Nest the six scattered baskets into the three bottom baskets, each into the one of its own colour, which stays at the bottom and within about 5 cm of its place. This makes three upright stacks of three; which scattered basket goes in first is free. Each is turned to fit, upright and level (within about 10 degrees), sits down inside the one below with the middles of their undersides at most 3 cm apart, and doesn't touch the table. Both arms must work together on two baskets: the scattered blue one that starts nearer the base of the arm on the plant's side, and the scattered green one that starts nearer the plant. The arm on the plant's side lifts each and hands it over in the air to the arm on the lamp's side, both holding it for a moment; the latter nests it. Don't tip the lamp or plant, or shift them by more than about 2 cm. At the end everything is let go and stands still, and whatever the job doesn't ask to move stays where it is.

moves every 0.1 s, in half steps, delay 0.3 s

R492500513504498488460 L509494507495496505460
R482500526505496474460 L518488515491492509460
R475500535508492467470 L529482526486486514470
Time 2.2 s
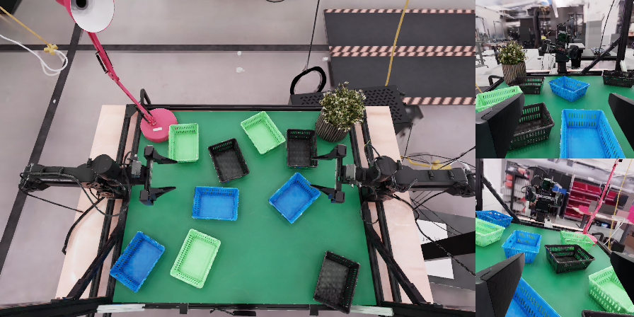C567 R552711326401505512511480597079 L449708321600500502502499400079

R473506537509490463489 L536484533483480520490
R472512541509490461500 L540484536481478522500
R472514543509492461500 L542488536481480520500
R474518543507492461500 L542492536481480520500
R474520541507490459500 L540494534481480522500
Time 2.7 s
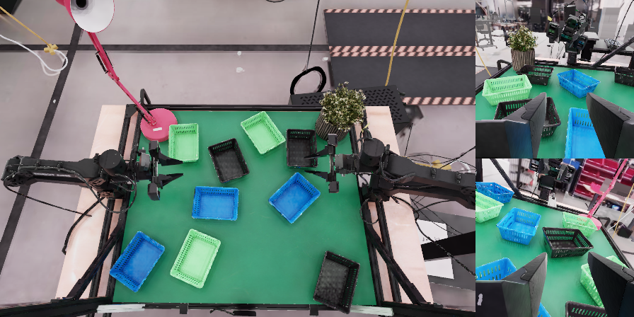C567 R547712335406532508498472596037 L455705327598515514516489402037

R474524541509490459500 L540496534481480522500
R474524543509492461500 L539500537481480522500
R476532543509492461500 L540506536481480522500
R476534543509492461500 L540506534481480522500
R474536543509492459500 L540510534481480522500
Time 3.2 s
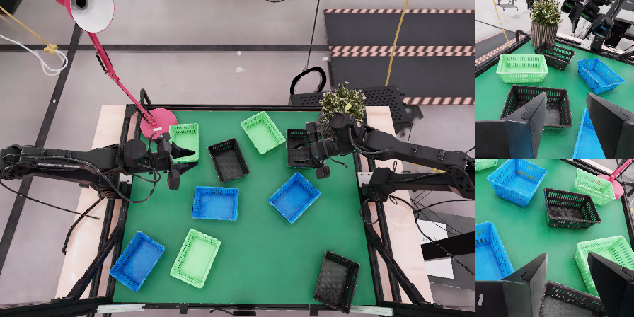C567 R540720345423564504479470593037 L466706335589539526536479409037

R474538543509492459500 L540514534481480522500
R479538540509492463500 L536514531483482520500
R481536534508494469500 L531514528486484516500
R484530528505496474500 L525510522488486513500
R487524522505496480500 L520510517490490511500
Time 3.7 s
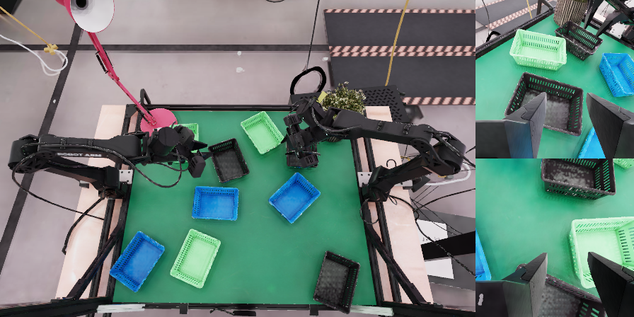C567 R535729356449586505462473589037 L476709343574560532556474421037

R492518517504496486500 L516508514493492507500
R494516513504498488500 L515506512495494505500
R494512511501498490500 L513504508496496503500
R495510509501498492500 L509502505496496503500
R495508507503498494500 L507500505497496504500
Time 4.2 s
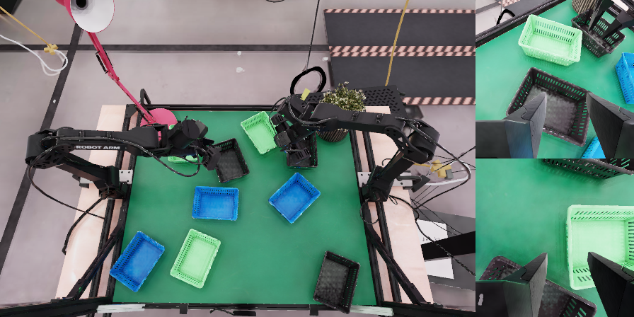C567 R533735361463593506455476586037 L480712348565568534565474429037

R495506507503500494500 L507500505
R497506506501500494500 L507502505498498502500
R497508506501500494500 L507502505498498502500
R497506506501498494500 L507498505498498502500
R499504504 L504498503
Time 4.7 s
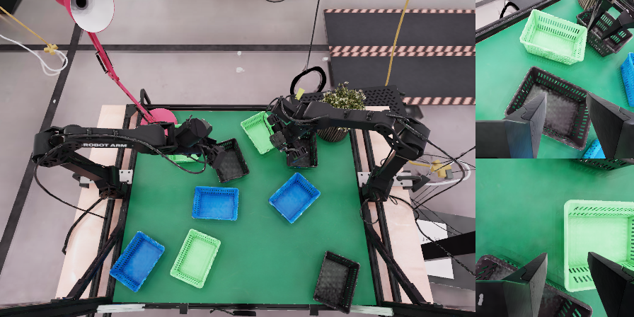C567 R532737362468595507453478586037 L482713349561571534568474431037

L502496500
hold
hold
hold
hold
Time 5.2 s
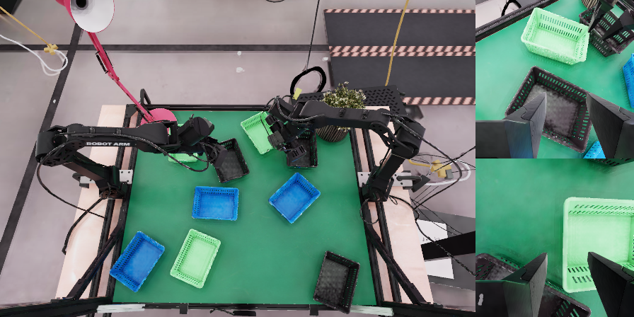C567 R532738363471595507452479585037 L483713349560572534569474432037

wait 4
R492518501500500502493
R485536504499498504493
R487544506499498504490
R489542505500500502493
R494532503500500500492
R496522503500500500495
R500512502500500500477
R500506500500500500479
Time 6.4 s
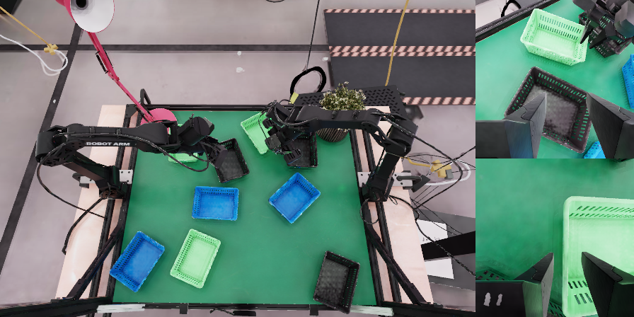C567 R529747364469595507452478585023 L483713349560572534569474432037

R500500500500500500491
hold
hold
hold
R500470498
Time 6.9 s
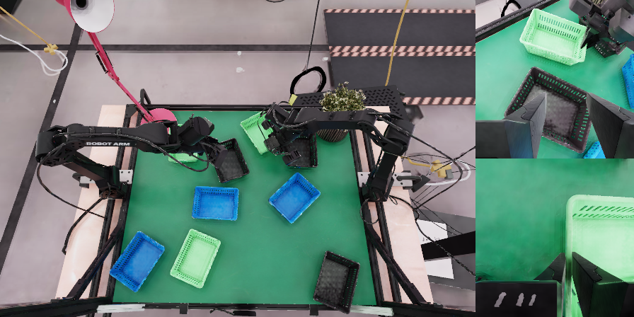C567 R528748364469595507452478585005 L483713349560572534569474432037

R502442498
R502414498
R502402500
R502438500
R502478500
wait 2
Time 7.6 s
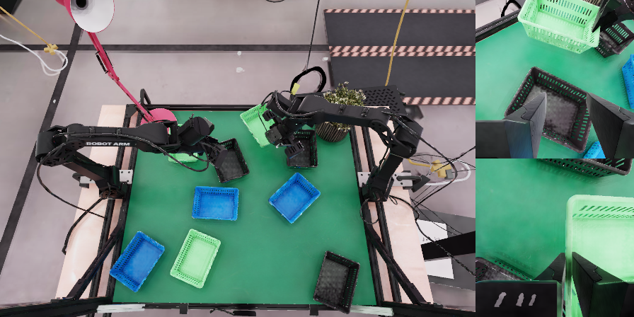C567 R529730364469595507452478585005 L483713349560572534569474432037

hold
R496492487500498500496
R489484474500496500496
R481474457500492500496
R477472445500490500496
R476474438500488502496
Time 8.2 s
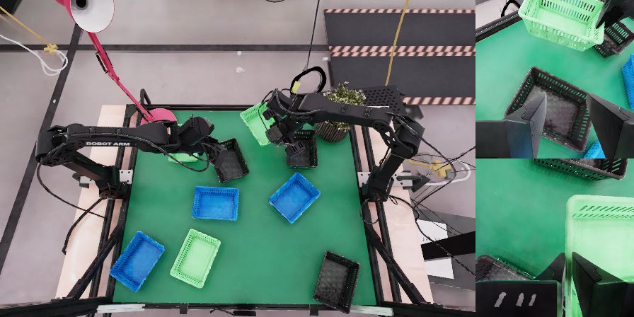C567 R528729362469595506450478584005 L483713349560572534569474432037

R476480436500488502496
R474484436500490500496
R472488436500490500496
R483496461500492500496
R484500468500494502496
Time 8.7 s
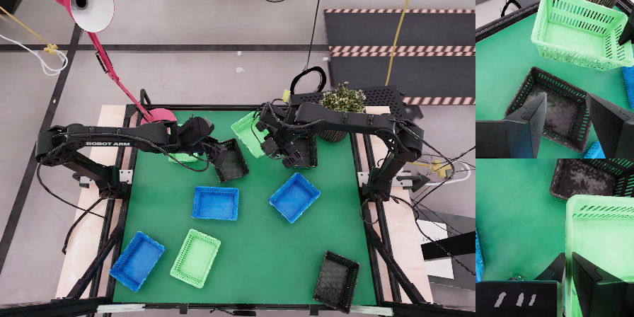C567 R521724347468595504443477579005 L483713349560572534569474432037

R484504466500494502496
R483504457500492500496
R491502477
R492504483
R492506483500498500496
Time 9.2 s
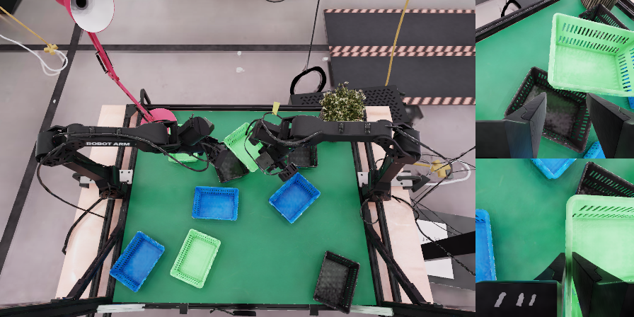C567 R517724337467594501437477574005 L483713349560572534569474432037

R493506479
R494506485500496500496
R494506487
R495506489
R497504490
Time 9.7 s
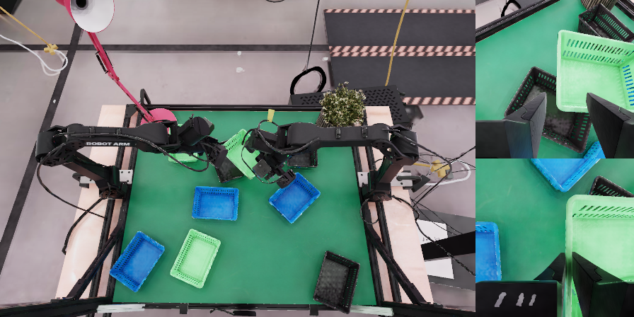C567 R515725332467594501436477573005 L483713349560572534569474432037

R497502492500498500496
R497504492
R497502494
R499502496
hold
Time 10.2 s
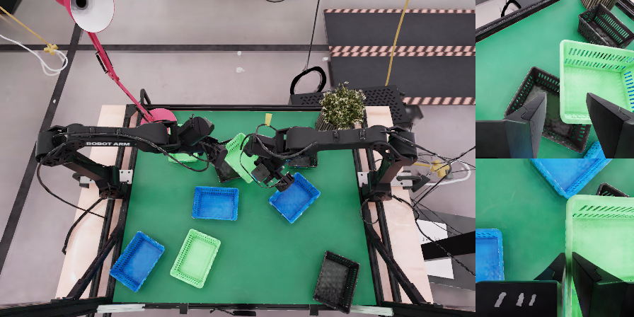C567 R514726330467594500435477572005 L483713349560572534569474432037

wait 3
L509518505500498498493
L517530506500498498493
L519532507
L515524506500500498500
L512520504500500498494
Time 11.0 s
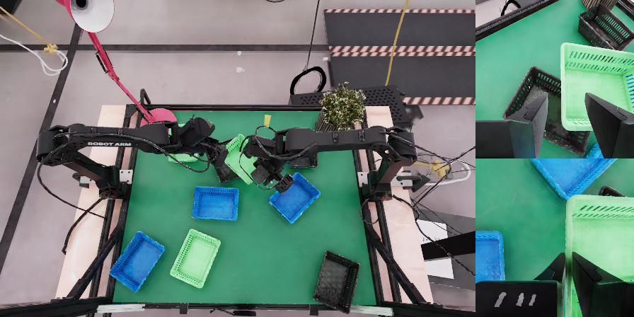C567 R514726329467594500434477572005 L484716350561572534569474432031

L510518503500500500494
L508512501
L506510503
L504510501
L504510501
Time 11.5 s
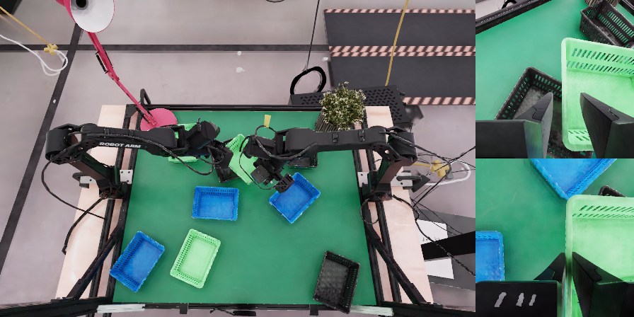C567 R514726329467594500434477572005 L487722351561572534569473433025

L506508501
L506508503
L502506502
L500502500500500500475
L500500500500500500475
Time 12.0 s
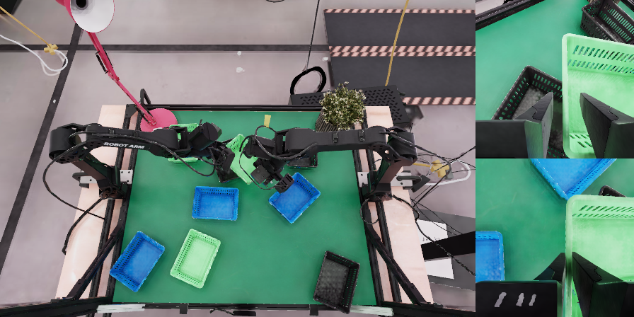C567 R514726329467594500434477572005 L488724351561572534569473433025

L500500500502500500487
hold
hold
hold
hold
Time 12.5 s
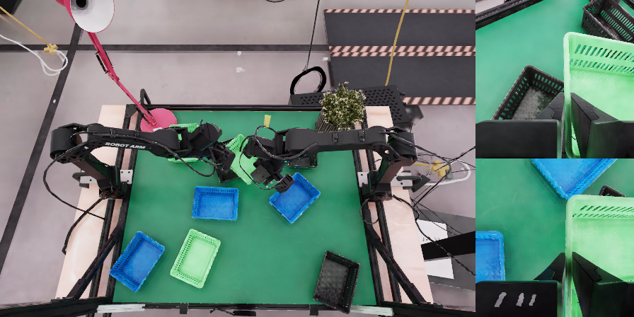C567 R514726329467595500434477572005 L488724351561571534569474433005

hold
hold
hold
R500500500500498500520
R500500500500500500520
R500500502500500500516
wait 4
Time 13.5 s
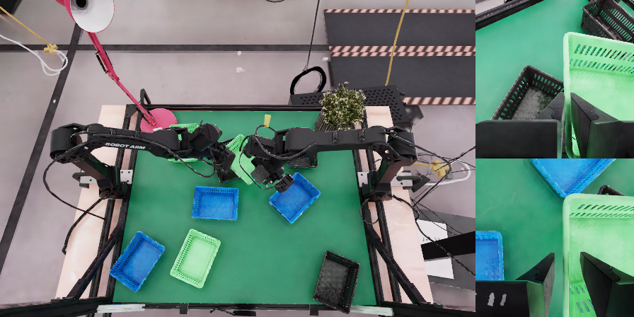C567 R514726330467594500435477572023 L488724351561571535569474432004

R508470497500500500506
R517442492500500500506
R521430493
R520466499496500497507 L494496487500506500497
R518500502491498495507 L487492474498510500497
R524520505485498492505 L478490453500516502497
R530528504481498489500 L474490440500522502497
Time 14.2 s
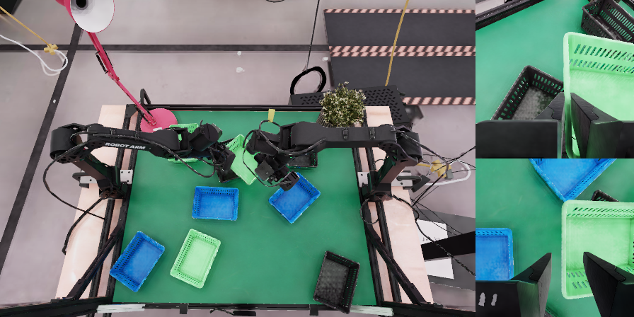C567 R517716329467595500434477572031 L488724351561571535569474432004

R532532502479498489500 L470492434500526502497
R530530500479498489500 L470492434500526502497
R530532500479498491500 L470492434500528502497
R531532498479498493500 L471494432500530502497
R531534498479500493500 L472498434500532502497
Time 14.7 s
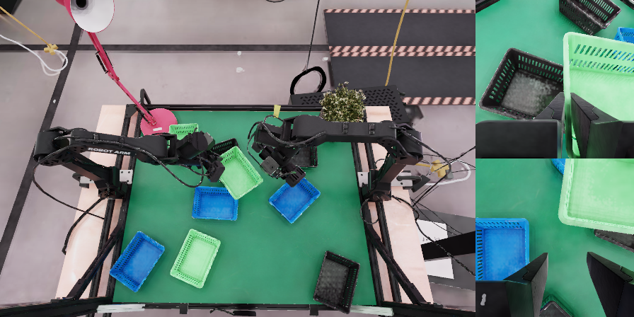C567 R524722329475596484433494574035 L481721336566572521555474421004

R529530498479500493500 L473498432500532502497
R527530495480502495500 L473500432500532502497
R527534493480502495500 L473504432500534502497
R527532493480502497500 L475506430500534500497
R527532493478502497500 L477508428500536500497
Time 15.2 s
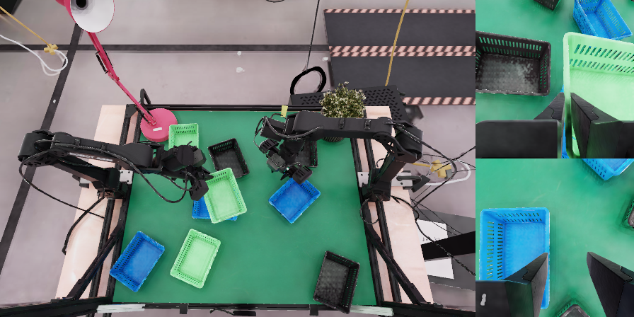C567 R531729329480592467433511573035 L473720320568573503532474409004

R519528494484502500500 L481512429500536500497
R515522496488502498500 L483514429500536500497
R508512497494500499500 L487516430500536498497
R502504498 L489520430500536498497
R500502500 L493514459500522500497
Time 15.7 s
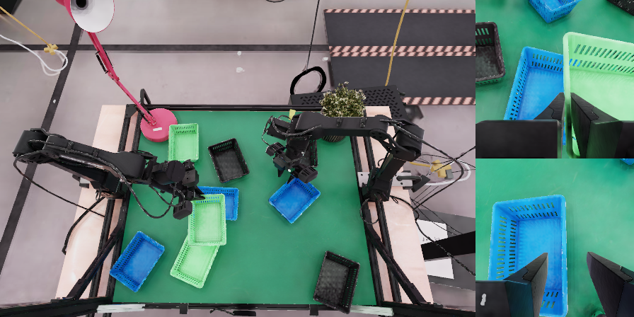C567 R537736327481587455435523572035 L467722303566573482503473404004

L495512463500518500496
L497514459500518500496
L494518455500520500496
L495510475500512500497
L498508482500508500496
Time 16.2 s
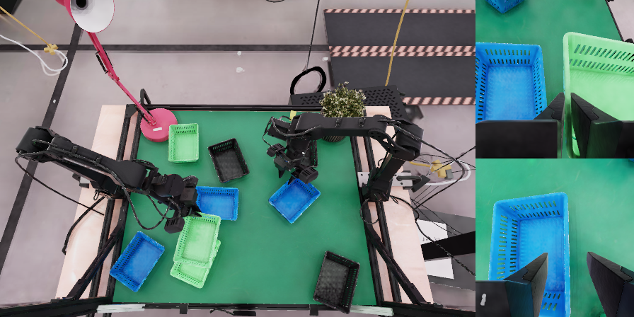C567 R537737327481586454435524572035 L465725290561572467481473405004

L501510480500508500496
L501510478500508500496
L500506484500508500496
L500506486500506500496
L500504488
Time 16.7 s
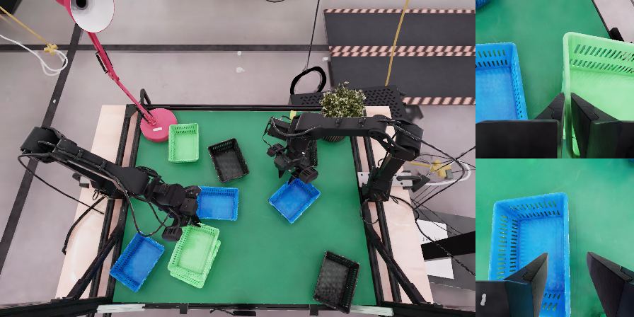C567 R537737327481586454435524572035 L465728285558572462473473408004

L501504490500504500496
L501506492
L499506492500504500496
L499502490
L501502494
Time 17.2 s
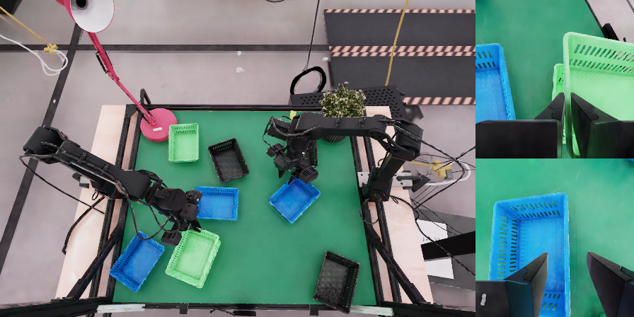C567 R537737327481586454435524572035 L465729282556572460469473409004

hold
hold
hold
hold
R499522492500502500494 L502516500
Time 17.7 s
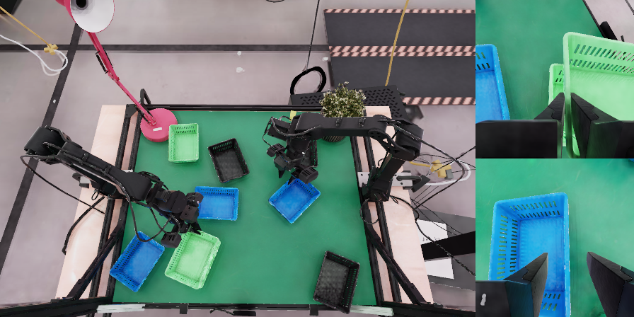C567 R537737327481586453435524572035 L465729281556572459467473409004

R498544484500502502494 L502536500498502500496
R498550482500502500490 L500546502
R498542486500500500493 L500544502
R497530490500500500492 L498532500
R499522494500500500495 L498524498
R501512496500500500477 L498514500500500502520
R500504498500500500479 L500506500500500502520
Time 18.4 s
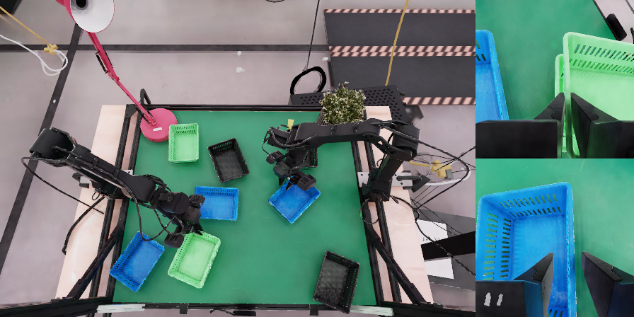C567 R537747323480586454435524572023 L465738281556571458467473410004

R500500500500500500491 L500502500500500500516
hold
hold
hold
hold
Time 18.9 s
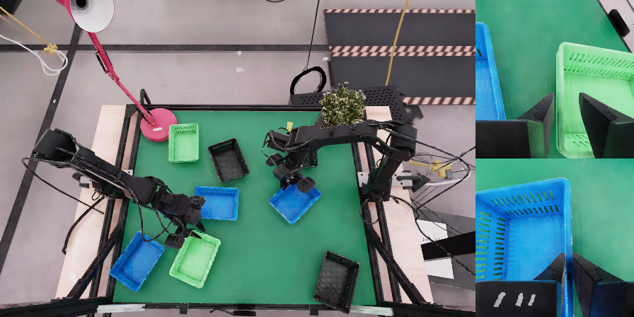C567 R537748323480586454435524572005 L465739281556571458467473410023

R502472500 L492474511502500500506
R502442500 L485448520500500500506
R502414500 L480432526
R502404500 L480430526
R502438498 L488456515
R502480498 L495484505
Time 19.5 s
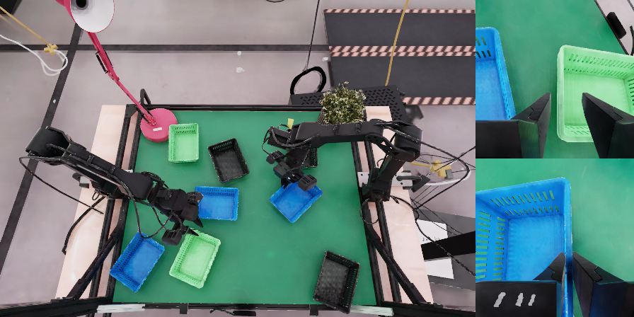C567 R537738323480586453435524572005 L462732284556572458467472410029

hold
hold
hold
hold
R488492500500508500496 L506490503508498501507
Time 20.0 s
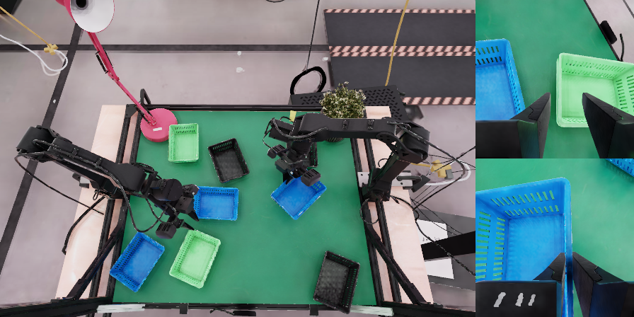C567 R537730323480586454435524572005 L461726286556572458467472410029

R475484503500518500496 L513482506514496502507
R455476504500530500496 L521470511522496503500
R443474505500536500496 L524466515528494504500
R437474502498538502496 L524466517530494504500
R437476502498538502496 L522470517530494504500
R436480500498538502496 L520474519529492506500
R436482500498540500496 L518474517529494506500
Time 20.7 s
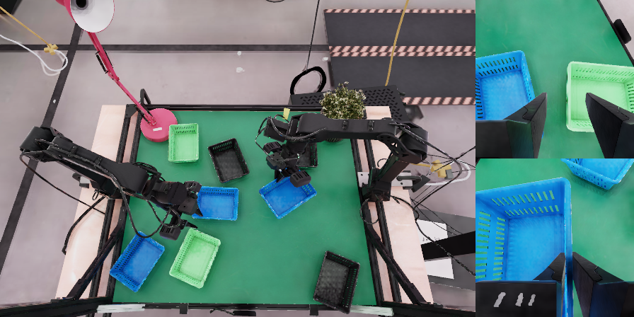C567 R526725323470586460455524586005 L466720289555579474471489405036

R436488498498540500496 L518478518530494504500
R436490498498540500496 L518478518530494504500
R436494496498540502496 L514486514524494503500
R434494495498540502496 L513488512518494502500
R440498494498536502496 L507496507510498501500
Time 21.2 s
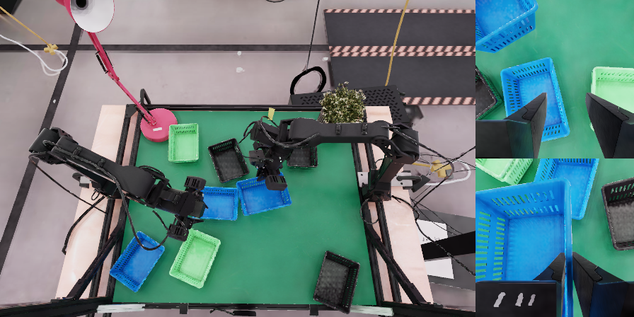C567 R510722322458586472486525596005 L470714293552585497475513404036

R450500495498530500496
R460502495498524500496
R478502497500514500496
R482504498500510500496
R480504497500512500496
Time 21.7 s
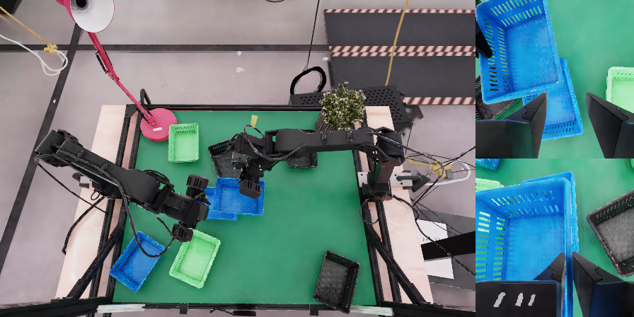C567 R496722321452586484514525596005 L472713294551586505476520405036

R480502497500512502496
R484502496500510500496
R486502498500508500496
R488500498500506500496
R492504499500506500496
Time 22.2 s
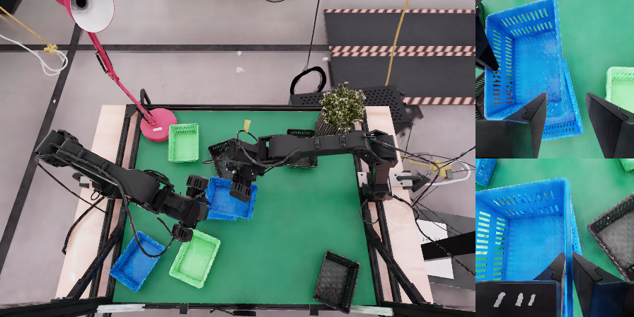C567 R492723320450586489522525594005 L472713294551586505476520405036

R490500499500506502496
R490502499498506500496
R492502501
hold
hold
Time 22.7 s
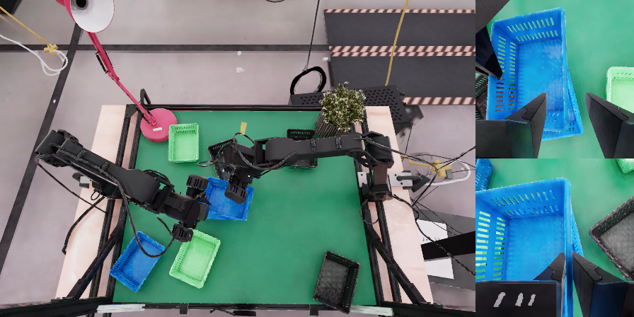C567 R489724319450586491528526593005 L472713294551586505476520405036

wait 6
L508518503500498500494
L514532502498498500494
L514536504
L510528503
L504514503
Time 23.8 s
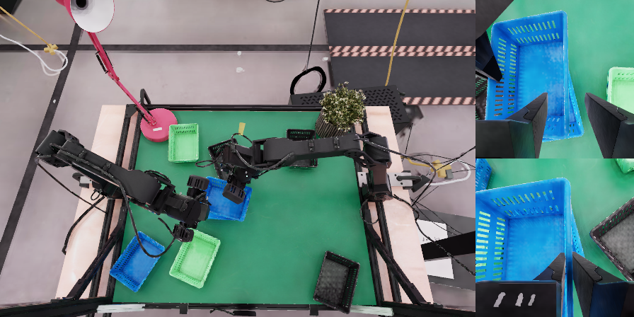C567 R489724319450586491529526592005 L473716295551586506477520405031

L504512501500500498494
L506512501500500498494
L504514503
L504512503
L504510503
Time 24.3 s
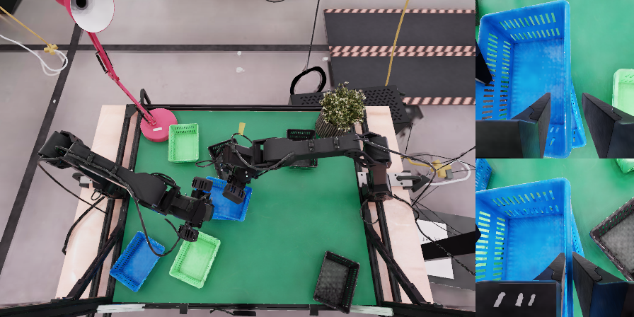C567 R489724319450586491529526592005 L475721295552585505477520405025

L504508501
L504508501
L502510500
L502506500500500500475
L500504500500500500475
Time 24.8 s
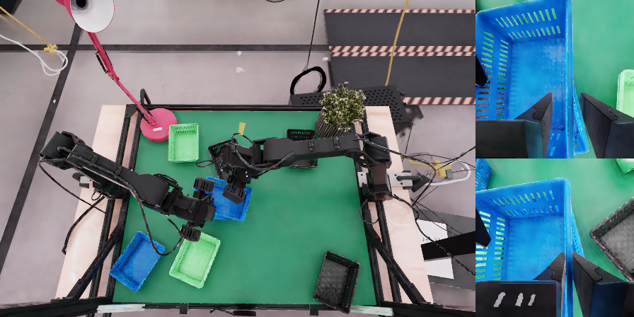C567 R489724319450586491529526592005 L476723296552585505477520405025

L500500502500500500487
hold
hold
hold
hold
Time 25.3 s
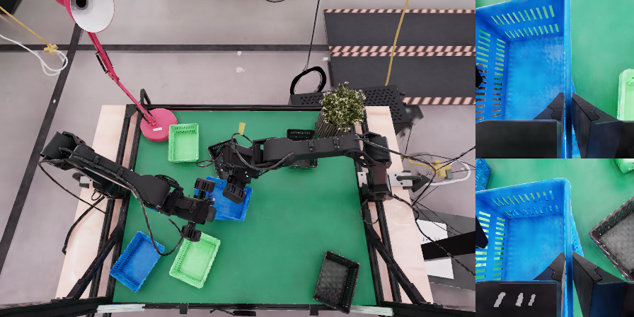C567 R489724320450586492529526592005 L476724296552585505477520405005

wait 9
R500500498500500500520
R500500498500502500520
R500500500500500500515
hold
hold
hold
hold
R512472504500500500507
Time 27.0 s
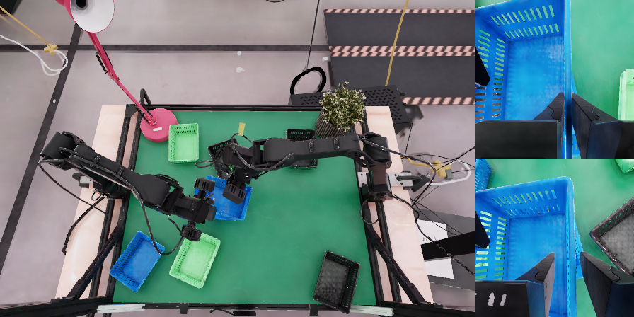C567 R489724319450586492529526592023 L476724296552585505477520405005

R521444509500500500507
R525432511
R516460514500506498507 L489496494500510500496
R508488515498512498507 L475494491500518500496
R507508521497518496500 L460492485502530500496
R510512528495524495500 L450492481502538502496
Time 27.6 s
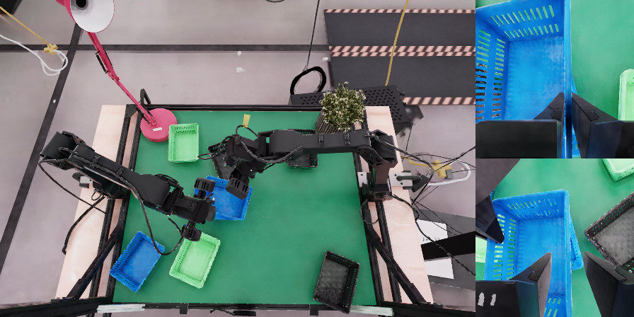C567 R492713321450586492529526592032 L475723296552585505476520405005

R510512532495526495500 L446492479502542500496
R508514529495524495500 L444492479502542500496
R508514529495524495500 L444496481502542500496
R510518530493526493500 L444496479502542500496
R512520528493526493500 L442498478502542500496
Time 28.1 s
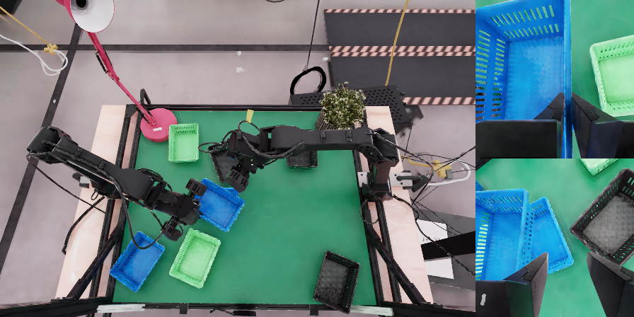C567 R494715327452588498547528584035 L463721292551585489448520417005

R512522530495524493500 L442498478502542500496
R510524530495524495500 L444502481502542500496
R512526530495526495500 L444504481502542500496
R512526528495526493500 L444506481502542500496
R512528528495524493500 L444506481500542500496
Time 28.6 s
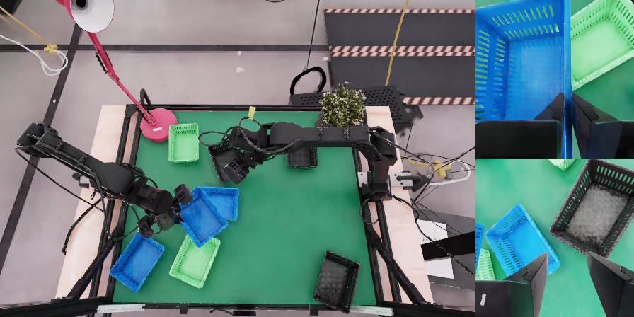C567 R497720334457590503565528571035 L449720288543586472422521442005

R512528528495524495500 L442508480500542500496
R512532528495526495500 L442510478502542500496
R512534528495526495500 L444510479502540500496
R512534528493524493500 L444512481502540500496
R512536528493524493500 L442514480502542500496
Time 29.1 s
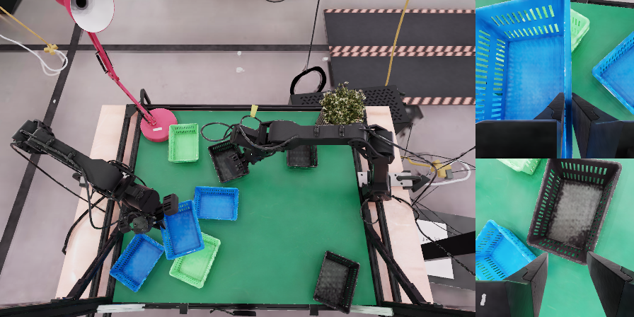C567 R500727340462592508580528554035 L435721284530586459406521474005

R513536526495524495500 L442516480502542500496
R512532520497520496500 L442516480500542500496
R510526515496514497500 L442518480500542500496
R505514507498506498500 L446518481500540500496
R502504502 L453518486502532502496
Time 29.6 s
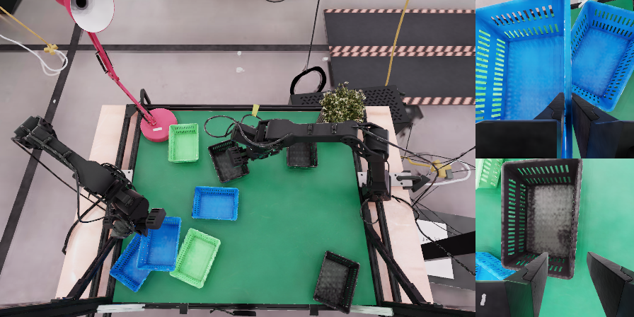C567 R503735347469594511590526535035 L421724281514586451402520509005

L463514487500526500496
L481508493500514500496
L485506494500512500496
L485508494500512500496
L483510494500512500496
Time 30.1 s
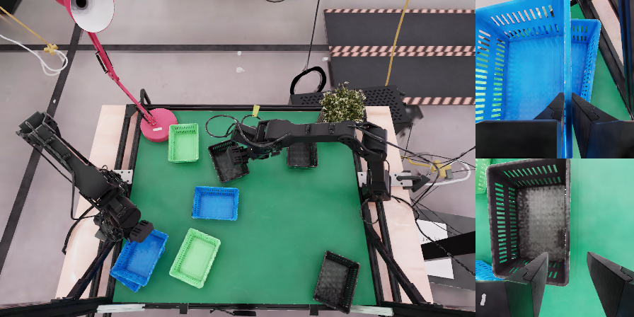C567 R503736348470595511591525532035 L411728278500586450408520534005

L484508496500510500496
L486506496502510500496
L490504497500508500496
L490506497500506502496
L490506497500506502496
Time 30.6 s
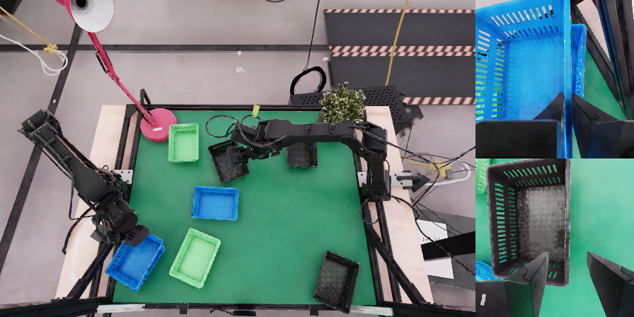C567 R503737348470595511591525532035 L408730277496586450411520541005

L490504497500508500496
L494504497
L496502497
hold
hold
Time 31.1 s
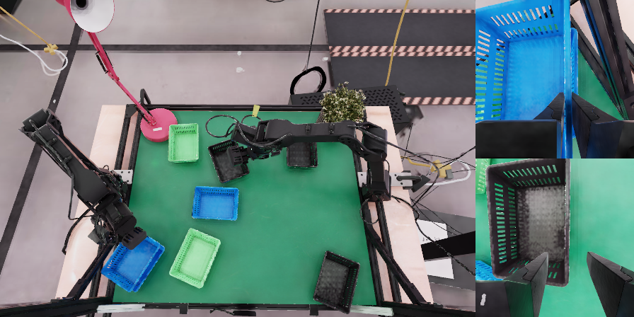C567 R503737348470595511591525532035 L406731276493586450414520547005

hold
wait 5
R492522503500500500494 L500518500
R485546506502500498494 L500534500498500500496
R485552504502500498490 L500540498
R488544502500500500493 L500538498
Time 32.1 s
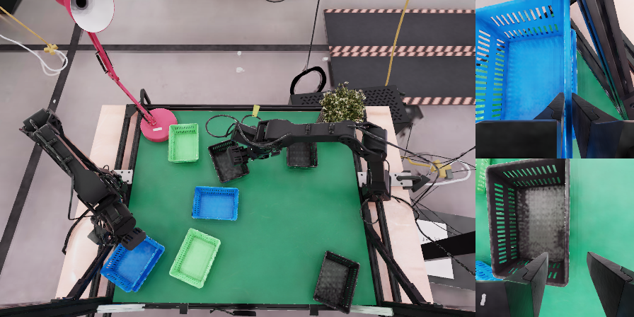C567 R503738348470595511591525532034 L406732276493586450414520547005

R490530501500500500492 L500530500
R494522499500500500495 L500524500
R496508499500500502477 L500512500500500500520
R498504500500500500479 L500504500500500500520
R498500498500500500491 L500500498500500500515
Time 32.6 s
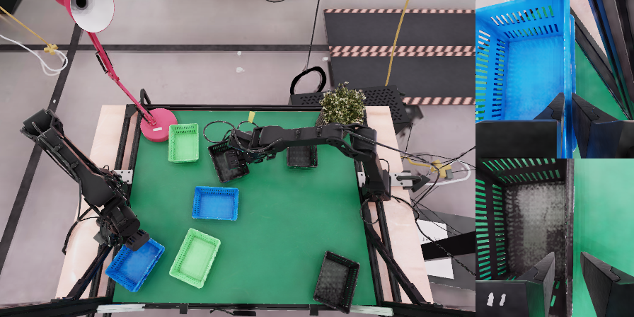C567 R500748349471595512592524532021 L406740276493586449414520546005

hold
hold
hold
hold
L496472512500500500507
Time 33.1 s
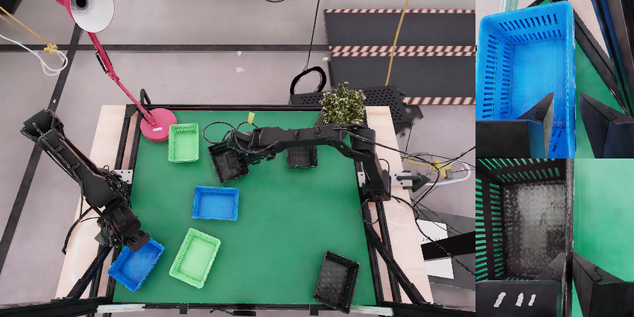C567 R500748349471595512592524532005 L406741276493586449414520546023

L495442522500502500507
L493446521
R502472500 L514466518504496499507
R502442500 L536478515508488497506
R502424500 L548480520511484495500
R502424500 L547484522512484498500
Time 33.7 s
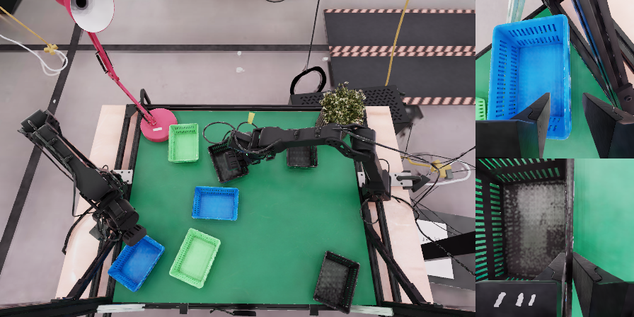C567 R500747349470595512592524532005 L406732279493586450413520546032

R502434500 L542488520510488497500
R502462500 L547490524513486496500
R500488500 L559490530515482496500
L564492537517480496500
L565496539519480494500
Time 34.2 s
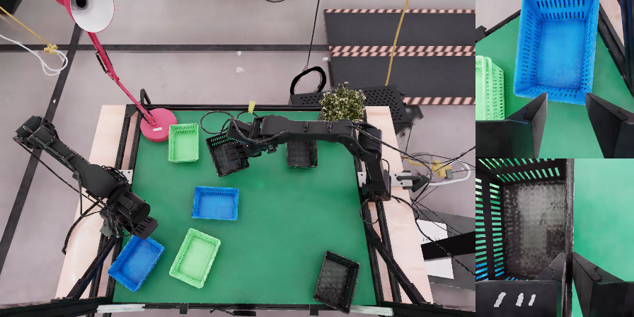C567 R500730349470595512592525532005 L417727284502591458409519537035

L561500540517480496500
L561504542517480496500
L559508544515480496500
L559512544517480494500
L556514548517480494500
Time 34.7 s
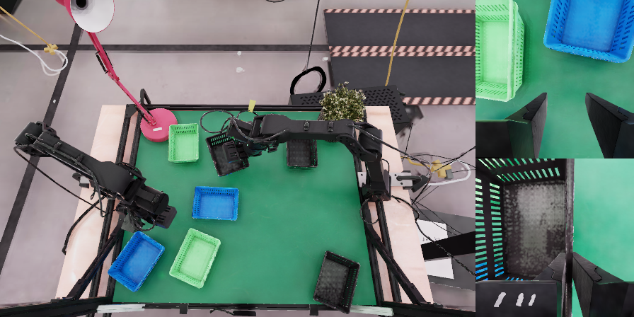C567 R500731349470595512592524532005 L433726293511596473404518523035

L554516548515480496500
L533512529508488497500
L527512524508490497500
L527516528508490499500
L530516532510488497500
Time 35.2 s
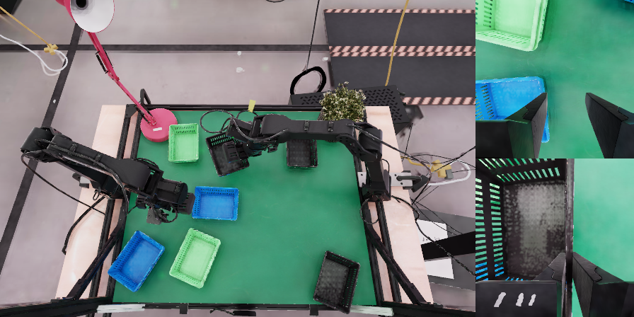C567 R500731349470595512592524532005 L445730304518597487403520510035

L518510518506494499500
L514510514504496499500
L514510514504496499500
L512512514504494499500
L508510513504494501500
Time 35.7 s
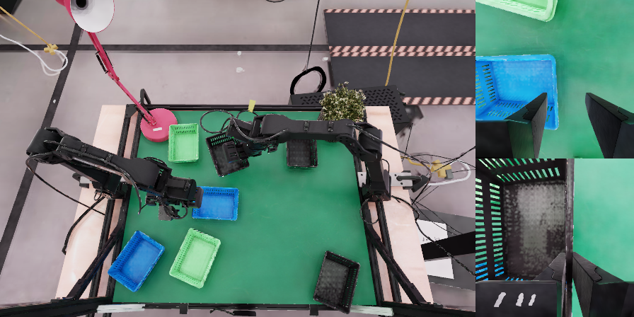C567 R500731349470595512592524532005 L450733308520598494402520505035

L509508511
L507506509502498500500
L507504507502498498500
L505506507
L505508507502496500500
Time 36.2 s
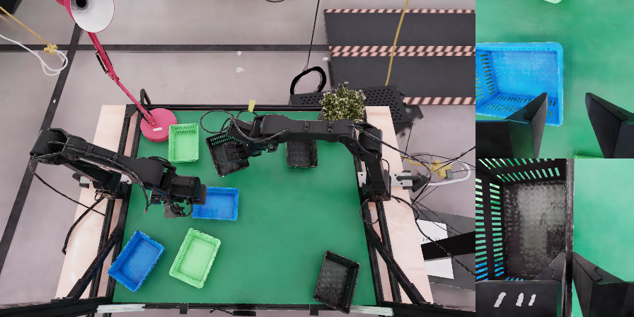C567 R500731349470595512592524532005 L453735311521598497402521502035

L505506507
L504502503
hold
hold
hold
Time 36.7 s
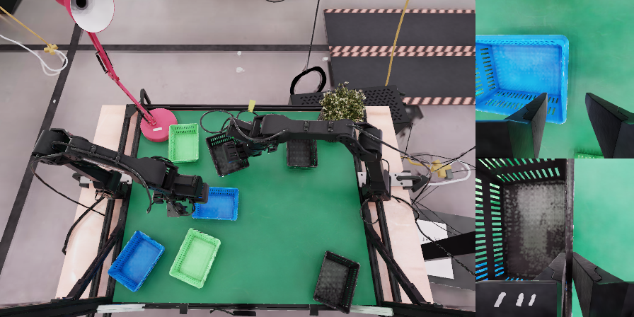C567 R500731349470595512592524532005 L454736313522598499402522501035

hold
L506524499502500500495
L512546500502500500495
L512552500500500500490
L510544499500500500493
L506530499500500500492
L504522499500500500495
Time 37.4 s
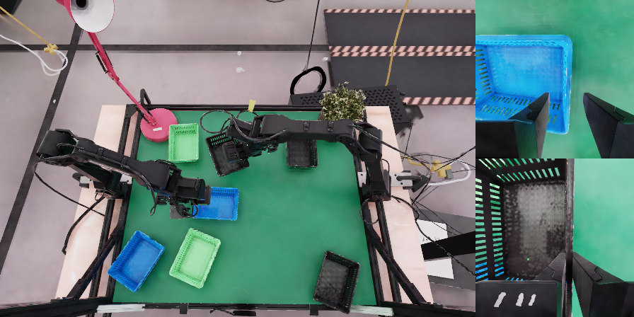C567 R500731349470595512592524532005 L456742312522598500402522501028

L502512500500500500477
L500506500500500500479
L498502500500500500491
hold
hold
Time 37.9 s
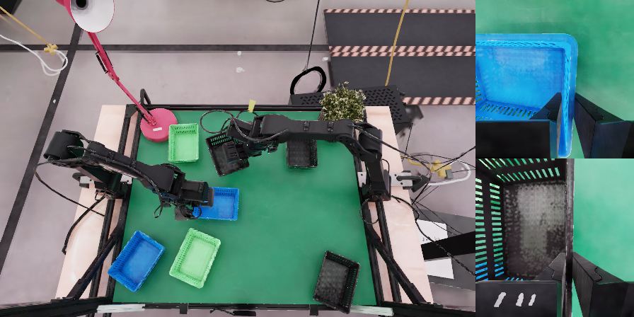C567 R500731349470595512592524532005 L457747312522598500402522501005

hold
L498472500
L498442500
L500412500
L496404501
L500436500
L500478500
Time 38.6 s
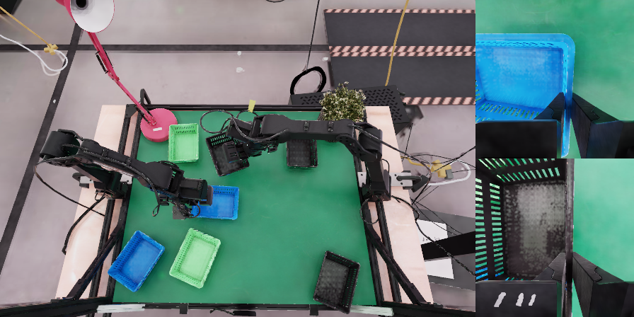C567 R500731349470595512592524532005 L457738312522598500402522501005

hold
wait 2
L495494493500508500496
L491488489500518500496
L482486482500530500496
L479482477500538500496
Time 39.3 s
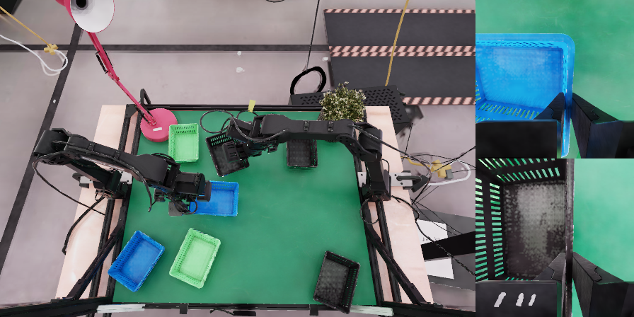C567 R500731349470595512592524532005 L457730312522598500402522502005

R510496489500490500496 L475484477502542500496
R517494476500480500496 L475486475500542500496
R528490459500468498496 L475488475500542500496
R533488448502462500496 L475488475500542500496
R536488442502458500496 L475488475502542500496
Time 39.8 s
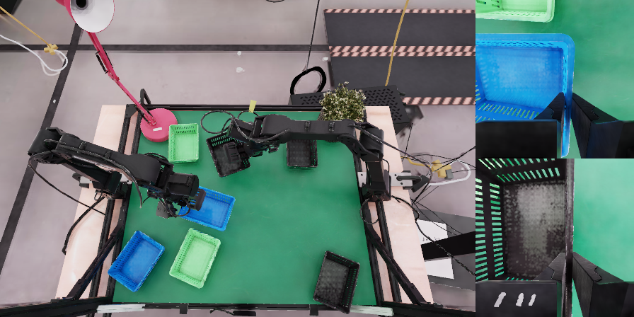C567 R502730346470595510589524537005 L452726308520598493408521533005

R538490442502458500496 L475490475502542500496
R538490444500458500496 L475490475500542500496
R538492444500460498496 L475492477500540500496
R536492444502458500496 L475492475500540500496
R538494444502458500496 L475494475500542498496
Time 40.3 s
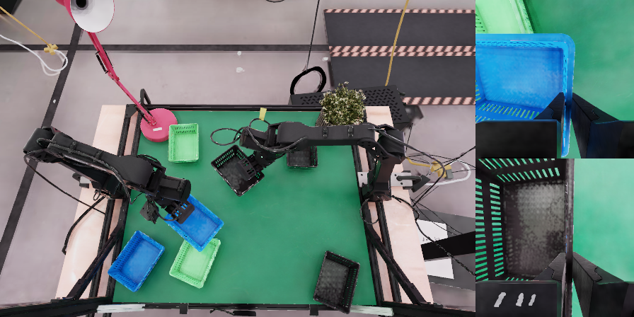C567 R511727333468595500571524566005 L446723302516598487426521564005

R538494442500458500496 L475496475500542500496
R538496442500458498496 L475498477500542500496
R538496444502458500496 L475498477500542500496
R538496444502458500496 L475500477500542500496
R538498444502458500496 L475500475500542498496
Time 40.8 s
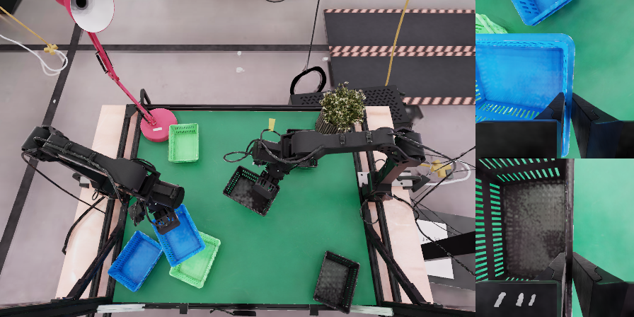C567 R520725319470595488543524587005 L441722297509598481452521585005

R538498444500458500496 L475502477502540498496
R538500444500458500496 L475502477500542500496
R538500442500458500496 L473504476500542500496
R538500442502460500496 L475506475500542500496
R540502445502460500496 L475508475502542500496
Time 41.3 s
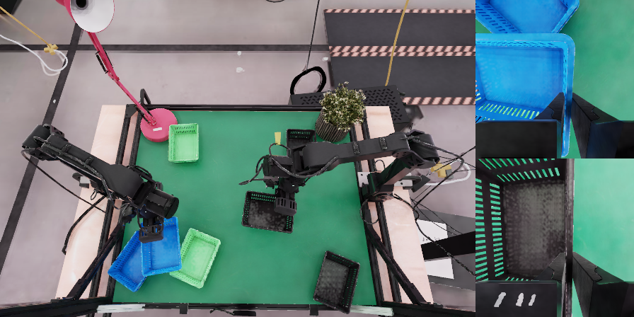C567 R530724305476595479509524597005 L436722291502598479486521597005

R540502445500458500496 L475510477502540500496
R540504445500458500496 L475508477500542500496
R538504444500458500496 L473512476500540502496
R538506444502458500496 L473512476500542500496
R538508444502458500496 L478512481500534500496
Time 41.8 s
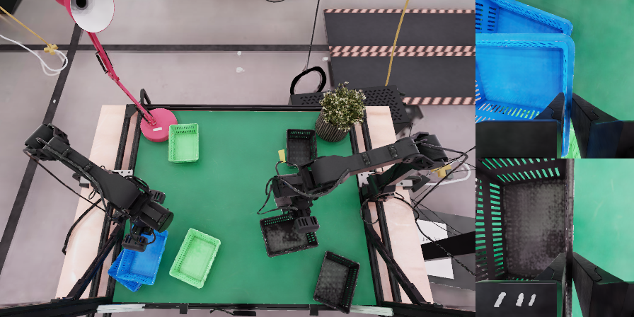C567 R540725291485595472474524594005 L431724285495598480521521595005

R540508445502458500496 L484512486500526500496
R540510445500458500496 L493506491500514500496
R537510446500458500496 L497502496
R538510444500458500496
R538510444500458502496
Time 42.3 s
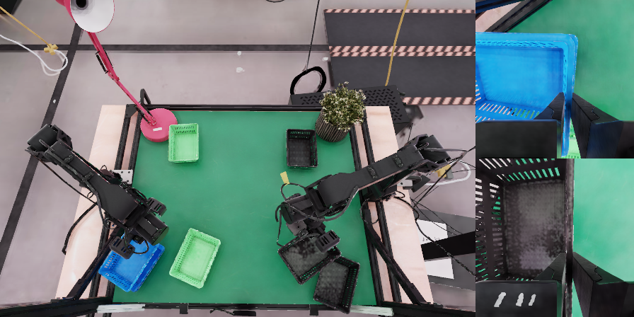C567 R550726278496595469442523578005 L427727280489598481545521587005

R535510450500462502496
R530508458500468500496
R523508467500474500496
R513504480500486500496
R510504485500490500496
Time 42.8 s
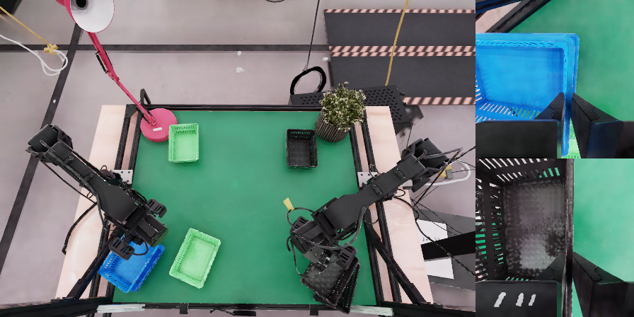C567 R559729266506595469420523555005 L427727280489598481545521587005

R510504483500488500496
R512506483500486500496
R508504485500488502496
R508502489500492500496
R505502491500494500496
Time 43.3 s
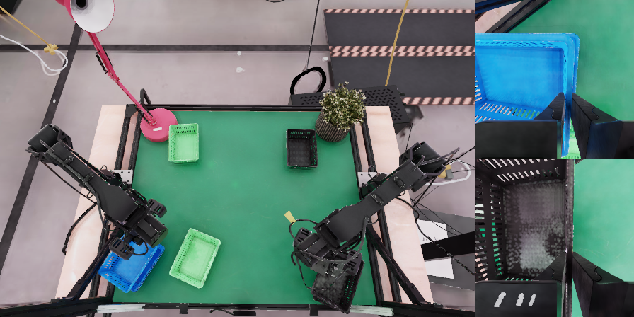C567 R562730261510595470414523544005 L427727280489598481545521587005

R505502493500494500496
R507502493500492500496
R507502491500492500496
R505502493
hold
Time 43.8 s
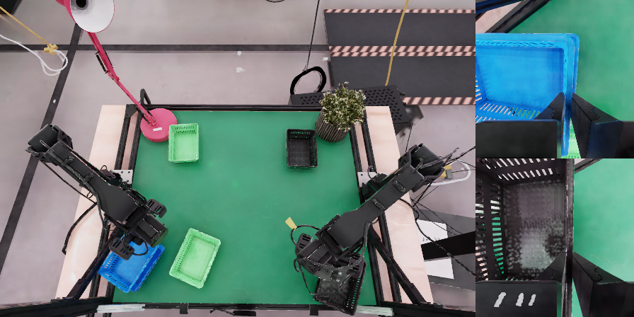C567 R563731259512595470411523539005 L427727280489598481545521587005

hold
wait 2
R501518506 L500518500500504500496
R502538512498498500496 L502534498498508500496
R501546510 L500544498498508500496
R500540502 L500542498
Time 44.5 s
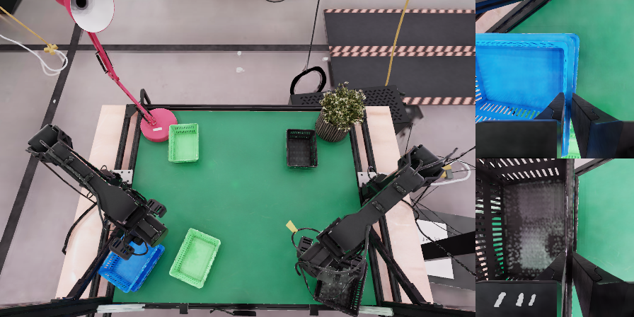C567 R564732258513595471410523537005 L426727280489598482545521587005

R500532498 L500534500
R500526500 L502526498
R502514500500500500520 L500514498500500502520
R502504500500500498520 L500504500500498502520
R500500500500500498515 L500500500500500500516
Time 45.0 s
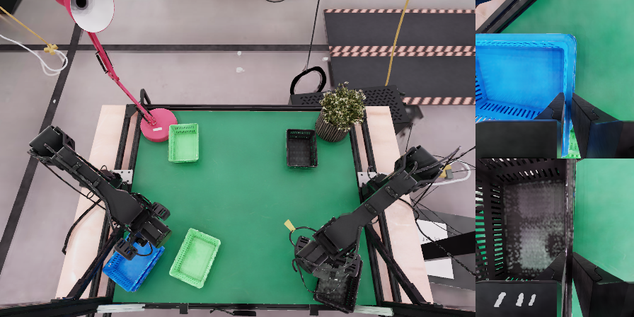C567 R564741259513594470410524536005 L427737280489598481549522584005

hold
hold
hold
hold
R497466510500500500507 L505466509500500500506
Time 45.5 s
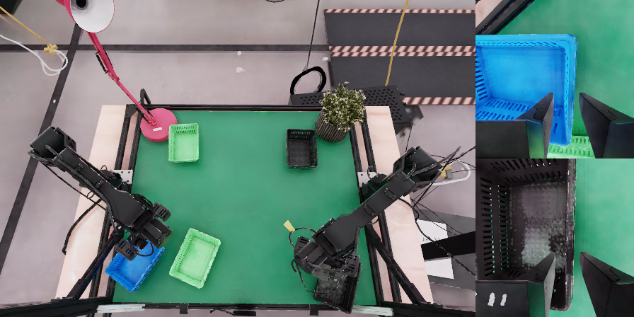C567 R565742259514594470410524536023 L427737280488597481549522584024

R490432517500500500507 L508432515500500500506
R490446527502498500511 L507444525500490500510
R496478534502498500507 L502476529500482500507
R494492548502496500500 L502492543500470500500
R490490561504494501500 L503490553500462502500
R487490567506494501500 L503492557500458502500
R487490567506494501500 L503492557500460500500
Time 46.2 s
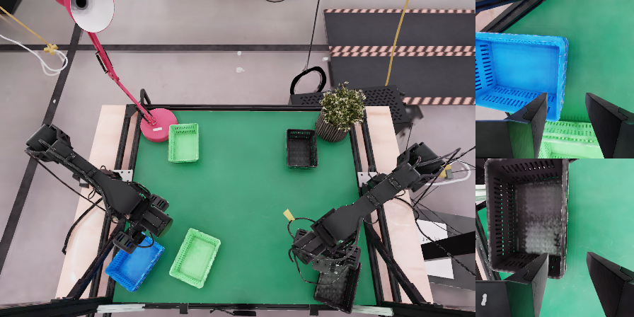C567 R562732266513595471409524535035 L428727286491597479539523589035

R487490567504494501500 L501496557500460500500
R489492567504494499500 L503494557500460500500
R489494567506492501500 L503496557500460502500
R489494567506492501500 L505496557500458502500
R491496567506492499500 L502498559500458500500
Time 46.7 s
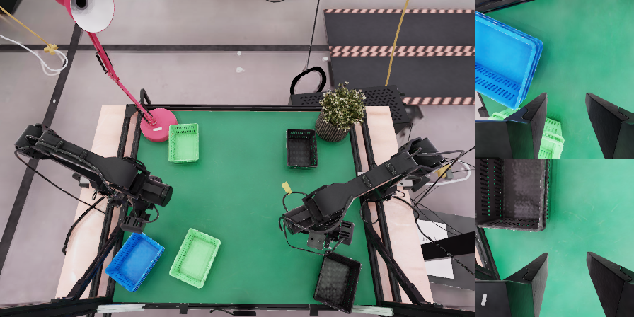C567 R559730283516595475408524531035 L428725301498597478505522597035

R489496569506494499500 L502500559500460500500
R489498569506494499500 L503500557500460500500
R489498567506492499500 L503502557500460502500
R489498567506492499500 L503502557500460500500
R487500567506494499500 L502504559500460500500
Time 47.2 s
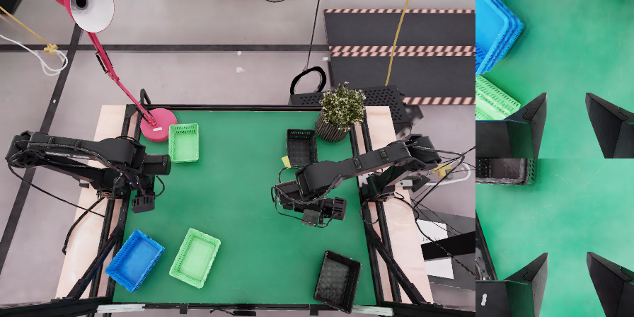C567 R556729300517596480406522526035 L427725315505597478470523593035

R487502567506494499500 L500504559500460502500
R485504567506492501500 L503504557500460502500
R485504567506492501500 L503506557500458500500
R483506568506492499500 L502508559500458500500
R483506566506494499500 L502508559500458500500
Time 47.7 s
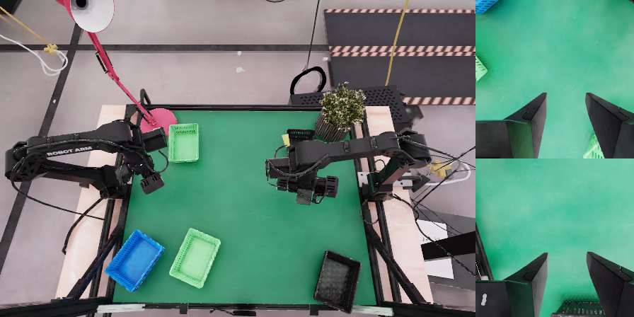C567 R553729317519597486405522521035 L427725329511598481440522577035

R485508567506494499500 L502508559500460500500
R483508566506492499500 L502510559500460500500
R485508567506492499500 L502512559500460500500
R485510567506494499500 L503512557500460500500
R485510567504494501500 L503512557500460500500
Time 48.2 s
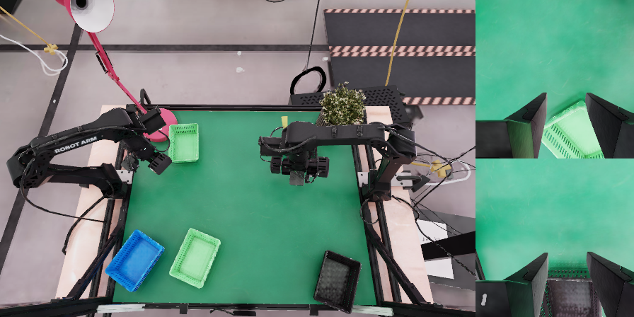C567 R549731333520598491404521516035 L427727343517598486417522551035

R485510567504494501500 L504514559500460500500
R485512567504494499500 L504514559500458500500
R491508539 L501510534500474500500
R493506535504498501500 L502508531500478500500
R493506537504498501500 L501510534500478500500
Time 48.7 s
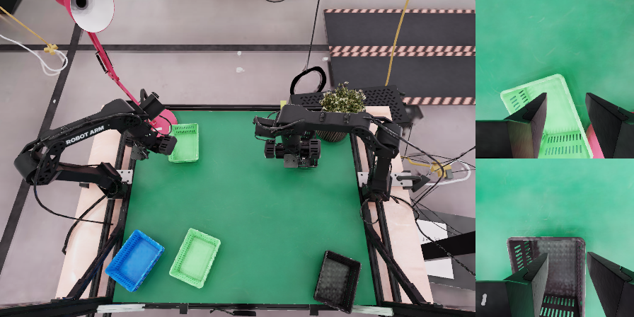C567 R545734350521598496403521512035 L427731357520598494404521519035

R493508541 L501510538502476498500
R497504526502498498500 L501506522500486500500
R495504520 L502506516500488500500
R493504519502496500500 L502506518500488500500
R495504520 L500508518500486500500
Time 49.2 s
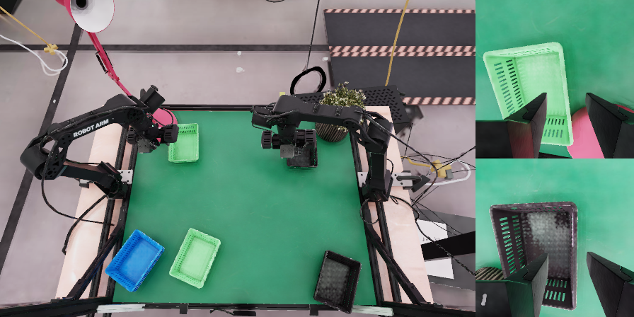C567 R543736358521598498403521511035 L427733364521598498402521501035

R496502518 L502506514500490500500
R496502514 L502504512500492500500
R498502512 L501504510500494500500
R499502510 L501504510500494500500
R496502512 L501504510500492500500
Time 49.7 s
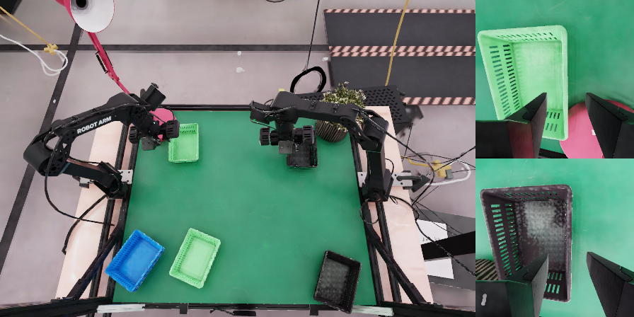C567 R542737362521598499403521509035 L427735367521598500402521493035

R496502512 L501504510500494500500
R499502508502498500500 L501502508
R499500504
hold
hold
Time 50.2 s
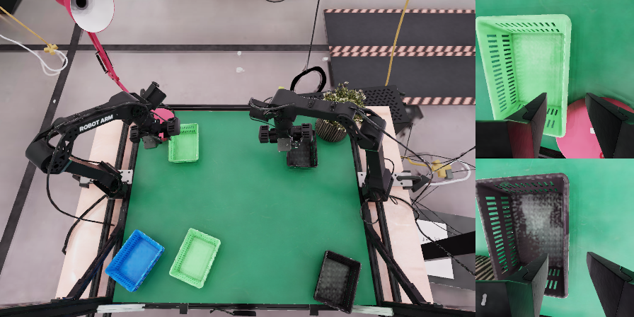C567 R542737365521598499403521509035 L427735369521598501403521488035

hold
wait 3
R504522501500498500495 L506522501500500500494
R508544499500496500495 L512546504500502500494
R510550499500496500490 L512552502500502500490
R508544499500498500493 L510544501500500500493
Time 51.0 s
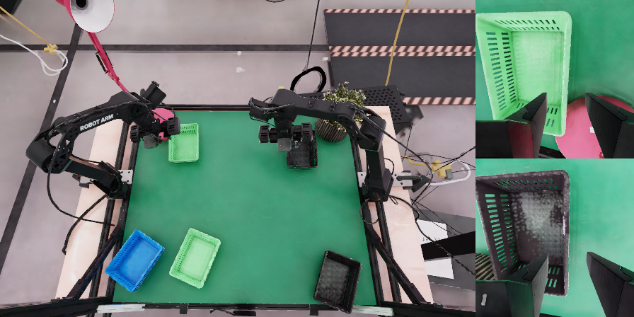C567 R542738364522598500403522508034 L427737369521598501403521488034

R508530501500500500492 L506532499500500500492
R506522501500500500495 L504524499
R502510500500500500477 L502512498500500500478
R500504500500500500479 L500504500500500500480
R500500500500500500490 L498500500498500500491
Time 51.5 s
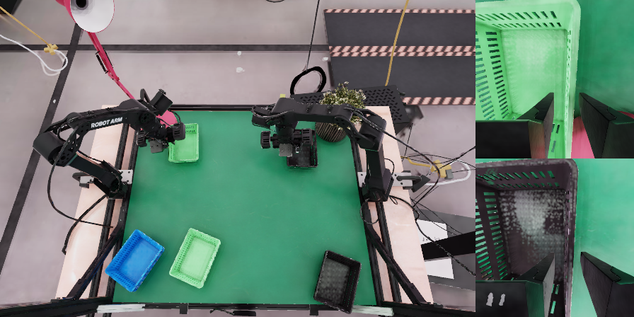C567 R544748364521598500402521507021 L429746369521598501403521489020

hold
hold
hold
R502472500 L500470498
R502442498 L498442498
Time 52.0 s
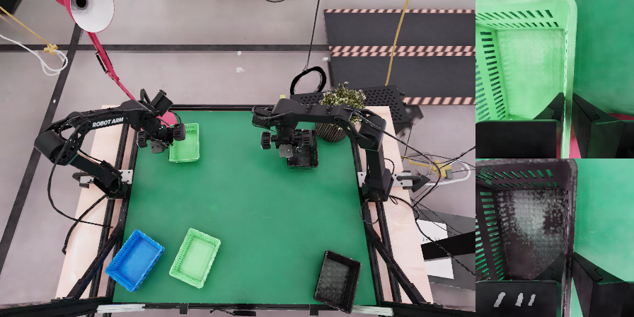C567 R544748364521598501402521507005 L429747369521598501403521489005

R502414498 L500414498
R502402498 L498404498
R502438498 L500438500
R502480498 L498480500
hold
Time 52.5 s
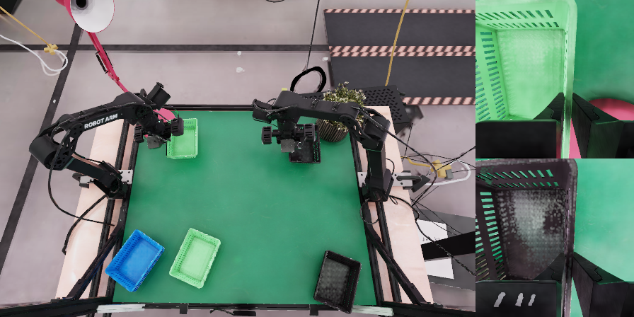C567 R544734365521598501402521507005 L430732369521598500403521489005

hold
hold
hold
hold
R504496482 L502496486
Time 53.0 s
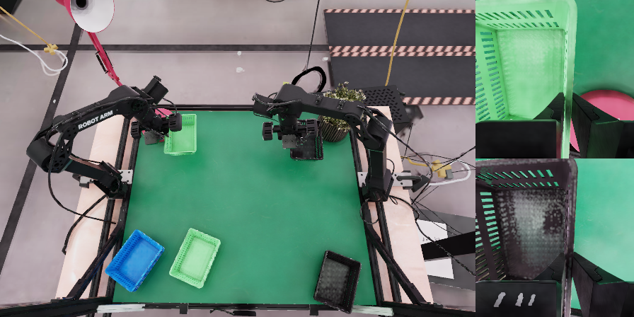C567 R544731364521598501402521507005 L430730369521598500403521489005

R507492465500502500496 L506490473500504500496
R507488444500504500496 L508486455500506500496
R509486435500506500496 L512484441500508500496
R509488429500506500496 L513486435500508500496
R511488429498506498496 L512488437500508500496
R511488429498506500496 L512488437498508500496
R511490429500506500496 L512488437498508500496
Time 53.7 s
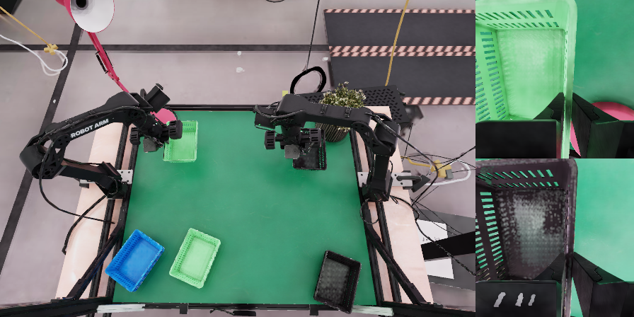C567 R546728351521598501403521510005 L432726358521598500402521494005

R513490429500506500496 L511490435498508500496
R511490429500506500496 L511490435500508500496
R511490429498506500496 L513490435500506500496
R513492429498508500496 L513490435500506500496
R515494429500508500496 L513492435500508500496
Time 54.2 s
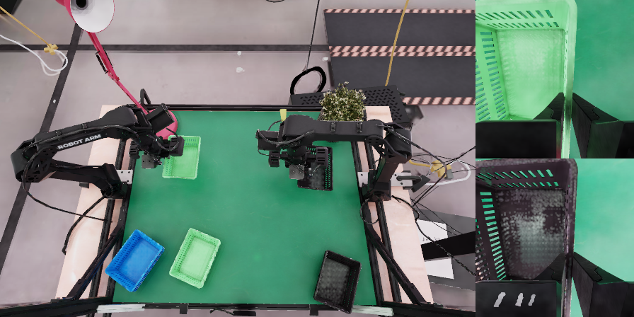C567 R549725333522598499403522514005 L435723343521598498402521501005

R513494429500506500496 L513492435498508498496
R511494429500506500496 L515494435498508498496
R511494429498506500496 L515494435498508498496
R511498429498508500496 L515496435500508500496
R512498427498508500496 L513498435500508500496
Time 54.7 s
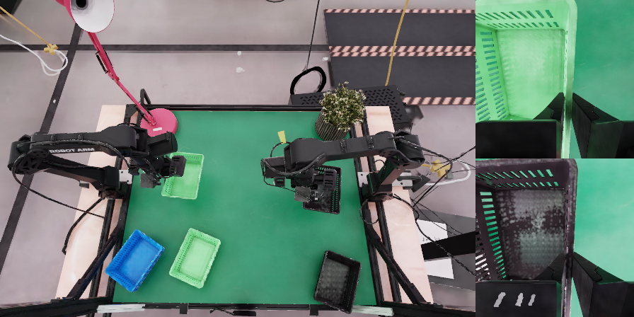C567 R552724316522597499404522519005 L438721327521598496403522508005

R509500429500506500496 L513498435500508500496
R510500427500506500496 L513500435500508500496
R507502428498506500496 L513502435500508500496
R507502428498508500496 L513502435498508500496
R507504428500506500496 L513502435498508498496
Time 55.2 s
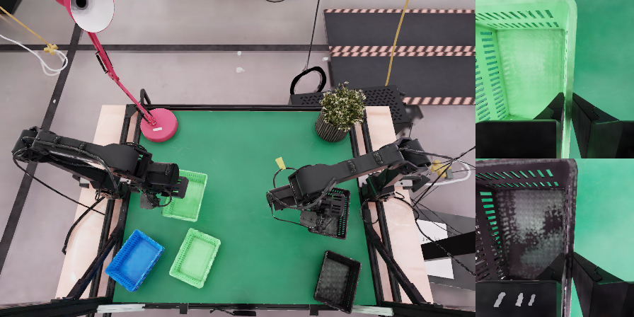C567 R556723298523597498406523525005 L441721311521598496404521515005

R510504427500506500496 L513504435500508500496
R510506427498506500496 L513506435500508500496
R509506429498506498496 L512506437500508500496
R509506429500506500496 L513506435498508500496
R513506429500506500496 L515506435498508498496
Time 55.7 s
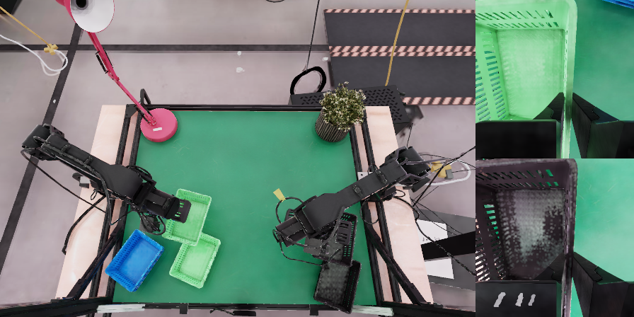C567 R558725280524597497407524530005 L444722295521598494405522522005

R510504457 L509504461
R505504462498504500496 L506506467500504500496
R507506461 L507508465502504500496
R508504455 L507506461500506500496
R503502474 L505504478
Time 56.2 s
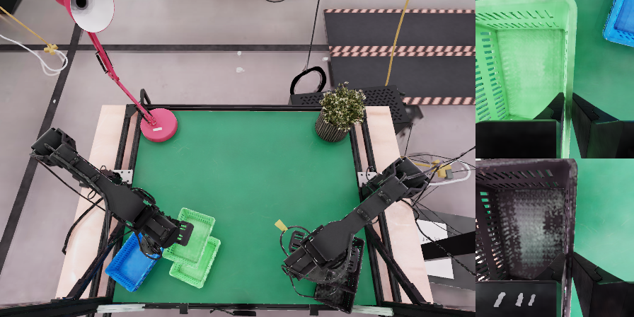C567 R560726266524597496409524533005 L447724283521597493406523527005

R501502480500504500496 L504504482
R503502478 L505502478500502500496
R503504478 L505504478
R504504482 L504504482500502500496
R502502486 L502504488
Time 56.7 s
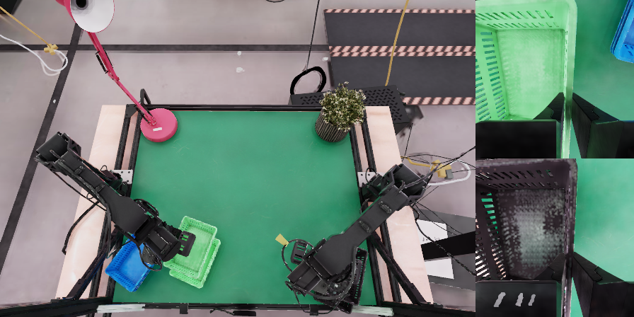C567 R562727259524597496410524536005 L448725276521597493407522530005

R502500488 L501502490
R502500488 L503502490498502498496
R501502490 L503502490
R501502490498502500496 L501502490
R501502490 L501502492
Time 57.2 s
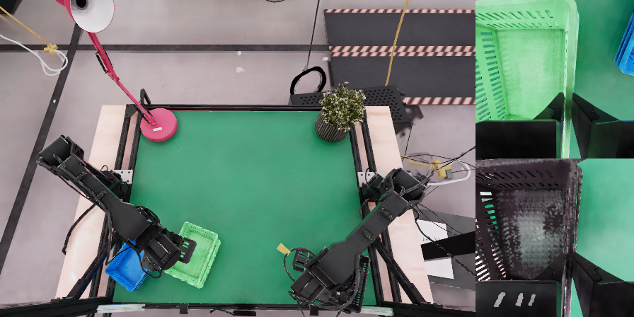C567 R563728255524597496410524535005 L449726273521597492408523531005

R501500494 L501502496
hold
hold
hold
hold
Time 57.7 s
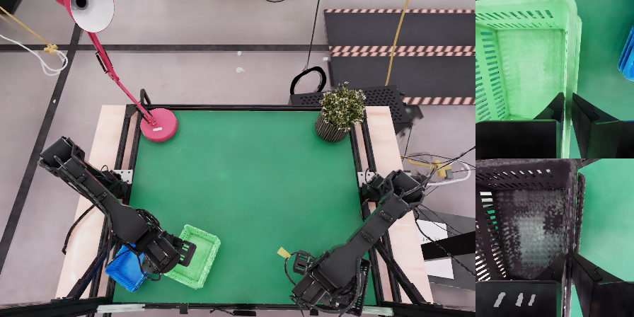C567 R563729253524597495410524536005 L449726272521597492408523532005

R498516500500502502496 L502516500
R498534500498506502496 L502534498500502500496
R500542500 L500542500
R500538500 L500540500
R500530500 L500532500
R500524500 L500526500
R500512500500498500520 L500514500500500502520
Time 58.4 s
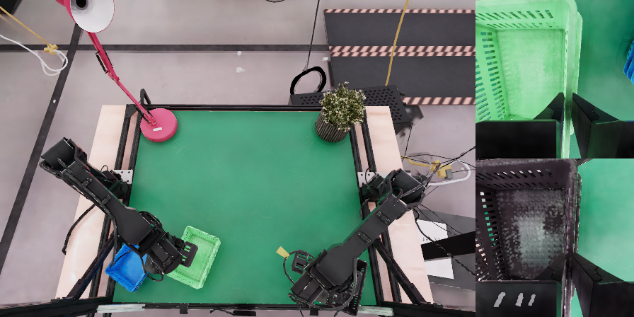C567 R563736254523597493411524538005 L449733272522597492408523532005

R502504498500498500520 L500504500500500502520
R502500500500500500515 L500498500498500500515
hold
hold
hold
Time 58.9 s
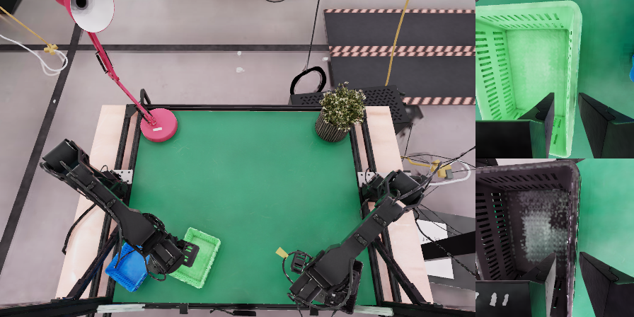C567 R563739254523597493410524538023 L449737272521597492408523532023

hold
R494466503502500500507 L492468503500500500507
R485432506502500500507 L483432508500500500507
R500422518500500500534 L478422515500500500534
R516434528500500500531 L469434522502500502530
R526440530500500502519 L471440524500500500519
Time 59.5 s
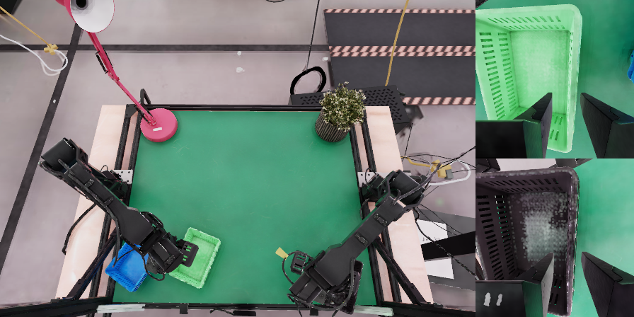C567 R562732254523597494411523538029 L448730273521597491408523532029

R526440530 L473438525
R514464518 L484464516
R505488507 L493488505
R500502500
hold
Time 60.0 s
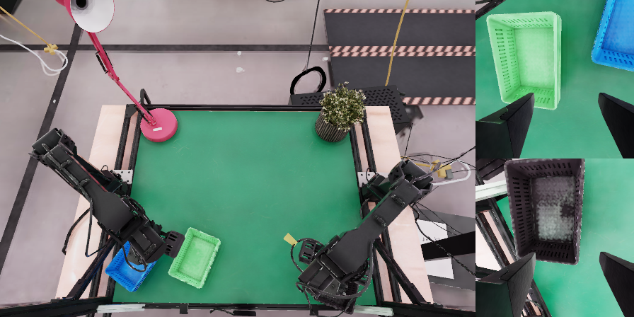C567 R566717260523597494411523538059 L441716278521597491408523533059

hold
hold
hold
hold
hold
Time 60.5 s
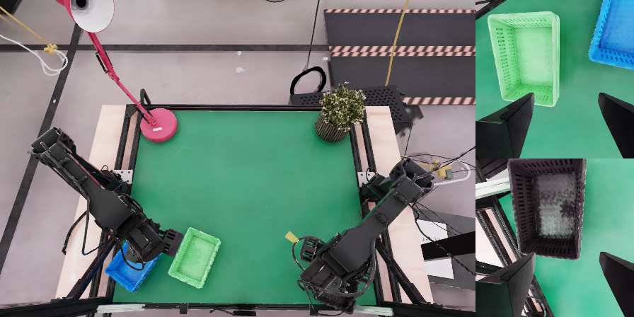C567 R566718260522597494410523538059 L441716277521597491408523533059

hold
hold
hold
hold
hold
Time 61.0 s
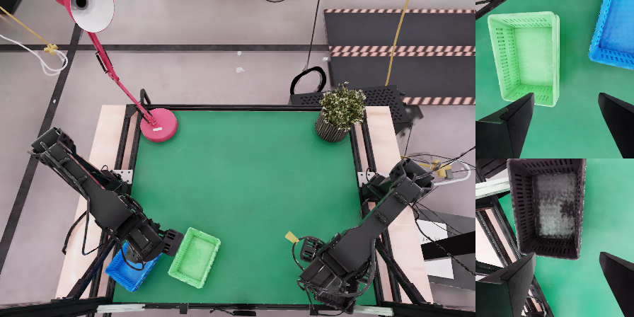C567 R566718260522597494410523538059 L441716277521597491408523533059

hold
hold
hold
hold
hold
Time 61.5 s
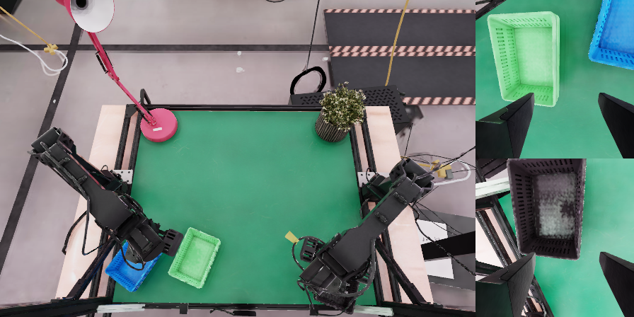C567 R566718260522597494410523538059 L441716277521597491408523533059

done
